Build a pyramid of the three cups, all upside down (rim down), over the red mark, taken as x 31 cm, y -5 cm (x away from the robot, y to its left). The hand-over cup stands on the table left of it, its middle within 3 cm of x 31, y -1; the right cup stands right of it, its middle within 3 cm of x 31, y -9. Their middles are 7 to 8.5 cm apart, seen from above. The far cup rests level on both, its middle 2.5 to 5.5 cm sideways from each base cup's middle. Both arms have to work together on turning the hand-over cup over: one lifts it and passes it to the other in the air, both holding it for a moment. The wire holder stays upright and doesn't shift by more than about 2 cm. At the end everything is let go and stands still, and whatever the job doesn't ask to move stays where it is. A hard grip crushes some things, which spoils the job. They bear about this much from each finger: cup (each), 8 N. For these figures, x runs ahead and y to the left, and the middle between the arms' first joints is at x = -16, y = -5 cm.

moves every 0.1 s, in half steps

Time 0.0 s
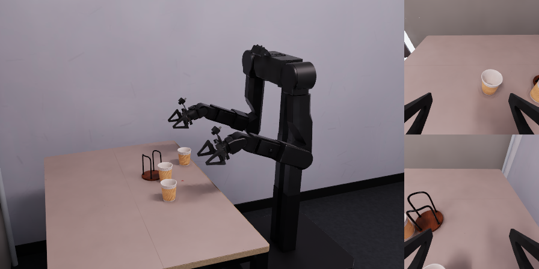C520 R457665748411535470467498594099e562678798 L500666637413535466464502593099e612678669

L493504512501502498500
L486514525500506496500
L468522556502516490500
L453530583504524484500
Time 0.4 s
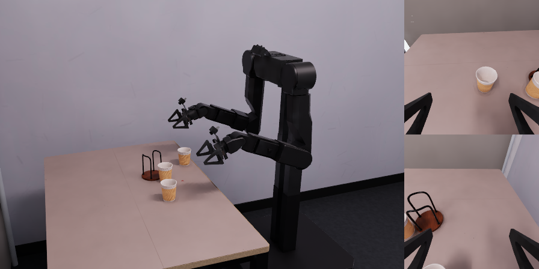C520 R457665748411535470467498594099e562678798 L497668643413539471470504595099e610678669

L446528601504534478500
L446530608504540474500
L444526607504544474500
L446530601503546471500
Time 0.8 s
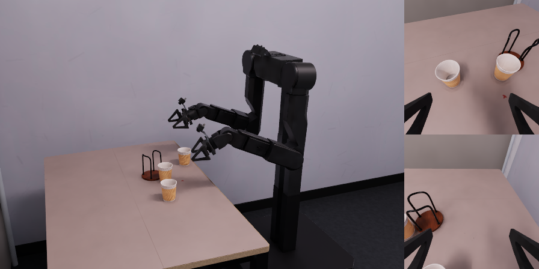C520 R457665748411535470467498594099e562678798 L487673664416555497498504600099e599678666

L441540593501544470500
L435552586501540470500
L431568568501532475500
L429576556503526480500
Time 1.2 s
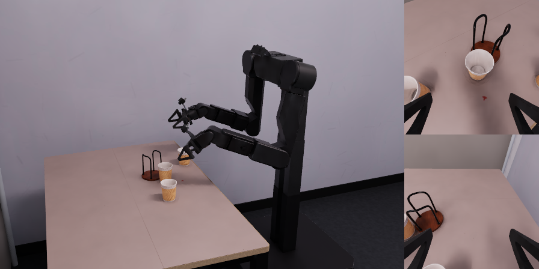C520 R457665748411535470467498594099e562678798 L474681678427566517524502597099e584674662

L450570534502514484500
L467556519500504489500
L486532514
L496516511
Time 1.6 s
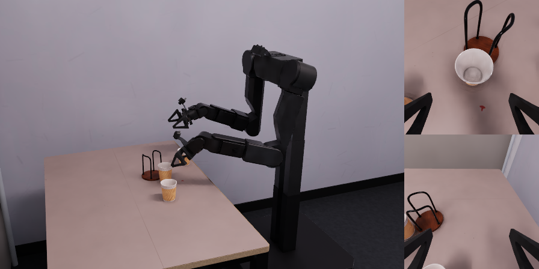C520 R457665748411535470467498594099e562678798 L469689681431570520528500596099e577673661

L498504506
L498502506
L498502506
L498502506
L498502506
L499502504
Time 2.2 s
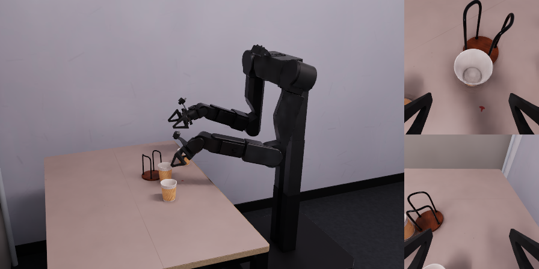C520 R457665748411535470467498594099e562678798 L468689682431570520528500596099e577673662

hold
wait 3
L487514512
L472530523
L463544531
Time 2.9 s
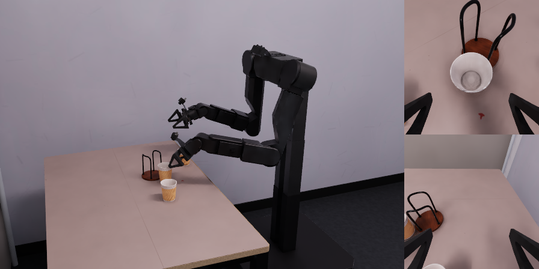C520 R457665748411535470467498594099e562678798 L464692685431569520528501596099e574672663

L460550525
L463552512
L469548507
L476540501501500496495e470484489
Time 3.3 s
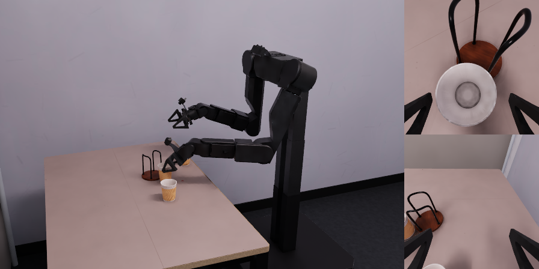C520 R457665748411535470467498594099e562678798 L457700688431569520528500596098e567670665

L480532501501500496495e473484485
L488522493499500497495
L493518484499498497495
L500514489499498497495
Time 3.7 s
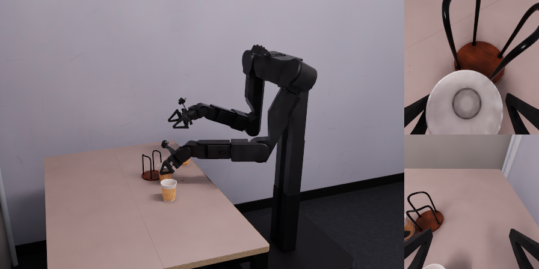C520 R457665748411535470467498594099e562678798 L454703689432570521529499596090e563668664

L501508492498500499495
L501502492500500500495
L502502490500500500495
L502502490500498500495
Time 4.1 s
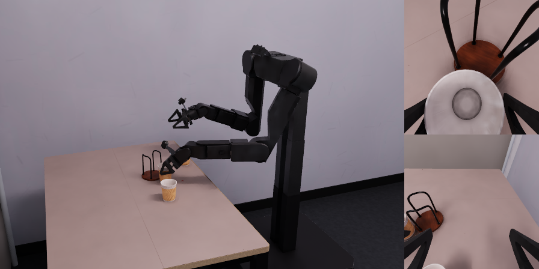C520 R457665748411535470467498594099e562678798 L454703689432570521529500596082e563667664

L502502490500498500495
L503502493500498500495
L503502493500500500495
L503502493500500500495
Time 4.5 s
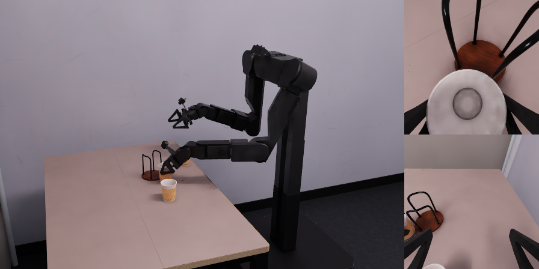C520 R457665748411535470467498594099e562678798 L454703688432570521529500596075e563667663

L503502493500498500495
L501500498500498500495
L501500503500500500495
L501500503500500500495
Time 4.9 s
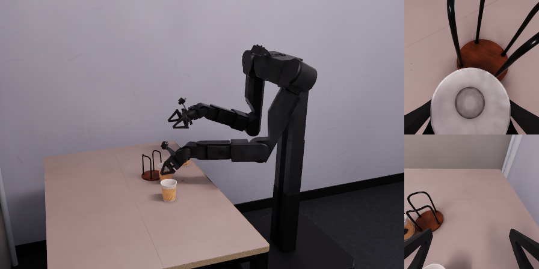C520 R457665748411535470467498594099e562678798 L454704687432570520528500596068e563667663

L501500503500500500495
L499500502500500500495
L499500502500500500495
R501500492496500499495 L499484502500500500509
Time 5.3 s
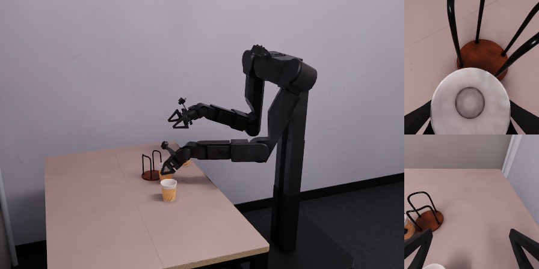C520 R457665748411535470467498594098e562678798 L454704687432571520528500596068e563667663

R504500484493498495495 L499470502
R508498467483494489495 L506428502
R512494451472494485495 L515396501
R514486441461492479495 L521376495514496508500e520506486
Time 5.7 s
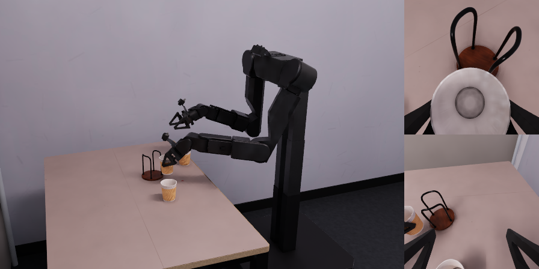C520 R460667742417540461464514592090e563679794 L456690689434571522529497596068e565668663

R516486437452488473495 L528380489525492507500e525508486
R512482447449490472495 L524418477540484507500
R512486451448490469495 L515448484561476508500
R514488452446490468500e494502470 L511478489568474502500
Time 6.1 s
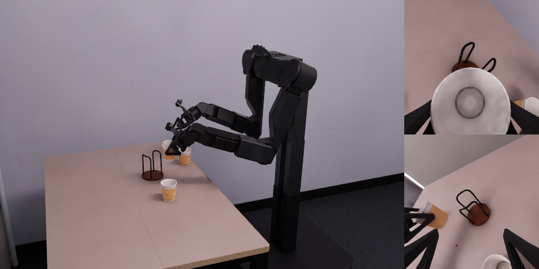C520 R464664730431538439464555575083e563680785 L460675686428559536518466592068e569670664

R512492453446490467500e493500478 L508482501570476501500
R512496451450488468500 L503474499569476503500e520516538
R509494450448488467500 L500474494569476503500e520514531
R508496445445488466500e495500468 L504482489564478501500
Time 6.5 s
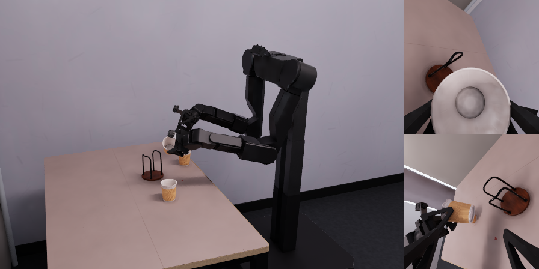C520 R468663720446525420475586544083e563680779 L460670685420536548507426567068e573674672

R504498446446488467500e489500479 L502484488568476501500
R501504442455486468500 L501480498572476502500
R495500436455488468500 L498480493570476501500e514508542
R485496434459492473500e474496468 L501484487562478500500e516506521
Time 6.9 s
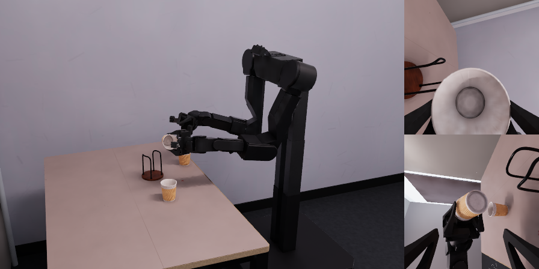C520 R468662709456505410493599509083e561680773 L460664683412509546501402522068e575675683

R481500439469492480500e463496490 L506490485546484498500
R483510455491492490500 L506486490534488500500
R482506469 L503484493525490503500e510504502
R489500483e475498514 L502490501512496502500e509502487
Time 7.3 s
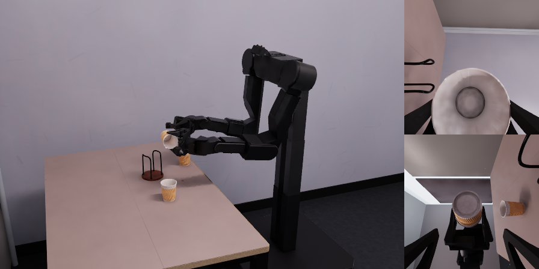C520 R466662702459500409501600499083e557679772 L460661681408498540502400499068e576676685

R495500490e482498519 L507506503
L506508500
R495502502 L505504504
R495500502 L503504503
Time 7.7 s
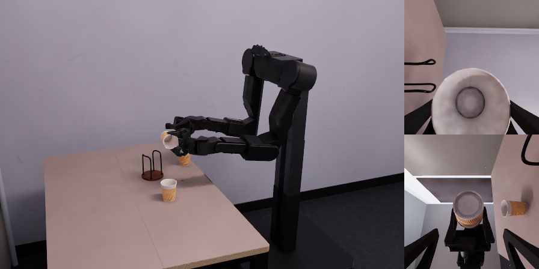C520 R466662700460500408501600499083e556679773 L460661680408499540501400500068e577676684

R495500502 L503504503
R495500502 L503504503
R496498500 L503504503
hold
hold
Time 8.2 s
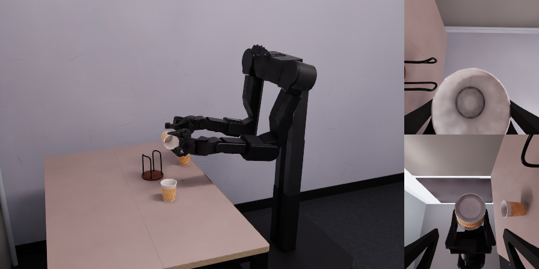C520 R465662701460500409500600500083e554679773 L460662681408499540501400500068e578676684

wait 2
R491500484
R483498466
R478496446 Le507500464
R479496438e451490494 Le509500454
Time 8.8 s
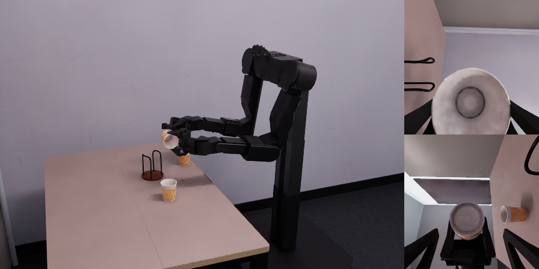C520 R460662696458500409500600500083e550678771 L460661681408499540501400500068e578676682

R486498437496498499495e455490500 L503504497
R495504447502494501495
R490508477501500498495 L496496505
R494504483499500497495 L497496503e506498462
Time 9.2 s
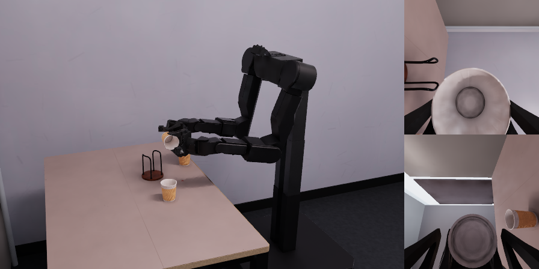C520 R458662688459500409500600500076e543676771 L460661681408499540501400499068e579676678

R501500487498498499495e484496513 Le507498460
R504498491498498499495e485498516 L504508501493504497500
R504500495502498501495 L498498493
R499500502500500500495 L498494495
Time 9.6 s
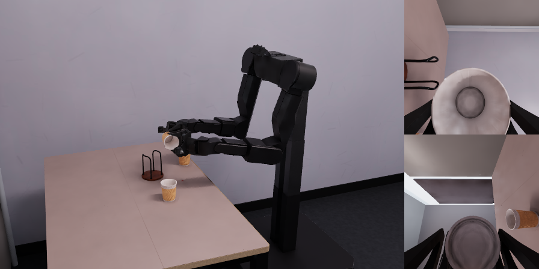C520 R458662686459500409500600500068e541676772 L461662682409500541500400501068e580676674

R503498499500500500495 L498496495
R500498500500500500495
R502496501499500502495
R500498500500500500495
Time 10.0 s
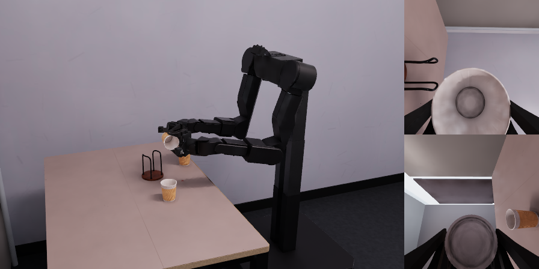C520 R458662686459500409500600500061e541676772 L461662681408500540500400500068e580676674

R500500500500500500495
R500498500500500500495 L499498504
R500498500500500500495
R500498500500500500495
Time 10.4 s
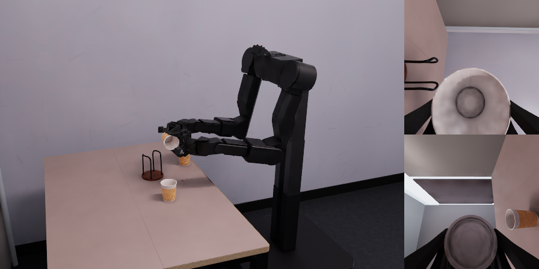C520 R458662686459500409501600500056e541676772 L461662681408500540500400500068e580676674

R500498500500500500495
R500498500500500500509
hold
hold
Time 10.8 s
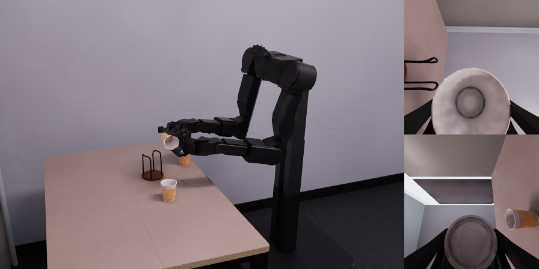C520 R458662686459500409501600500056e541676772 L461662681408500540500400500068e580676674

L499500502500500500519
L499500502500500500519
L500500500502500501512
hold
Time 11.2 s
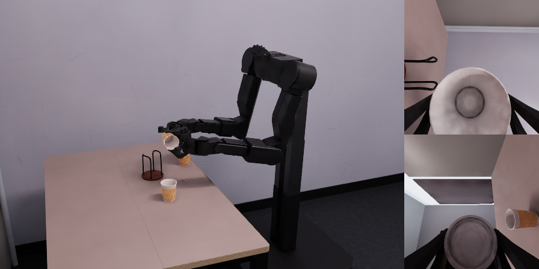C520 R458662686459500409501600500056e541676772 L461662681409500541500400500085e580676674

hold
hold
hold
R506500513 L511500494500500500515
R511500526 L524500488500500500515
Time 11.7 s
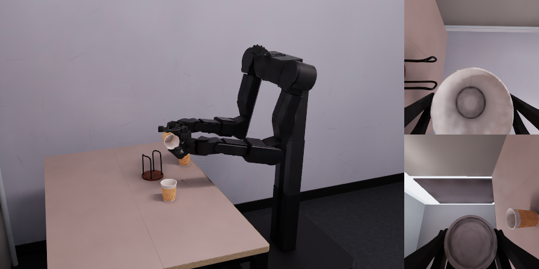C520 R459661686460500408500600500056e541676774 L461661682409499541501400500095e581676673

R527510542509496510500 L556502470500498500509
R541528554521492517500e515506583 L584508453e583512468
R549550534537488525500e499498587 L598512424e595508453
R553552501547482535500 L595506404494498498500
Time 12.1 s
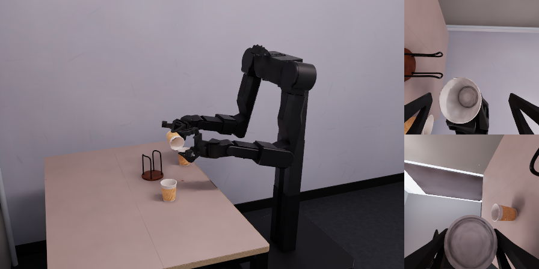C520 R464665693465511407483597518056e541676785 L475661672409499542500400499099e593677668

R550542476546476537500 L579492402
R544540474546476537500 L569496411
R530536477547478540500 L550502438
R526524476546476541500 L535508458
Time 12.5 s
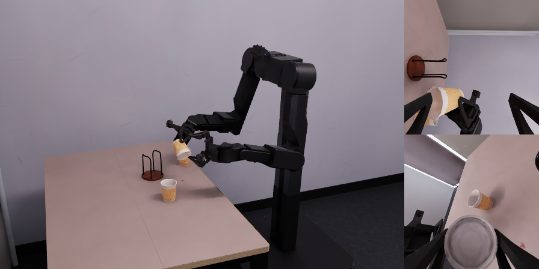C520 R472673689472534410453577544056e533672791 L485660658409499541501400500099e602677661

R527526474547476540500 L519506484
R526530476547476540500 L514508492
R527536474545476539500 L510506495
R525538475545476539500e460480482 L510508495
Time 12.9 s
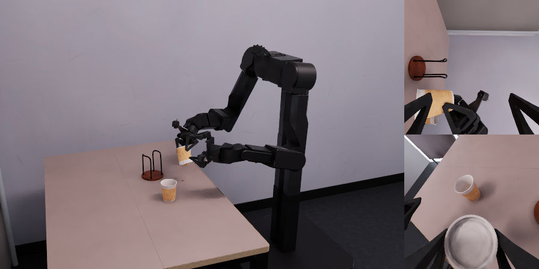C520 R476678684472555421427541554056e522667790 L486659657409499541501400500099e603676660

R523548479548478538500e464482476 L510506495
R522556476547480535500 L510508495
R519566477539482528500 L508506497
R514574486531486520500 L503502497
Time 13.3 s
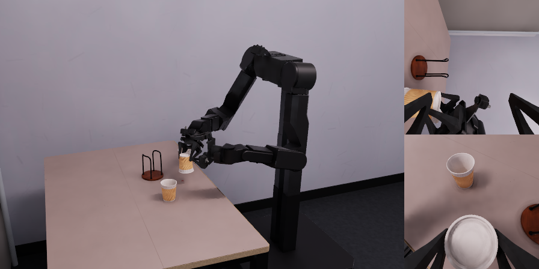C520 R479688681465568436414505551056e516664787 L487660656408499540500400500099e604676660

R509568493518492509500
R509556493506496500500
R505530493
R510520495
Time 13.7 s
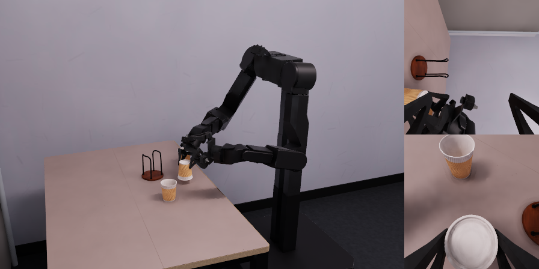C520 R478695681464570439413499549056e516663786 L487660656408499540501400500099e604676660

R514510492
R514510491
R514510491
R514510492
R508508495
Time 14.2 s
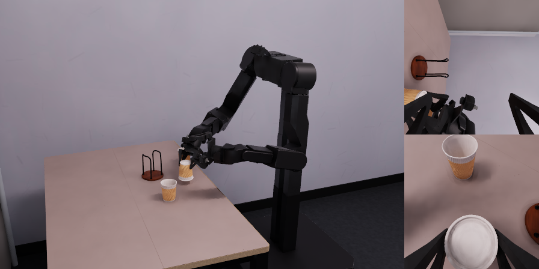C520 R479695680464570438413499549056e516663785 L487660656408499540500400500099e604676660

R504506500
R504506500
R504504500
R504504500
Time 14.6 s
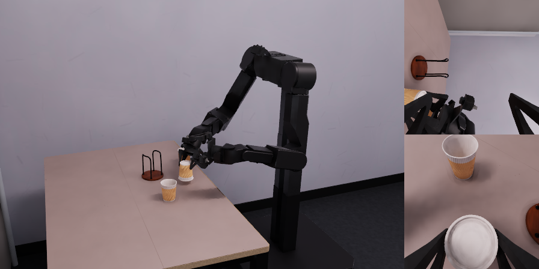C520 R479696680465570438413499549056e516664785 L487660656408499540500400500099e604676660

R504504501
R504504501
hold
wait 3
R501508498
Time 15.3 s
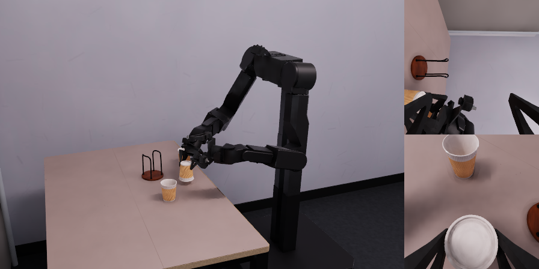C520 R480696680465570438413500549056e516664785 L487660656408499540500400500099e604676660

R501518498
R503526499
R502528501
R499520502
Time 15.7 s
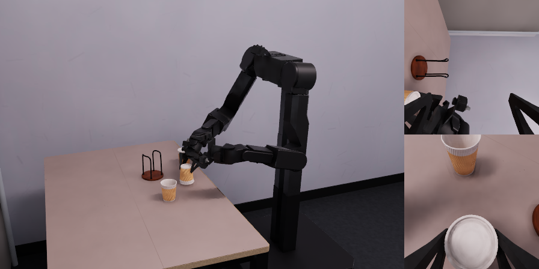C520 R480700679465570438413500549056e517664784 L487660656408499540500400500099e604676660

R499512502
R498504499500500500514
R500502500500500500514
R500502500500500500509
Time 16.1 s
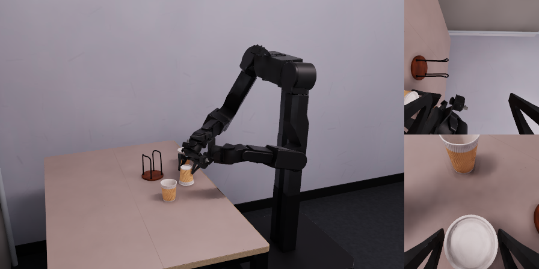C520 R480701680465570438413500549069e517664784 L487660656408499540500400500099e604676660

hold
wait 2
R502486505
R506472511
R513434528497504501500
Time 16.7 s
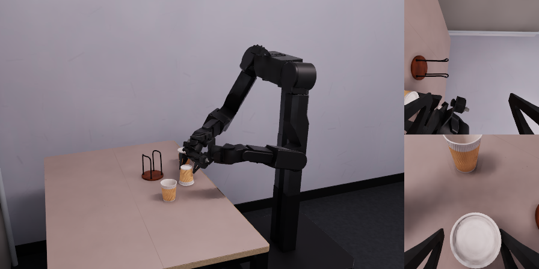C520 R482699680466572439413501549069e518665786 L487660656408499540500400500099e604676660

R516404547497506501500
R517402590496514505531
R521410617495522507531
R534438635497526503519
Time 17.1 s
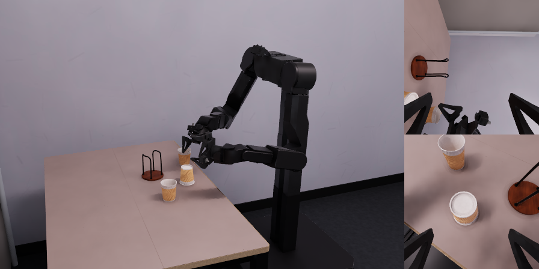C520 R487685697459572444420501560098e523666798 L487660656408499540500400500099e604676660

R536450634497528503500e573510599
R529458636496532505500e579506597
R529468637495534502500
R519484645499530502500
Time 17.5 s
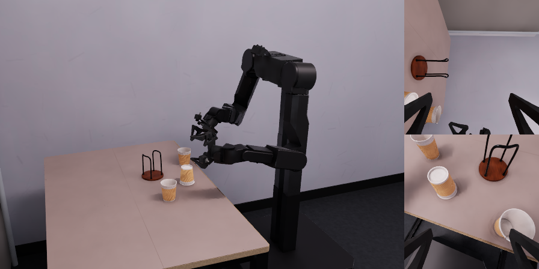C520 R493680723447571454436502576099e537667816 L487660656408499540500400500099e604676660

R510494647500528504500
R482524607503522503500
R462552565502514501500
R451548522501510503500
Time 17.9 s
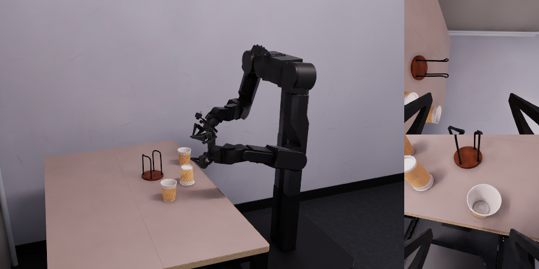C520 R491686739441570460446503584099e546663829 L487660656408499540500400500099e604676660

R457538511506506502500e498506489
R474516501
R482500502
R487492501
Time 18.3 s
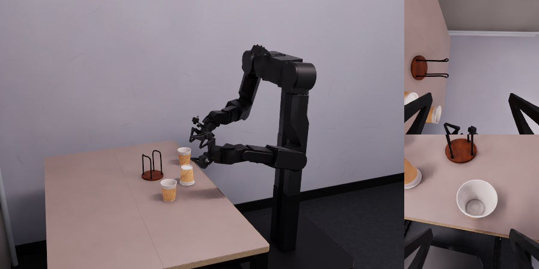C520 R488691740441571462447501585099e546663828 L487660656408499540500400500099e604676660

R487490501
R489490502
R489490502
R489492500
R492492499
R494494500
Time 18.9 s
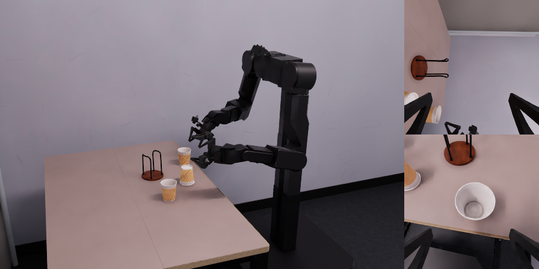C520 R487690740440571462447500585099e546663828 L487660656408499540500400500099e604676660

R496496500
hold
hold
hold
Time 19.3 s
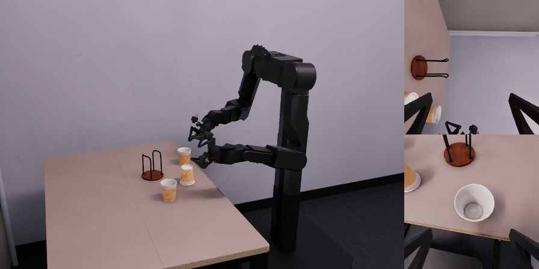C520 R487690740440570462447500585099e546663827 L487660656408499540500400500099e604676660

hold
R486514492
R472526485
R461542479
R465550474
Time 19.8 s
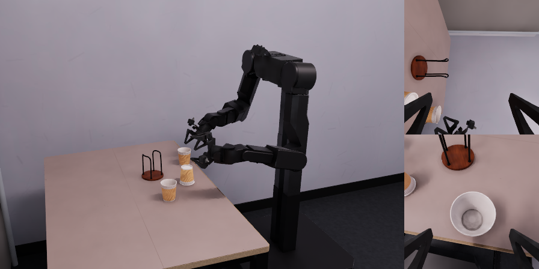C520 R481694738439569462447500585099e543664825 L487660656408499540500400500099e604676660

R468552477
R473548481
R479540483501500496495
R484534485501500496495
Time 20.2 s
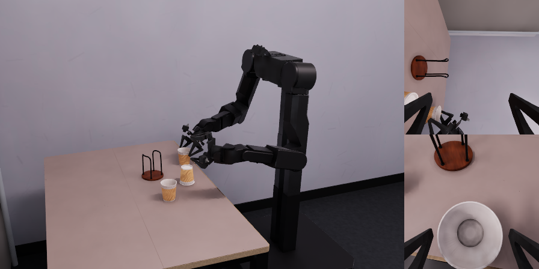C520 R474701735439570463447500585096e540666820 L487660656408499540500400500099e604676660

R491526490501500498495
R497520492501500498495
R503514493501500498495
R505506491499498497495
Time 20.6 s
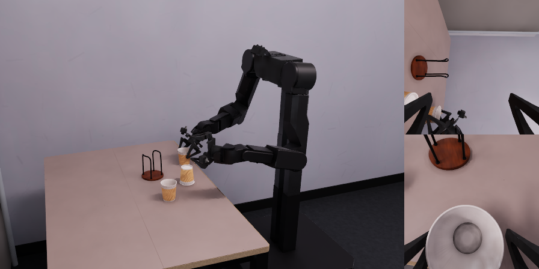C520 R473703735439570463448499585088e539666819 L487660656408499540500400500099e604676660

R507504492499498497495
R505504493501498498495
R504502495500498500495
R504502495500500500495
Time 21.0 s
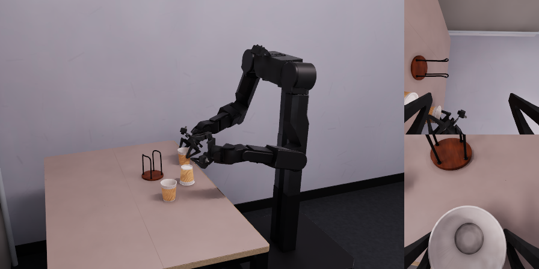C520 R473703734439570463448500585081e539666819 L487660656408499540500400500099e604676660

R506504496500500500495
R506504496500498500495
R505504498501498498495
R502504501501500498495
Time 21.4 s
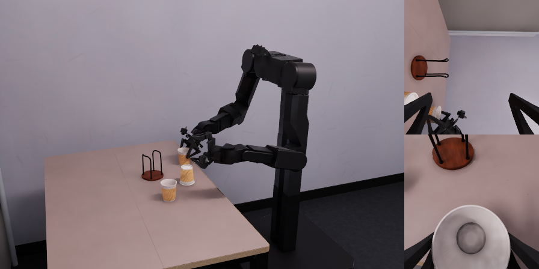C520 R473703734440571462447500585073e539666819 L487660656408499540500400500099e604676660

R500502500500500500495
R500502500500500500495
R502502501500500500495
R502500501500500500495
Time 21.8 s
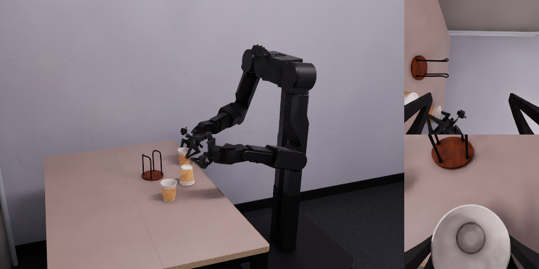C520 R473703734440571462447500585068e539666819 L487660656408499540500400500099e604676660

R502500501500500500495
R502500501500500500495
R500486500500500500509 L499500504500500500495
R501472498 L498500506500500500495
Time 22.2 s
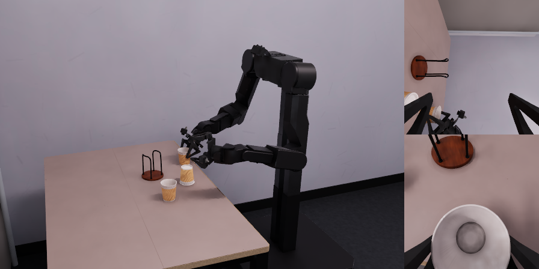C520 R474703734441572463447500585068e539666819 L487660656408499540500400500096e604676660

R497442492487502495500 L492502514500500500495
R491414484475502493500 L490502522500500500495
R475400469461506489500 L486502535500502500495
R469404454450506485500 L483500549502504501495
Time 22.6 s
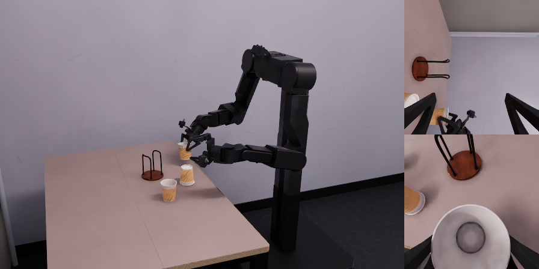C520 R474692729448570451450522584068e539667817 L486661658408500539500400501089e603677661

R468420443445508481500 L481500559502504501495
R470434439446508479500e512530440 L478500562502502501495
R468448443447510477500e517532434 L475498565
R467458447444512474500 L471500564
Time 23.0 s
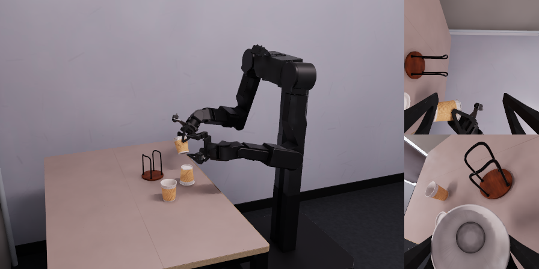C520 R471680716457554427461561569068e541672807 L483662667408501539500400500083e600678666

R466466448446510473500 L467498552
R466468448448510474500 L463496539
R466466444447510475500 L462496526
R468468445446508473500 L464492522
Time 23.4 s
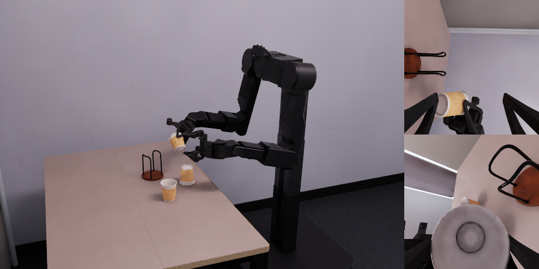C520 R467673704462530413478589540068e544676793 L478662672408500539500400500083e597678668

R467468442449508472500 L473496520
R464466439450510474500 L480496518
R467462436455508478500 L486496514
R470464439463506479500 L487494512
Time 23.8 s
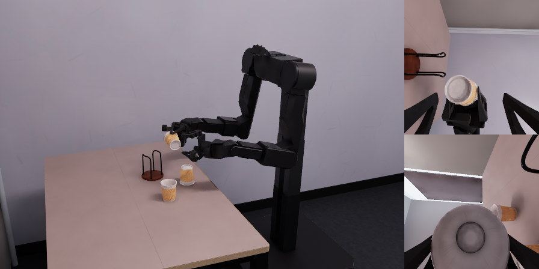C520 R462666691461506408495599509068e545677777 L477662673408500539499400500083e595678669

R475472460477504487500 L487494512
R480476475488502493500e473492487 L487494512e489496489
R486488492494502498500e477494508 L492494510e494498489
R494496498 L499498504
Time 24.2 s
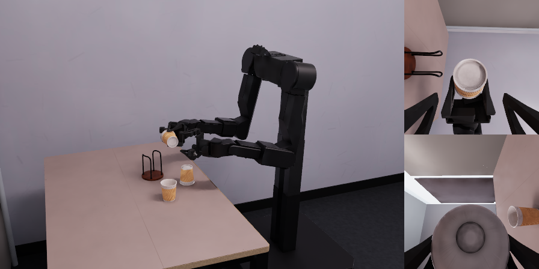C520 R460662685460499408501600499068e543676772 L475661675408499540500400499083e593678668

R489502511 L500502494
R489502511 L500502494
R489502511 L500502494
R489500511 L500500496
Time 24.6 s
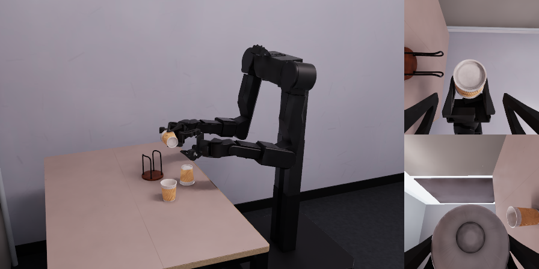C520 R460662685460500408501600499068e542676772 L475661675408500540500400499083e594678668

R492498510
R494496504
hold
hold
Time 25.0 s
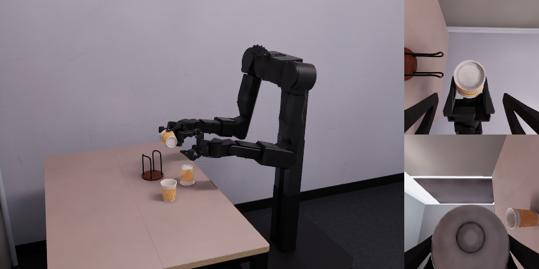C520 R459662686460500408500600500068e542676773 L475661674408500540500400500083e593678668

hold
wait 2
L486502509
L468502518
L451500526
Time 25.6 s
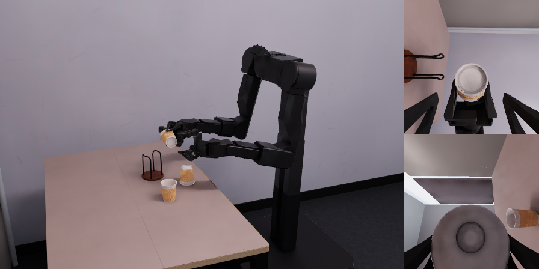C520 R459662686460500408500600500068e541676773 L471662675408500540500400501083e591677667

Re488498521 L444498534
Re484496524 L450500534502502501495
R505504498 L459502529502502501495
R504500495 L473504520501500498495e477494493
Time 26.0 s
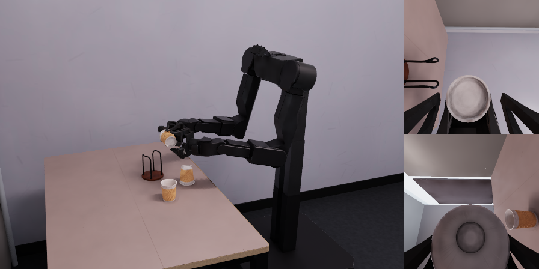C520 R459662687459500409499600501068e540676776 L463661679408500540501400500078e583676668

R504500495 L483502517503500499495e485494490
R503500497e491498513 L492500514500504500495
R503500497e491498513 L499504497498500499495
L499502497500500500495
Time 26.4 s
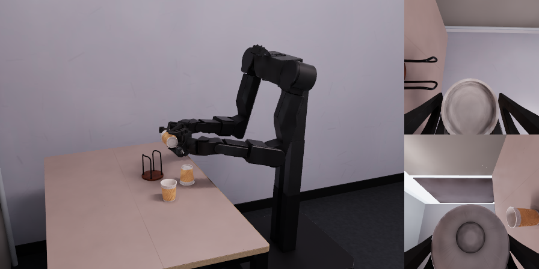C520 R460662685460500408500600500068e539675776 L461662681409500540500400500070e581675667

R495500507 L499498502500500500495
R495498507 L499500502500500500495
R496498505 L499498502500500500495
L501498503500500500495
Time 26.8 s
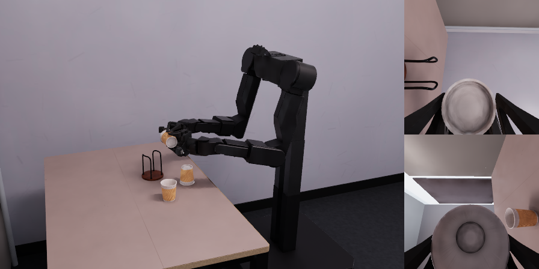C520 R459662686460500408500600500068e539675777 L461662681409500540500400500063e581675667

L501498503500500500495
L499498502499500502495
L499498502500500500495
L502500501500500500495
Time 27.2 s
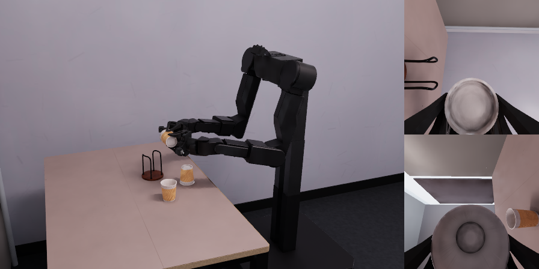C520 R459662686460500409500600500068e539675777 L461662681408500540500400500057e581675667

L500498500500500500495
L500500500500500500495
L500498500500500500495
L500500500500500500509
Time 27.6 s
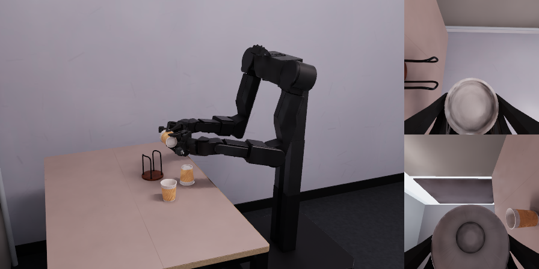C520 R459662686460500409500600500068e539675777 L461662681408500540500400500056e581675667

hold
R500502500500500500518
R500502500500500500518
R501502498500500500511
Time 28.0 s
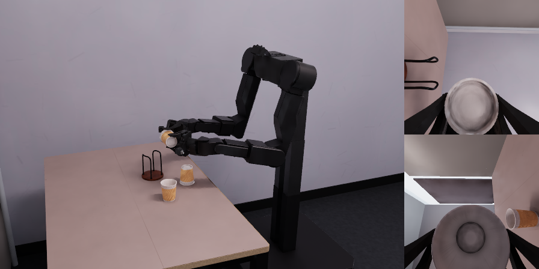C520 R459662686459500409500600500085e539675777 L461662681408500540500400500057e581675667

hold
hold
hold
R506502511501500498515 L513500494
R511502521501500498515 L526500489
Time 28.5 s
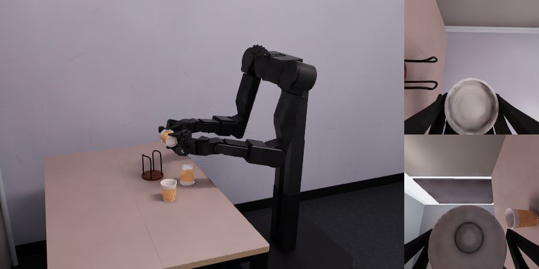C520 R459662687460500409500600500094e539675779 L461661681409499541501400500057e582675666

R522496555497500501509 L547506488488500498500
R533502586 L566524489476500491500
R520506619 L555536513458502486500
R507498631 L532532545446506485500
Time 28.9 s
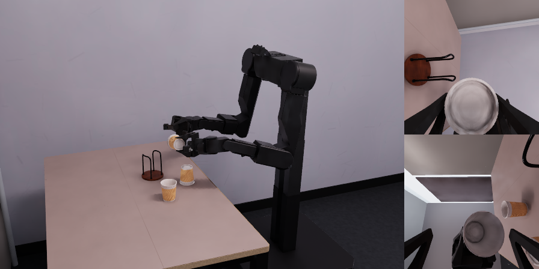C520 R464662702461499408501600499099e545677789 L470667680409516538492403523057e588675662

R490488625 L512524563446510485500
R489492612 L507520559444512485500
R494498577 L498516544441510486500
R499502553 L495512545441510486500
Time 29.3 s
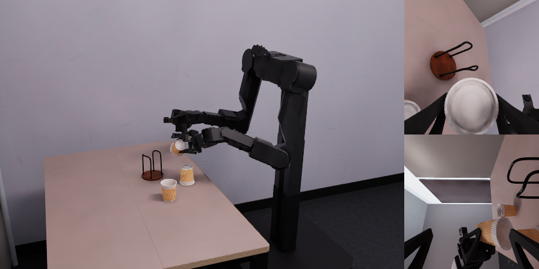C520 R462661720460499408500600499099e548675801 L471673689414543529482423561057e582672656

R503500525 L498520549442510484500
R504502512 L498522551442512484500
R503502508 L498530544442510484500
R504502506 L494538543441510481500e421466506
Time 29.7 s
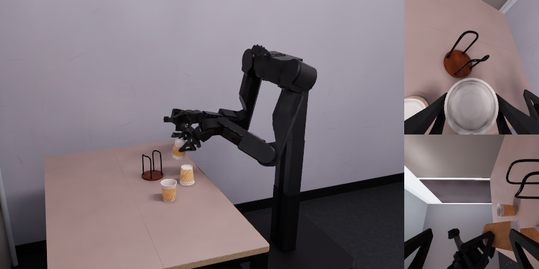C520 R461660722460499408500600499099e548675802 L471677697421561510478458588057e568666654

R504502506 L497556542441508480500e424468520
R504502506 L496562550446508479500
R504502506 L499570530453508482500
R502502505 L500578506463506486500
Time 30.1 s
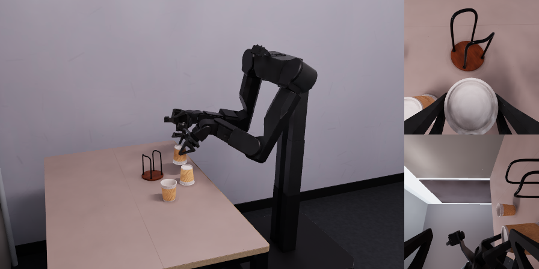C520 R462661722460499409500600499099e549675802 L470687704428569491480492598057e555660657

L505570487479500492500
L506556485491498495500
L508532495
L511526498502498494500
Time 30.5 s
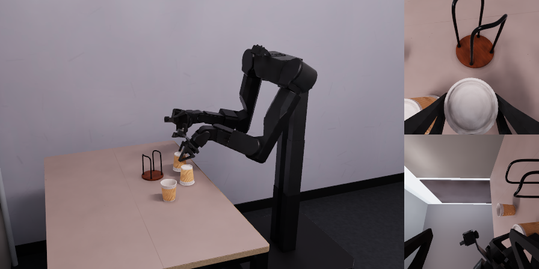C520 R462661723460499409500600499099e549675802 L470694702429569486481500598057e555661658

L507516498
L506512496
L506512496
L506512496
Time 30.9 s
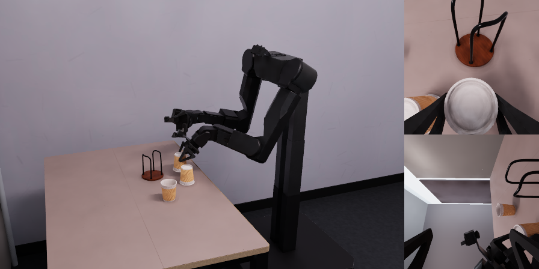C520 R462661723459499409500600499099e549675802 L470694702429569486480499598057e556661658

L505510498
L503508497
L501504498
hold
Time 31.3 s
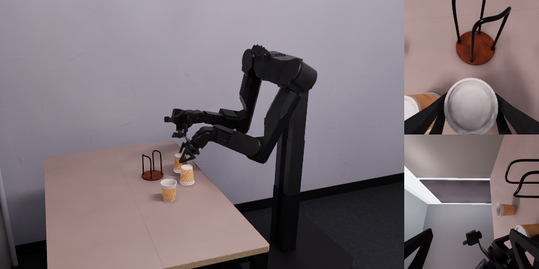C520 R462661723460499409500600499099e549675802 L471695702430570486480499598057e556661658

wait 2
L503508493
L506516485
L508524486
L506528483
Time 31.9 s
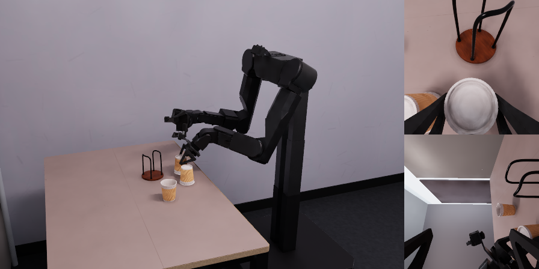C520 R462661723460499409500600499099e549675802 L471698701430570487480498598057e558662658

L504522489
L501514492
L500506496498500499514
L500504496498500499508
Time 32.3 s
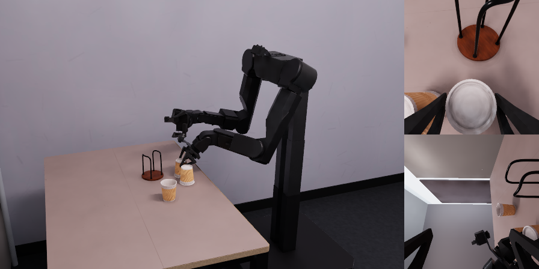C520 R462661723460499409500600499099e549675802 L472700700430570486480499598064e559663658

hold
hold
hold
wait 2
L505488498
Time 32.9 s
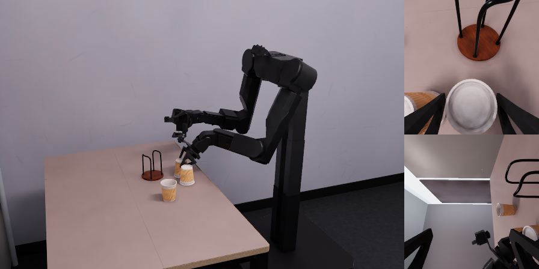C520 R462661723460499409500600499099e549675802 L472701700431571486480499598065e559663658

L511476500
L522438500
L533408504
L530394467501506509536
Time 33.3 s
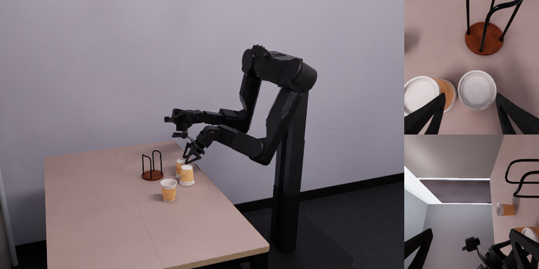C520 R462661723460499409500600499099e549675802 L478692698433573485478500598071e560661652

L530400428503506510536
L534430384500502506524e558472394
L530444372500500506505e573474400
L522460371502496505500
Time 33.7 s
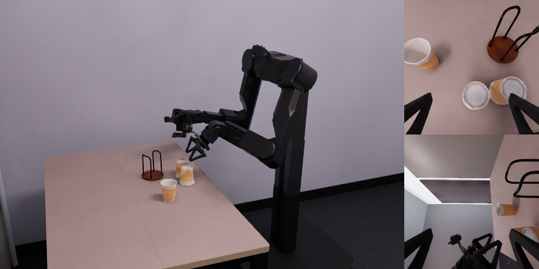C520 R462661723460499409500600499099e549675802 L484680676431571486480500598099e568654634

L524480372
L509496366
L495508363
L473532393
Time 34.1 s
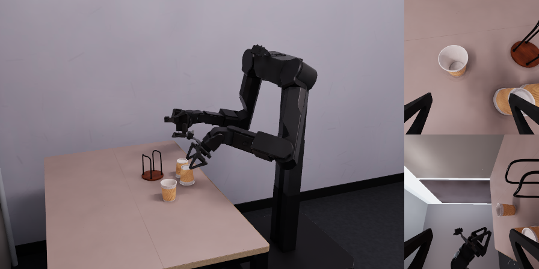C520 R462661723460499409500600499099e549675802 L484680653429569487482499598099e581649621

L458556415498492499500e504506506
L459554461501494496500e486518520
L469540486503494497500
L483520504
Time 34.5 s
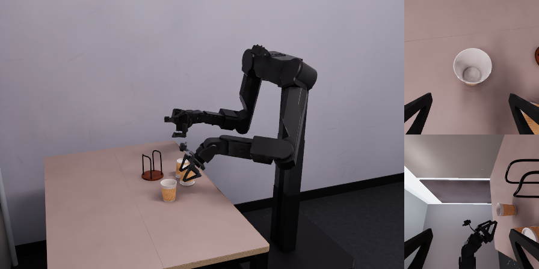C520 R462661723460499409500600499099e549675802 L478689644431570485479500598099e580649622

L490502503
L492494503
L492494505
L493496506
L496496505
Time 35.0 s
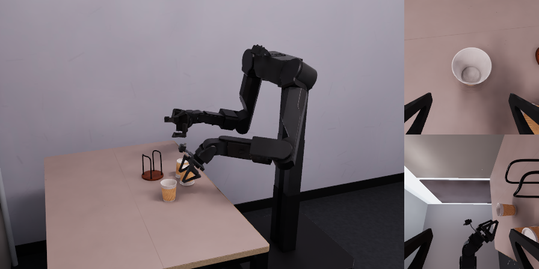C520 R462661723460499409500600499099e549675802 L477690645431571485479500598099e580650623

L497496501
L497496501
L497496501
L497496501
L497496501
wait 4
L486512503
L471524504
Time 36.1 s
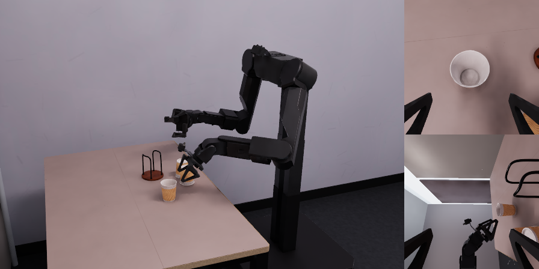C520 R462661723460499409500600499099e549675802 L475690645430570486479499598099e578650624

L461538500
L464546495
L471548487
L475544486
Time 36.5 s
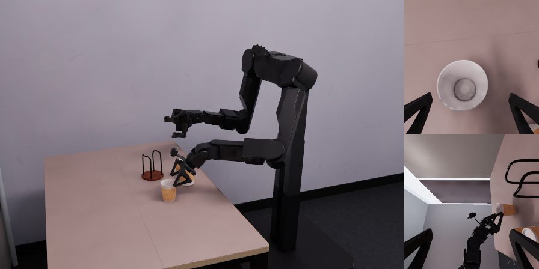C520 R462661723460499409500600499099e549675802 L467696645429569486479498598099e572651628

L480538486
L482536486
L487532484497498497495
L489530483499498497495
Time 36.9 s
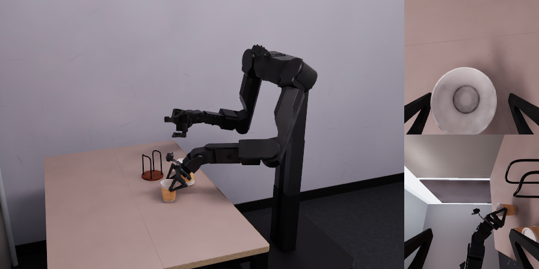C520 R462661723460499409500600499099e549675802 L463700644429569485479499598096e569651630

L494524487499500497495
L497518486497500497495
L499510491499500497495
L502506494499500497495
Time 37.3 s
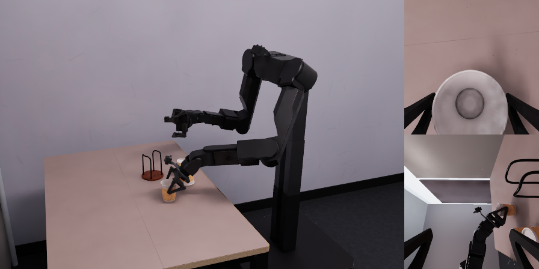C520 R462661723460499409500600499099e549675802 L462702642430570485478499598089e567651630

L504508500499500497495
L503506499498500499495
L503506499498500499495
L504506500499500497495
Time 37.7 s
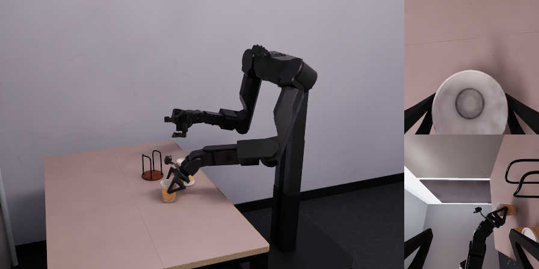C520 R462661723460499409500600499099e549675802 L462703642430570485478499598081e567651630

L504506501499500497495
L502506501500502500495
L502504501500502500495
L503504499498500499495
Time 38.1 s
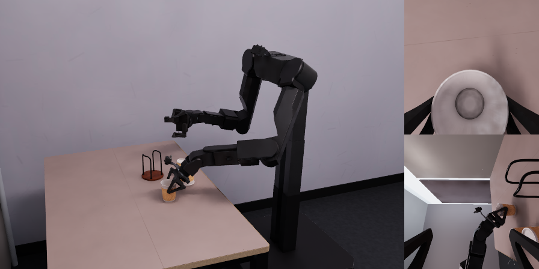C520 R462661723460499409500600499099e549675802 L462703642430570485479499598073e567651630

L503504499500500500495
L502502501500500500495
L502502501501500498495
L502502501500500500495
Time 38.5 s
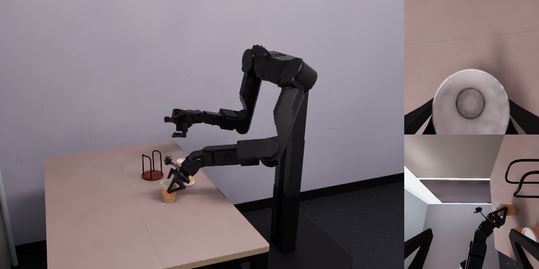C520 R462661723460499409500600499099e549675802 L462703642430570485479500598069e567651630

L500502500500500500495
L502502501500500500495
R501500496500500500495 L501486498500500500509
R502500494502500501495 L500474500
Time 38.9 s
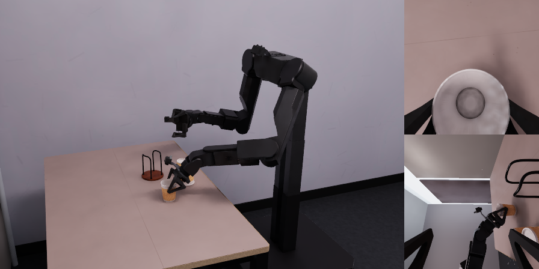C520 R462661723460499409500600499096e549675802 L462703642431571485478499598069e568651630

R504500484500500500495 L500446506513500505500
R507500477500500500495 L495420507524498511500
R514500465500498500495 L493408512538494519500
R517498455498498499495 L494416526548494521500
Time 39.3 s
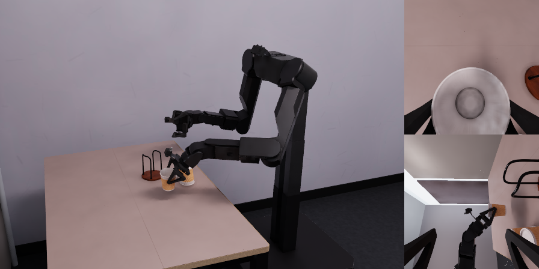C520 R462662721459501409500600501088e549675802 L461690646427568499478477595068e570651629

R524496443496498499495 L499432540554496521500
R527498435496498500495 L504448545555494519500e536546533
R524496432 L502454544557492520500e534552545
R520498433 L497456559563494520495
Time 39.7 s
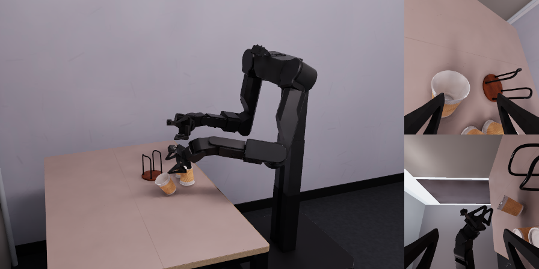C520 R466662712458501409500600501083e550677797 L462681656419555522480439577066e576658633

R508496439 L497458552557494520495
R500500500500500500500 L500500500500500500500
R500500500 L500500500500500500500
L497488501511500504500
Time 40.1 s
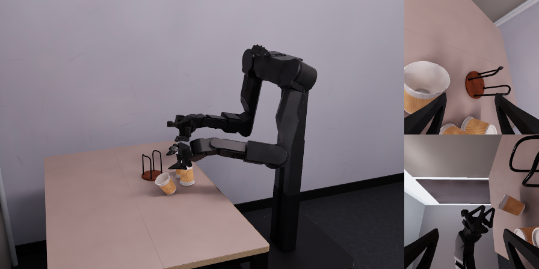C520 R467663709458501409500600501083e551677794 L461679661418548529482428568062e577661637

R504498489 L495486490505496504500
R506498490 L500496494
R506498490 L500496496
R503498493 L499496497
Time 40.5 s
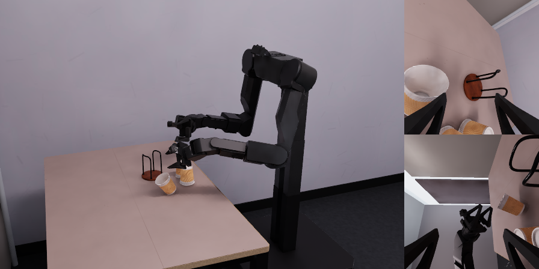C520 R467663709458501409500600501083e551677794 L461678660417547529482428567062e577661637

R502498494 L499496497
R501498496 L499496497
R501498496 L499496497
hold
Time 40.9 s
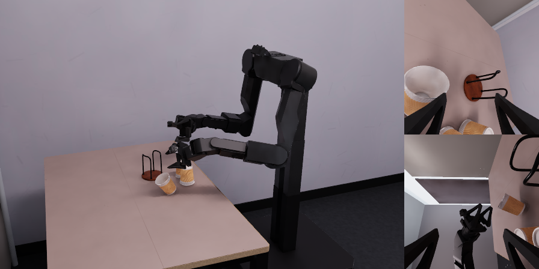C520 R467663708458501409500600501083e551677794 L461678660417547529482428567062e577661637

hold
hold
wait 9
L503486497500500500538
L507472494500500500538
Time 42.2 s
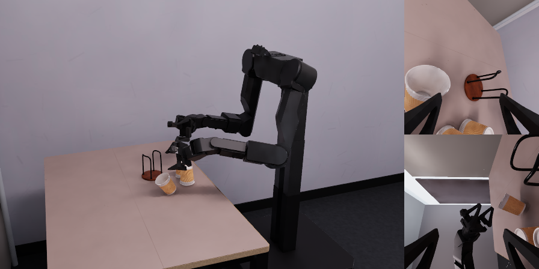C520 R467663708458501409500600501083e551677794 L461678659417548529481427566084e577661637

L509462493486502486525
L513462488473502470506
L507464488459506463500
L504478491453508456500
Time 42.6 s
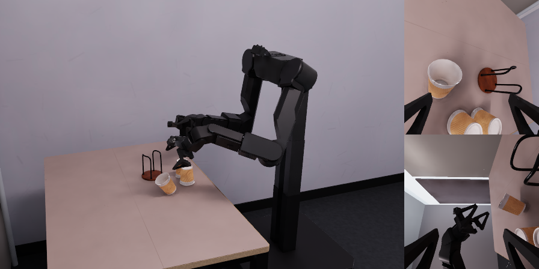C520 R467663708458501409500600501083e551677794 L465675657433572517464448578099e569653632

L505506498453508450500
L505522493452506447500
L501532485457504451500
L495536490463502456500
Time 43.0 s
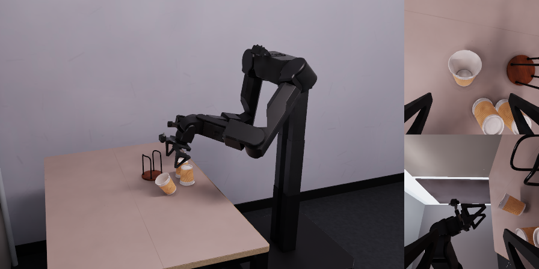C520 R467663708458501409500600501083e551677794 L466678656462592494456487589099e553638629

L490540494480502475500
L487540491490500492500
L499528485
L506520490
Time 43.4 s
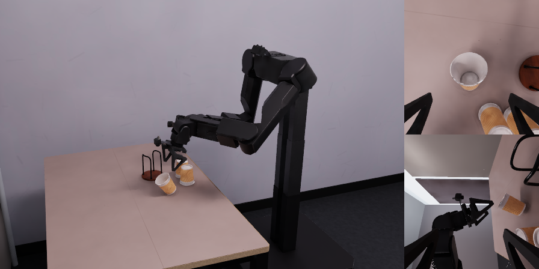C520 R467663708458501409500600501083e551677794 L464682655467594487455496589099e547635632

L507512498
L506510500
L506510500
L504510500
L504508500
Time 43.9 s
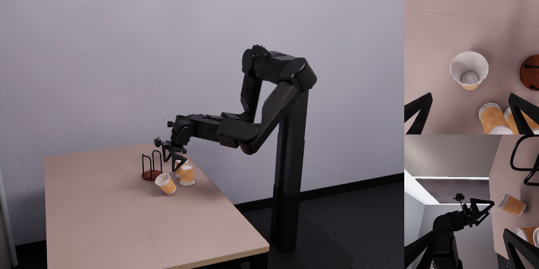C520 R467663708458501409500600501083e551677794 L464683655468594488455496589099e547635632

L503506497
L503504499
L503504499
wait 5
L493516502
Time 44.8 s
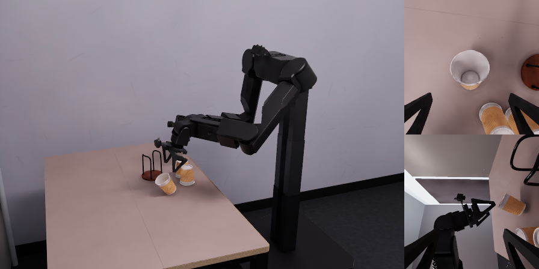C520 R467663708458501409500600501083e551677794 L464684655468594487455497589099e547636633

L486534503501500498500
L485550505
L482550508503500497500
L482544502
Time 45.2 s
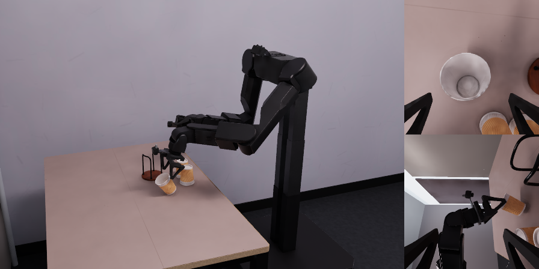C520 R467663708458501409500600501083e551677794 L461693655469594488457498590099e545638636

L483536494
L488532491
L491532495
L493526495
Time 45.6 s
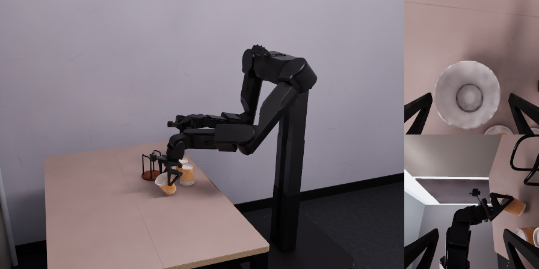C520 R467663708458501409500600501083e551677794 L459700653470594488456498590099e544640639

L494522493
L494514493503498499495
L496508494503498499495
L494500500502498501495
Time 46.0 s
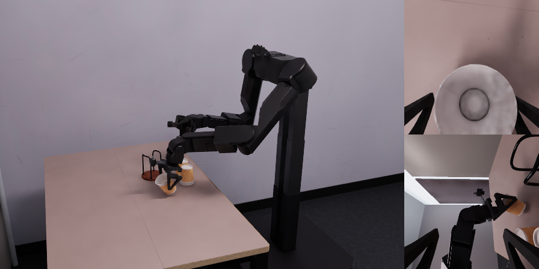C520 R467663708458501409500600501083e551677794 L459704651471595487456498590094e544640640

L494494504
L493494508
L493492508
L493492508
L493492506
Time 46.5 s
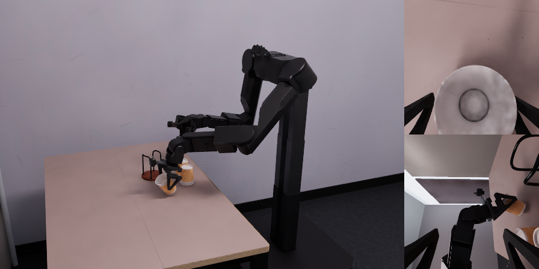C520 R467663708458501409500600501083e551677794 L459704652471595488456498590093e544640640

L495494507
L497496503
L497496503
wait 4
L498498499500500500495
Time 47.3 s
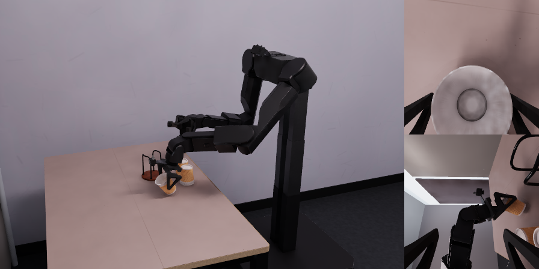C520 R467663708458501409500600501083e551677794 L459703652471595488455497589092e544640641

L498498499500500500495
L498498499499500502495
L498498499499500502495
L501500498500500500495
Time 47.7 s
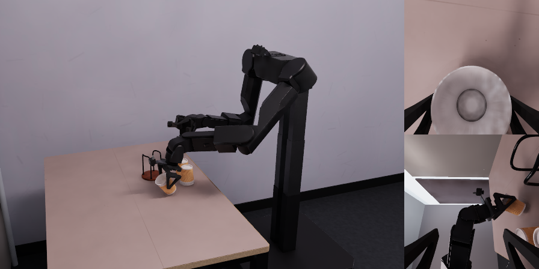C520 R467663708458501409500600501083e551677794 L459703652470595488455497589084e544640641

L500500500500500500495
L501500498500500500495
L501500498500500500495
L501500498500500500495
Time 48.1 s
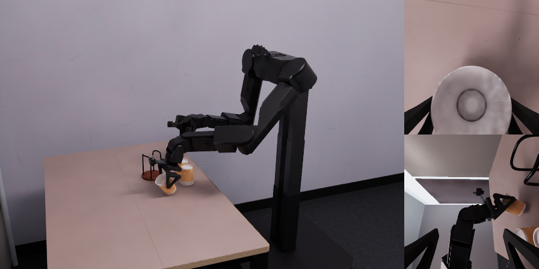C520 R467663708458501409500600501083e551677794 L459703652470595488455497589076e544640641

L501500498500500500495
L501500498500500500495
L501500498500500500495
L501500498500500500495
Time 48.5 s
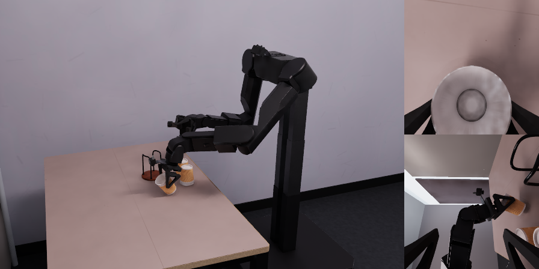C520 R467663708458501409500600501083e551677794 L459703652470595488455497589069e544640641

L501500498500500500495
L500500500500500500495
L500500500500500500495
L500500500500500500495
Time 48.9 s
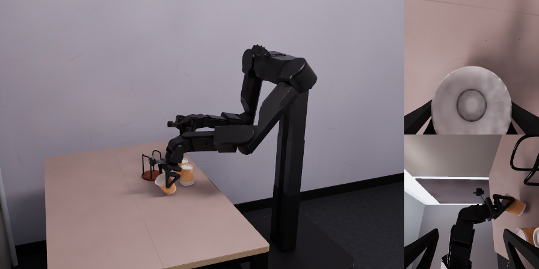C520 R467663708458501409500600501083e551677794 L459703652470595488455497589067e544640640

R501500498 L500484500500500500509
R499500497 L500470500
R498498493 L497444503512496513500
R499498491499498497500 L496426500523492524500
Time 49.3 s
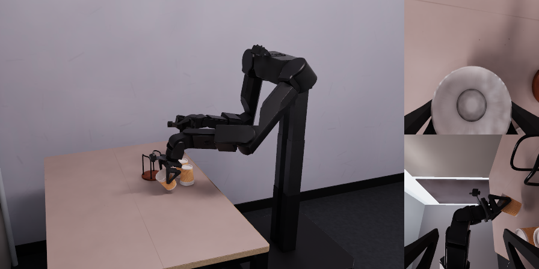C520 R467663708458501409500600501083e551677794 L458696654466594494454490588068e546641639

R499498485 L499424513538488536500
R498494482 L507442531547486540500
R494490476 L514456546551486539500
R490492475497498501500 L509454542553486542500
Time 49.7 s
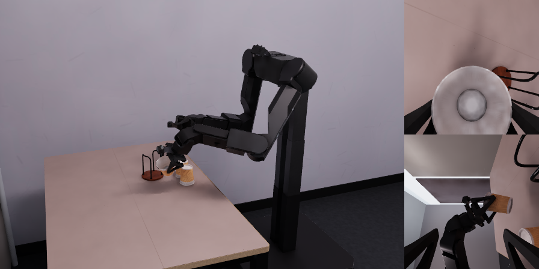C520 R467662705459500409500600500083e550678792 L458684660441579518454450573068e559651637

R488496476 L506452539551484545500
R488502480 L508458542552484544500e573584567
R491504484 L507462559556486543500e564582589
R491502486 L505462560559484542500
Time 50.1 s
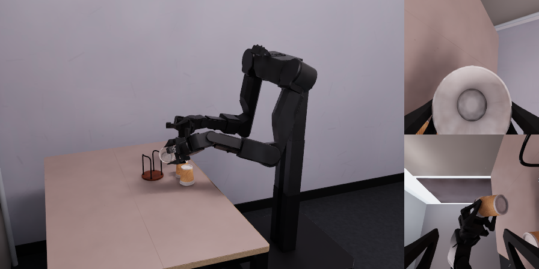C520 R466662702460500409500600499083e548677789 L459675668418546534470415543068e573666648

R492500488 L508460550553484540500
R493500491 L508460546551484539500
R496500494 L508460550547488535500
R495500496 L508464552540490528500
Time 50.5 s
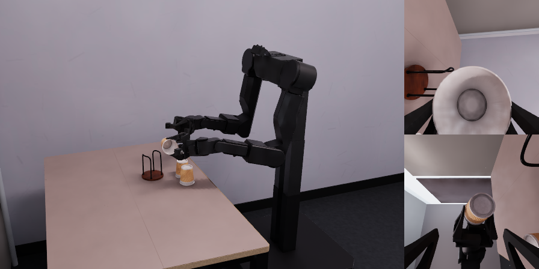C520 R466662701460500409500600499083e547677789 L460665676407509535494401510068e580674665

R495500496 L505470536527492519500
R495500496 L503478527515496510500
L502488511507498505500
L502496505e504500495
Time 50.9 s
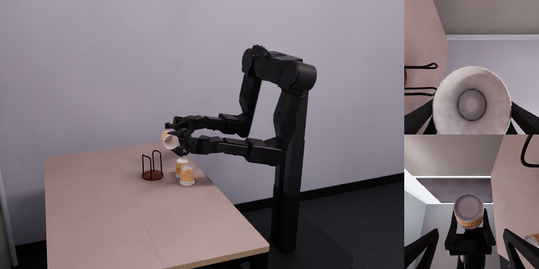C520 R465662701460500409501600499083e547677788 L460661680405499532501400500068e581676672

L502502505e503500493
L503506510
L503506508
L503506508
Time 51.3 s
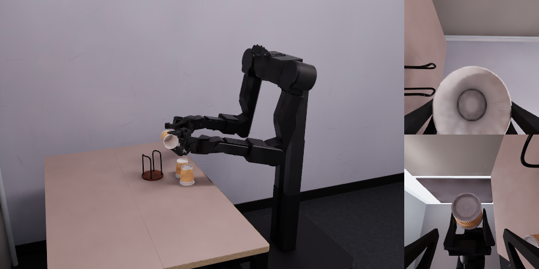C520 R465662701460500409500600500083e547677788 L460661680405499531501400500068e581676672

L502506505
L501504503
hold
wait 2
R493494484502500501500
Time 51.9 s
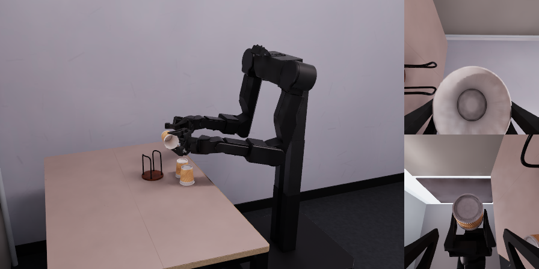C520 R465662700459500409500600500083e546677788 L460661681405499532501400500068e582676671

R485490466
R478486446502498501500
R475494441504498501500 Le502496479
R478502451503498499495 Le503496475
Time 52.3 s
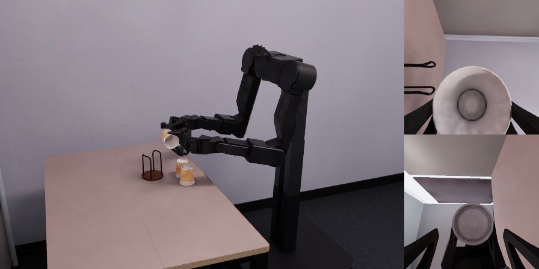C520 R461660691460501408499600502082e540676781 L461661681405499532501400499068e582676670

R483508459501500498495
R489508474501500498495 L496496499
R494508483501498498495 L497496501
R496504494500500500495 L497496501
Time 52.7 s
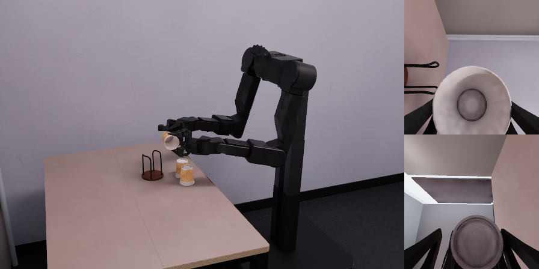C520 R458660686460501408499600502074e537675777 L461662680405500532500400501068e583676668

R498502499500500500495e492498510 L497496501e498498489
R502502501501500498495e494498510 L497496501e498498489
R501502503502500501495 L499498502
R496500511502502501495 L500498496
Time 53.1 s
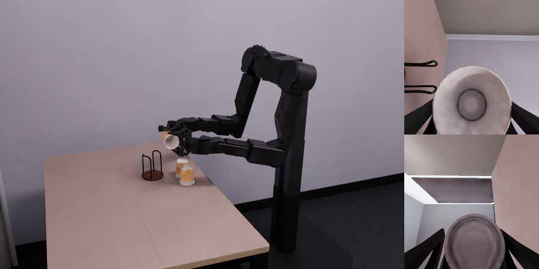C520 R459660684460501408500600501066e536675777 L461662681405499532501400500068e582676668

R496500509502500501495 L500498496
R496502511502500501495
R496500509500500500495
R499500504500500500495
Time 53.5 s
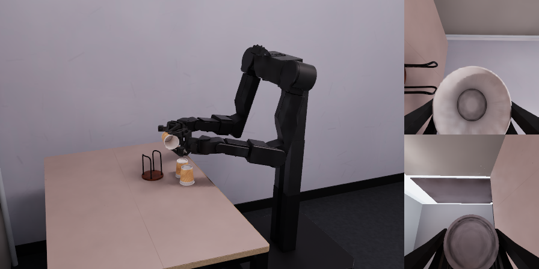C520 R459661685460502408500600502059e536674778 L461662681405499532501400500068e582676667

R500498500500500500495
R499498502500500500495
R499498502499500502495
R499498502499500502495
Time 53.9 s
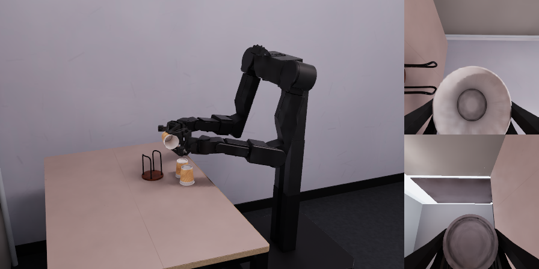C520 R459661685460502408500600502057e536674778 L461661681405499532501400500068e582676667

R500500500500500500509
hold
hold
L500502500500500500519
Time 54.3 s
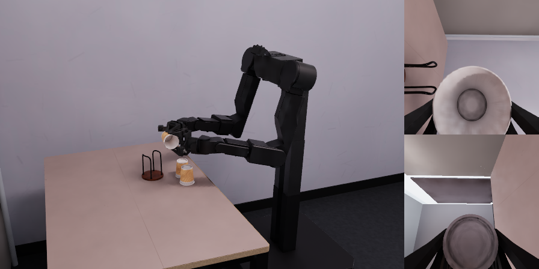C520 R459661685460502408500600502057e536674778 L461661681405499532501400500071e582676667

L500502500500500500519
L500502500500500500512
hold
hold
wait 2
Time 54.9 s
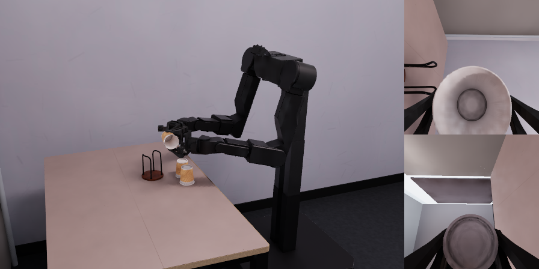C520 R459661685460502408500600502057e536674779 L461661681405499532501400500085e582676667

R504500512 L505500498500500500515
R510498523 L508502497500500500515
R522502543510498508500 L518500492500500500509
R534514556520494514500 L527500491
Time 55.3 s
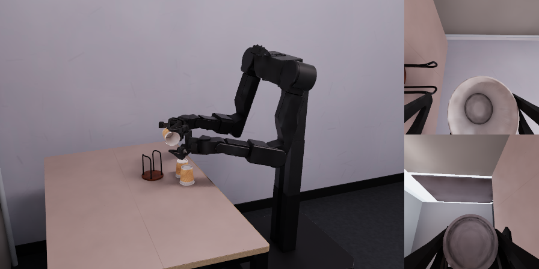C520 R460658690461503408495600505057e536674783 L462661680405499532501400500099e584676666

R544524551537490525500 L542500486
R549522534546486531500 L550502483
R551510518547480535500 L557500468
R548510514548480536500 L561496457
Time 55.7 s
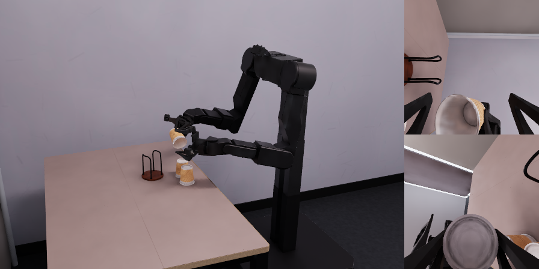C520 R468663697467526409473589535057e532671797 L470662678406499534501400500099e591677665

R544512513548480536500 L560494444
R539500509547480540500 L557492434
R538500506548480538500 L549492429
R543504506547480535500 L544494431
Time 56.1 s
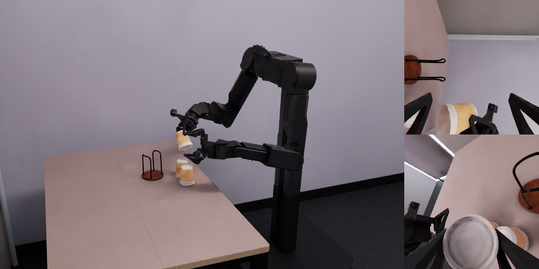C520 R475666700467549419447562558057e523664805 L480661667406499534501400500099e601676659

R542506503546480537500e457468511 L537496442
R544510504546480537500e458470503 L535496449
R548514499545480534500 L530496460
R548518499547480535500 L526498465
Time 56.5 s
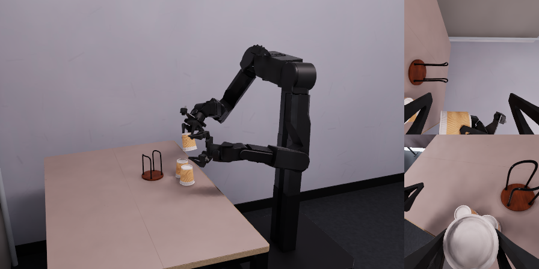C520 R482669702461565435428523566057e515658805 L485661659406499533501400500099e606675656

R530524484540482528500 L520498476
R516532470534484522500 L515498482
R493528467518492514500 L510496491
R488526463 L509498493
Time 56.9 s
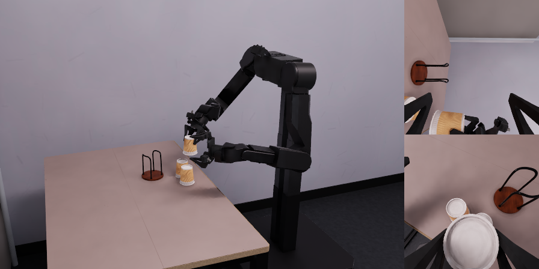C520 R483673699456570444421500562057e508654801 L487661657406499533501400500099e607675655

R494518476 L507500494
R497510486 L507500494
R502504490 L507500494
R504502489 L507500494
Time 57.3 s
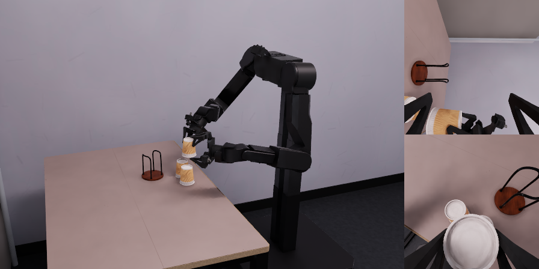C520 R482674698456570444422500562057e508654799 L487661656405499533501400500099e607675655

R504502489 L506498496
R504502491 L503498497
R503502493
R501502496
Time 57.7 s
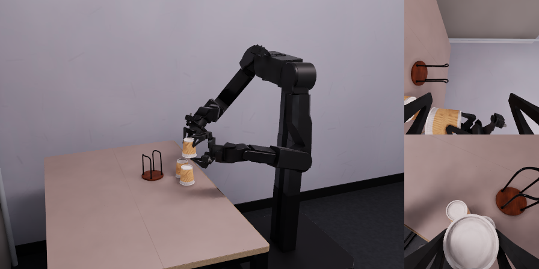C520 R482674697456570444421500562057e508655798 L487660656405499532501400500099e608675655

hold
hold
hold
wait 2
R492502486
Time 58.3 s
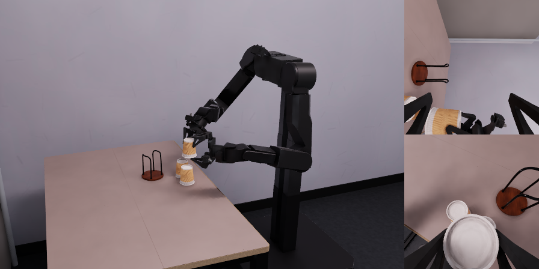C520 R482674696456570444421500562057e508655797 L487660656405499532501400500099e608675655

R485506473
R479514464
R476526467
R480534479
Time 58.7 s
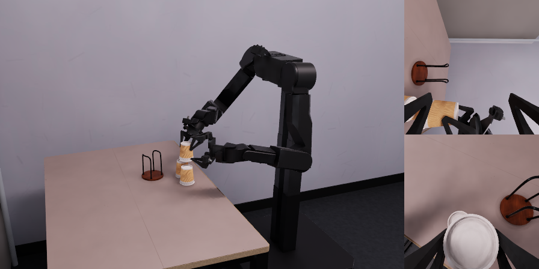C520 R479677690457570443421501561057e507655792 L488661656405499532501400500099e608675655

R485534488
R491526496
R496520499
R500512500501502498521
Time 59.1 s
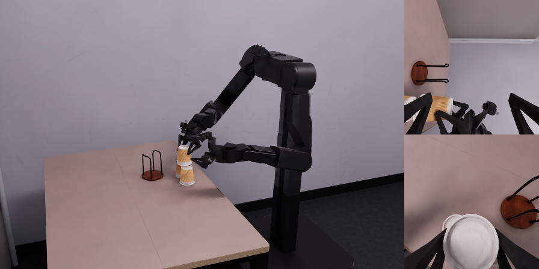C520 R477681688456570444421500562060e507655791 L488661656405499532501400500099e608675655

R502508501501500498521
R504504500501500498514
R501504503
R501504503
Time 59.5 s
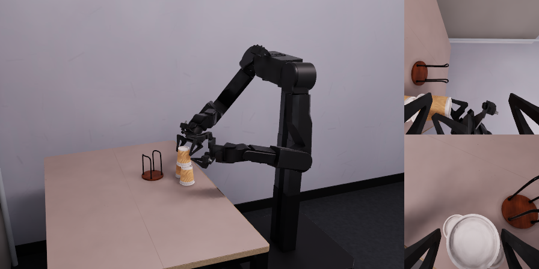C520 R477681688457570444421501562077e507656790 L488661656405499532501400500099e608675655

R501504503
R501504503
R504494506
R507482509
R514450520499500502523
R518424531497498503523
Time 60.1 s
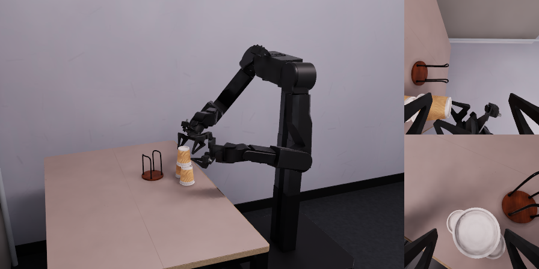C520 R480677690458572445421502562092e507655792 L488661656405499532501400500099e608675655

R520426565496498505514
R514444604498500506500
R514470615e530490612
R524492606e543496606
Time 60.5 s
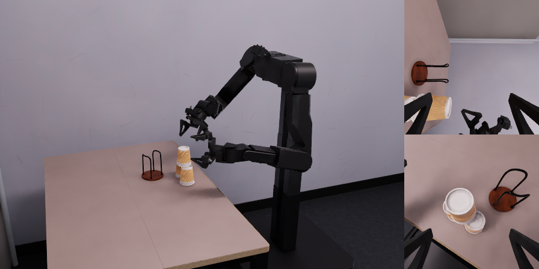C520 R483668706457571444421500562099e508652806 L488661656405499532501400500099e608675655

R524498571
R512492552
R503490527
R504498519
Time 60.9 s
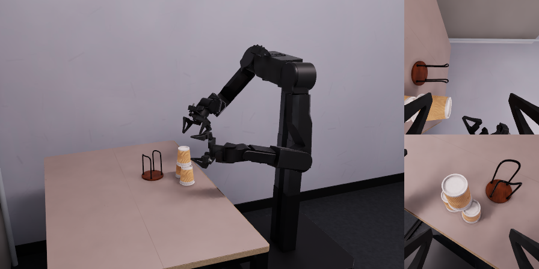C520 R485667713457570444421501561099e511651814 L488661656405499532501400500099e608675655

R501502513
R501504513
R501504513
R501504513
R499500508
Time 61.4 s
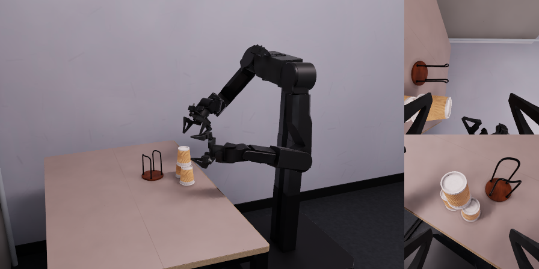C520 R485668714457571444421501562099e512651815 L488661656405499532501400500099e608675655

R500500504
hold
hold
hold
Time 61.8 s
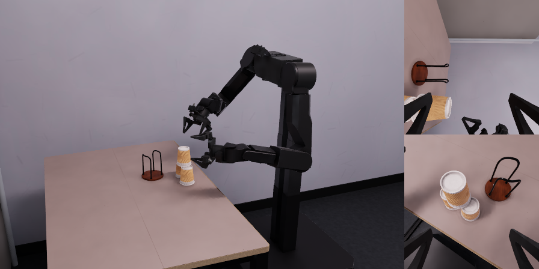C520 R485668714457571444421501562099e512651815 L488661656405499532501400500099e608675655

hold
hold
hold
hold
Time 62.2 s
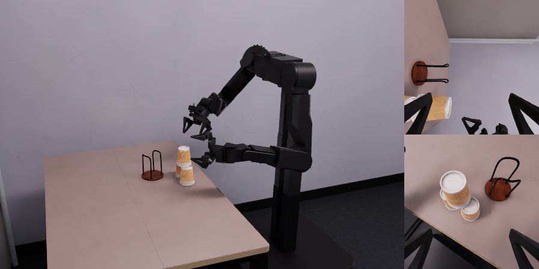C520 R485668714457571444421501562099e512651815 L488661656405499532501400500099e608675655

hold
hold
hold
hold
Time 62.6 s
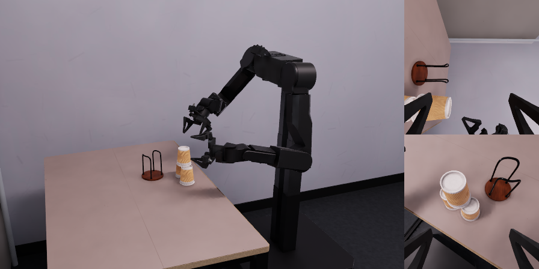C520 R485668714457571444421501562099e512651815 L488661656405499532501400500099e608675655

hold
hold
hold
hold
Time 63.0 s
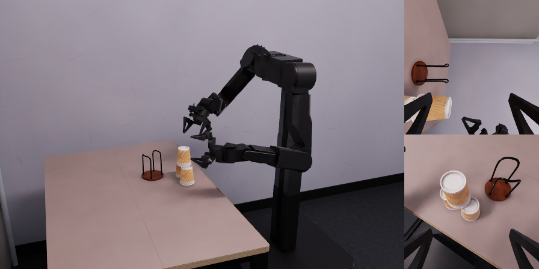C520 R485668714457571444421501562099e512651815 L488661656405499532501400500099e608675655

done
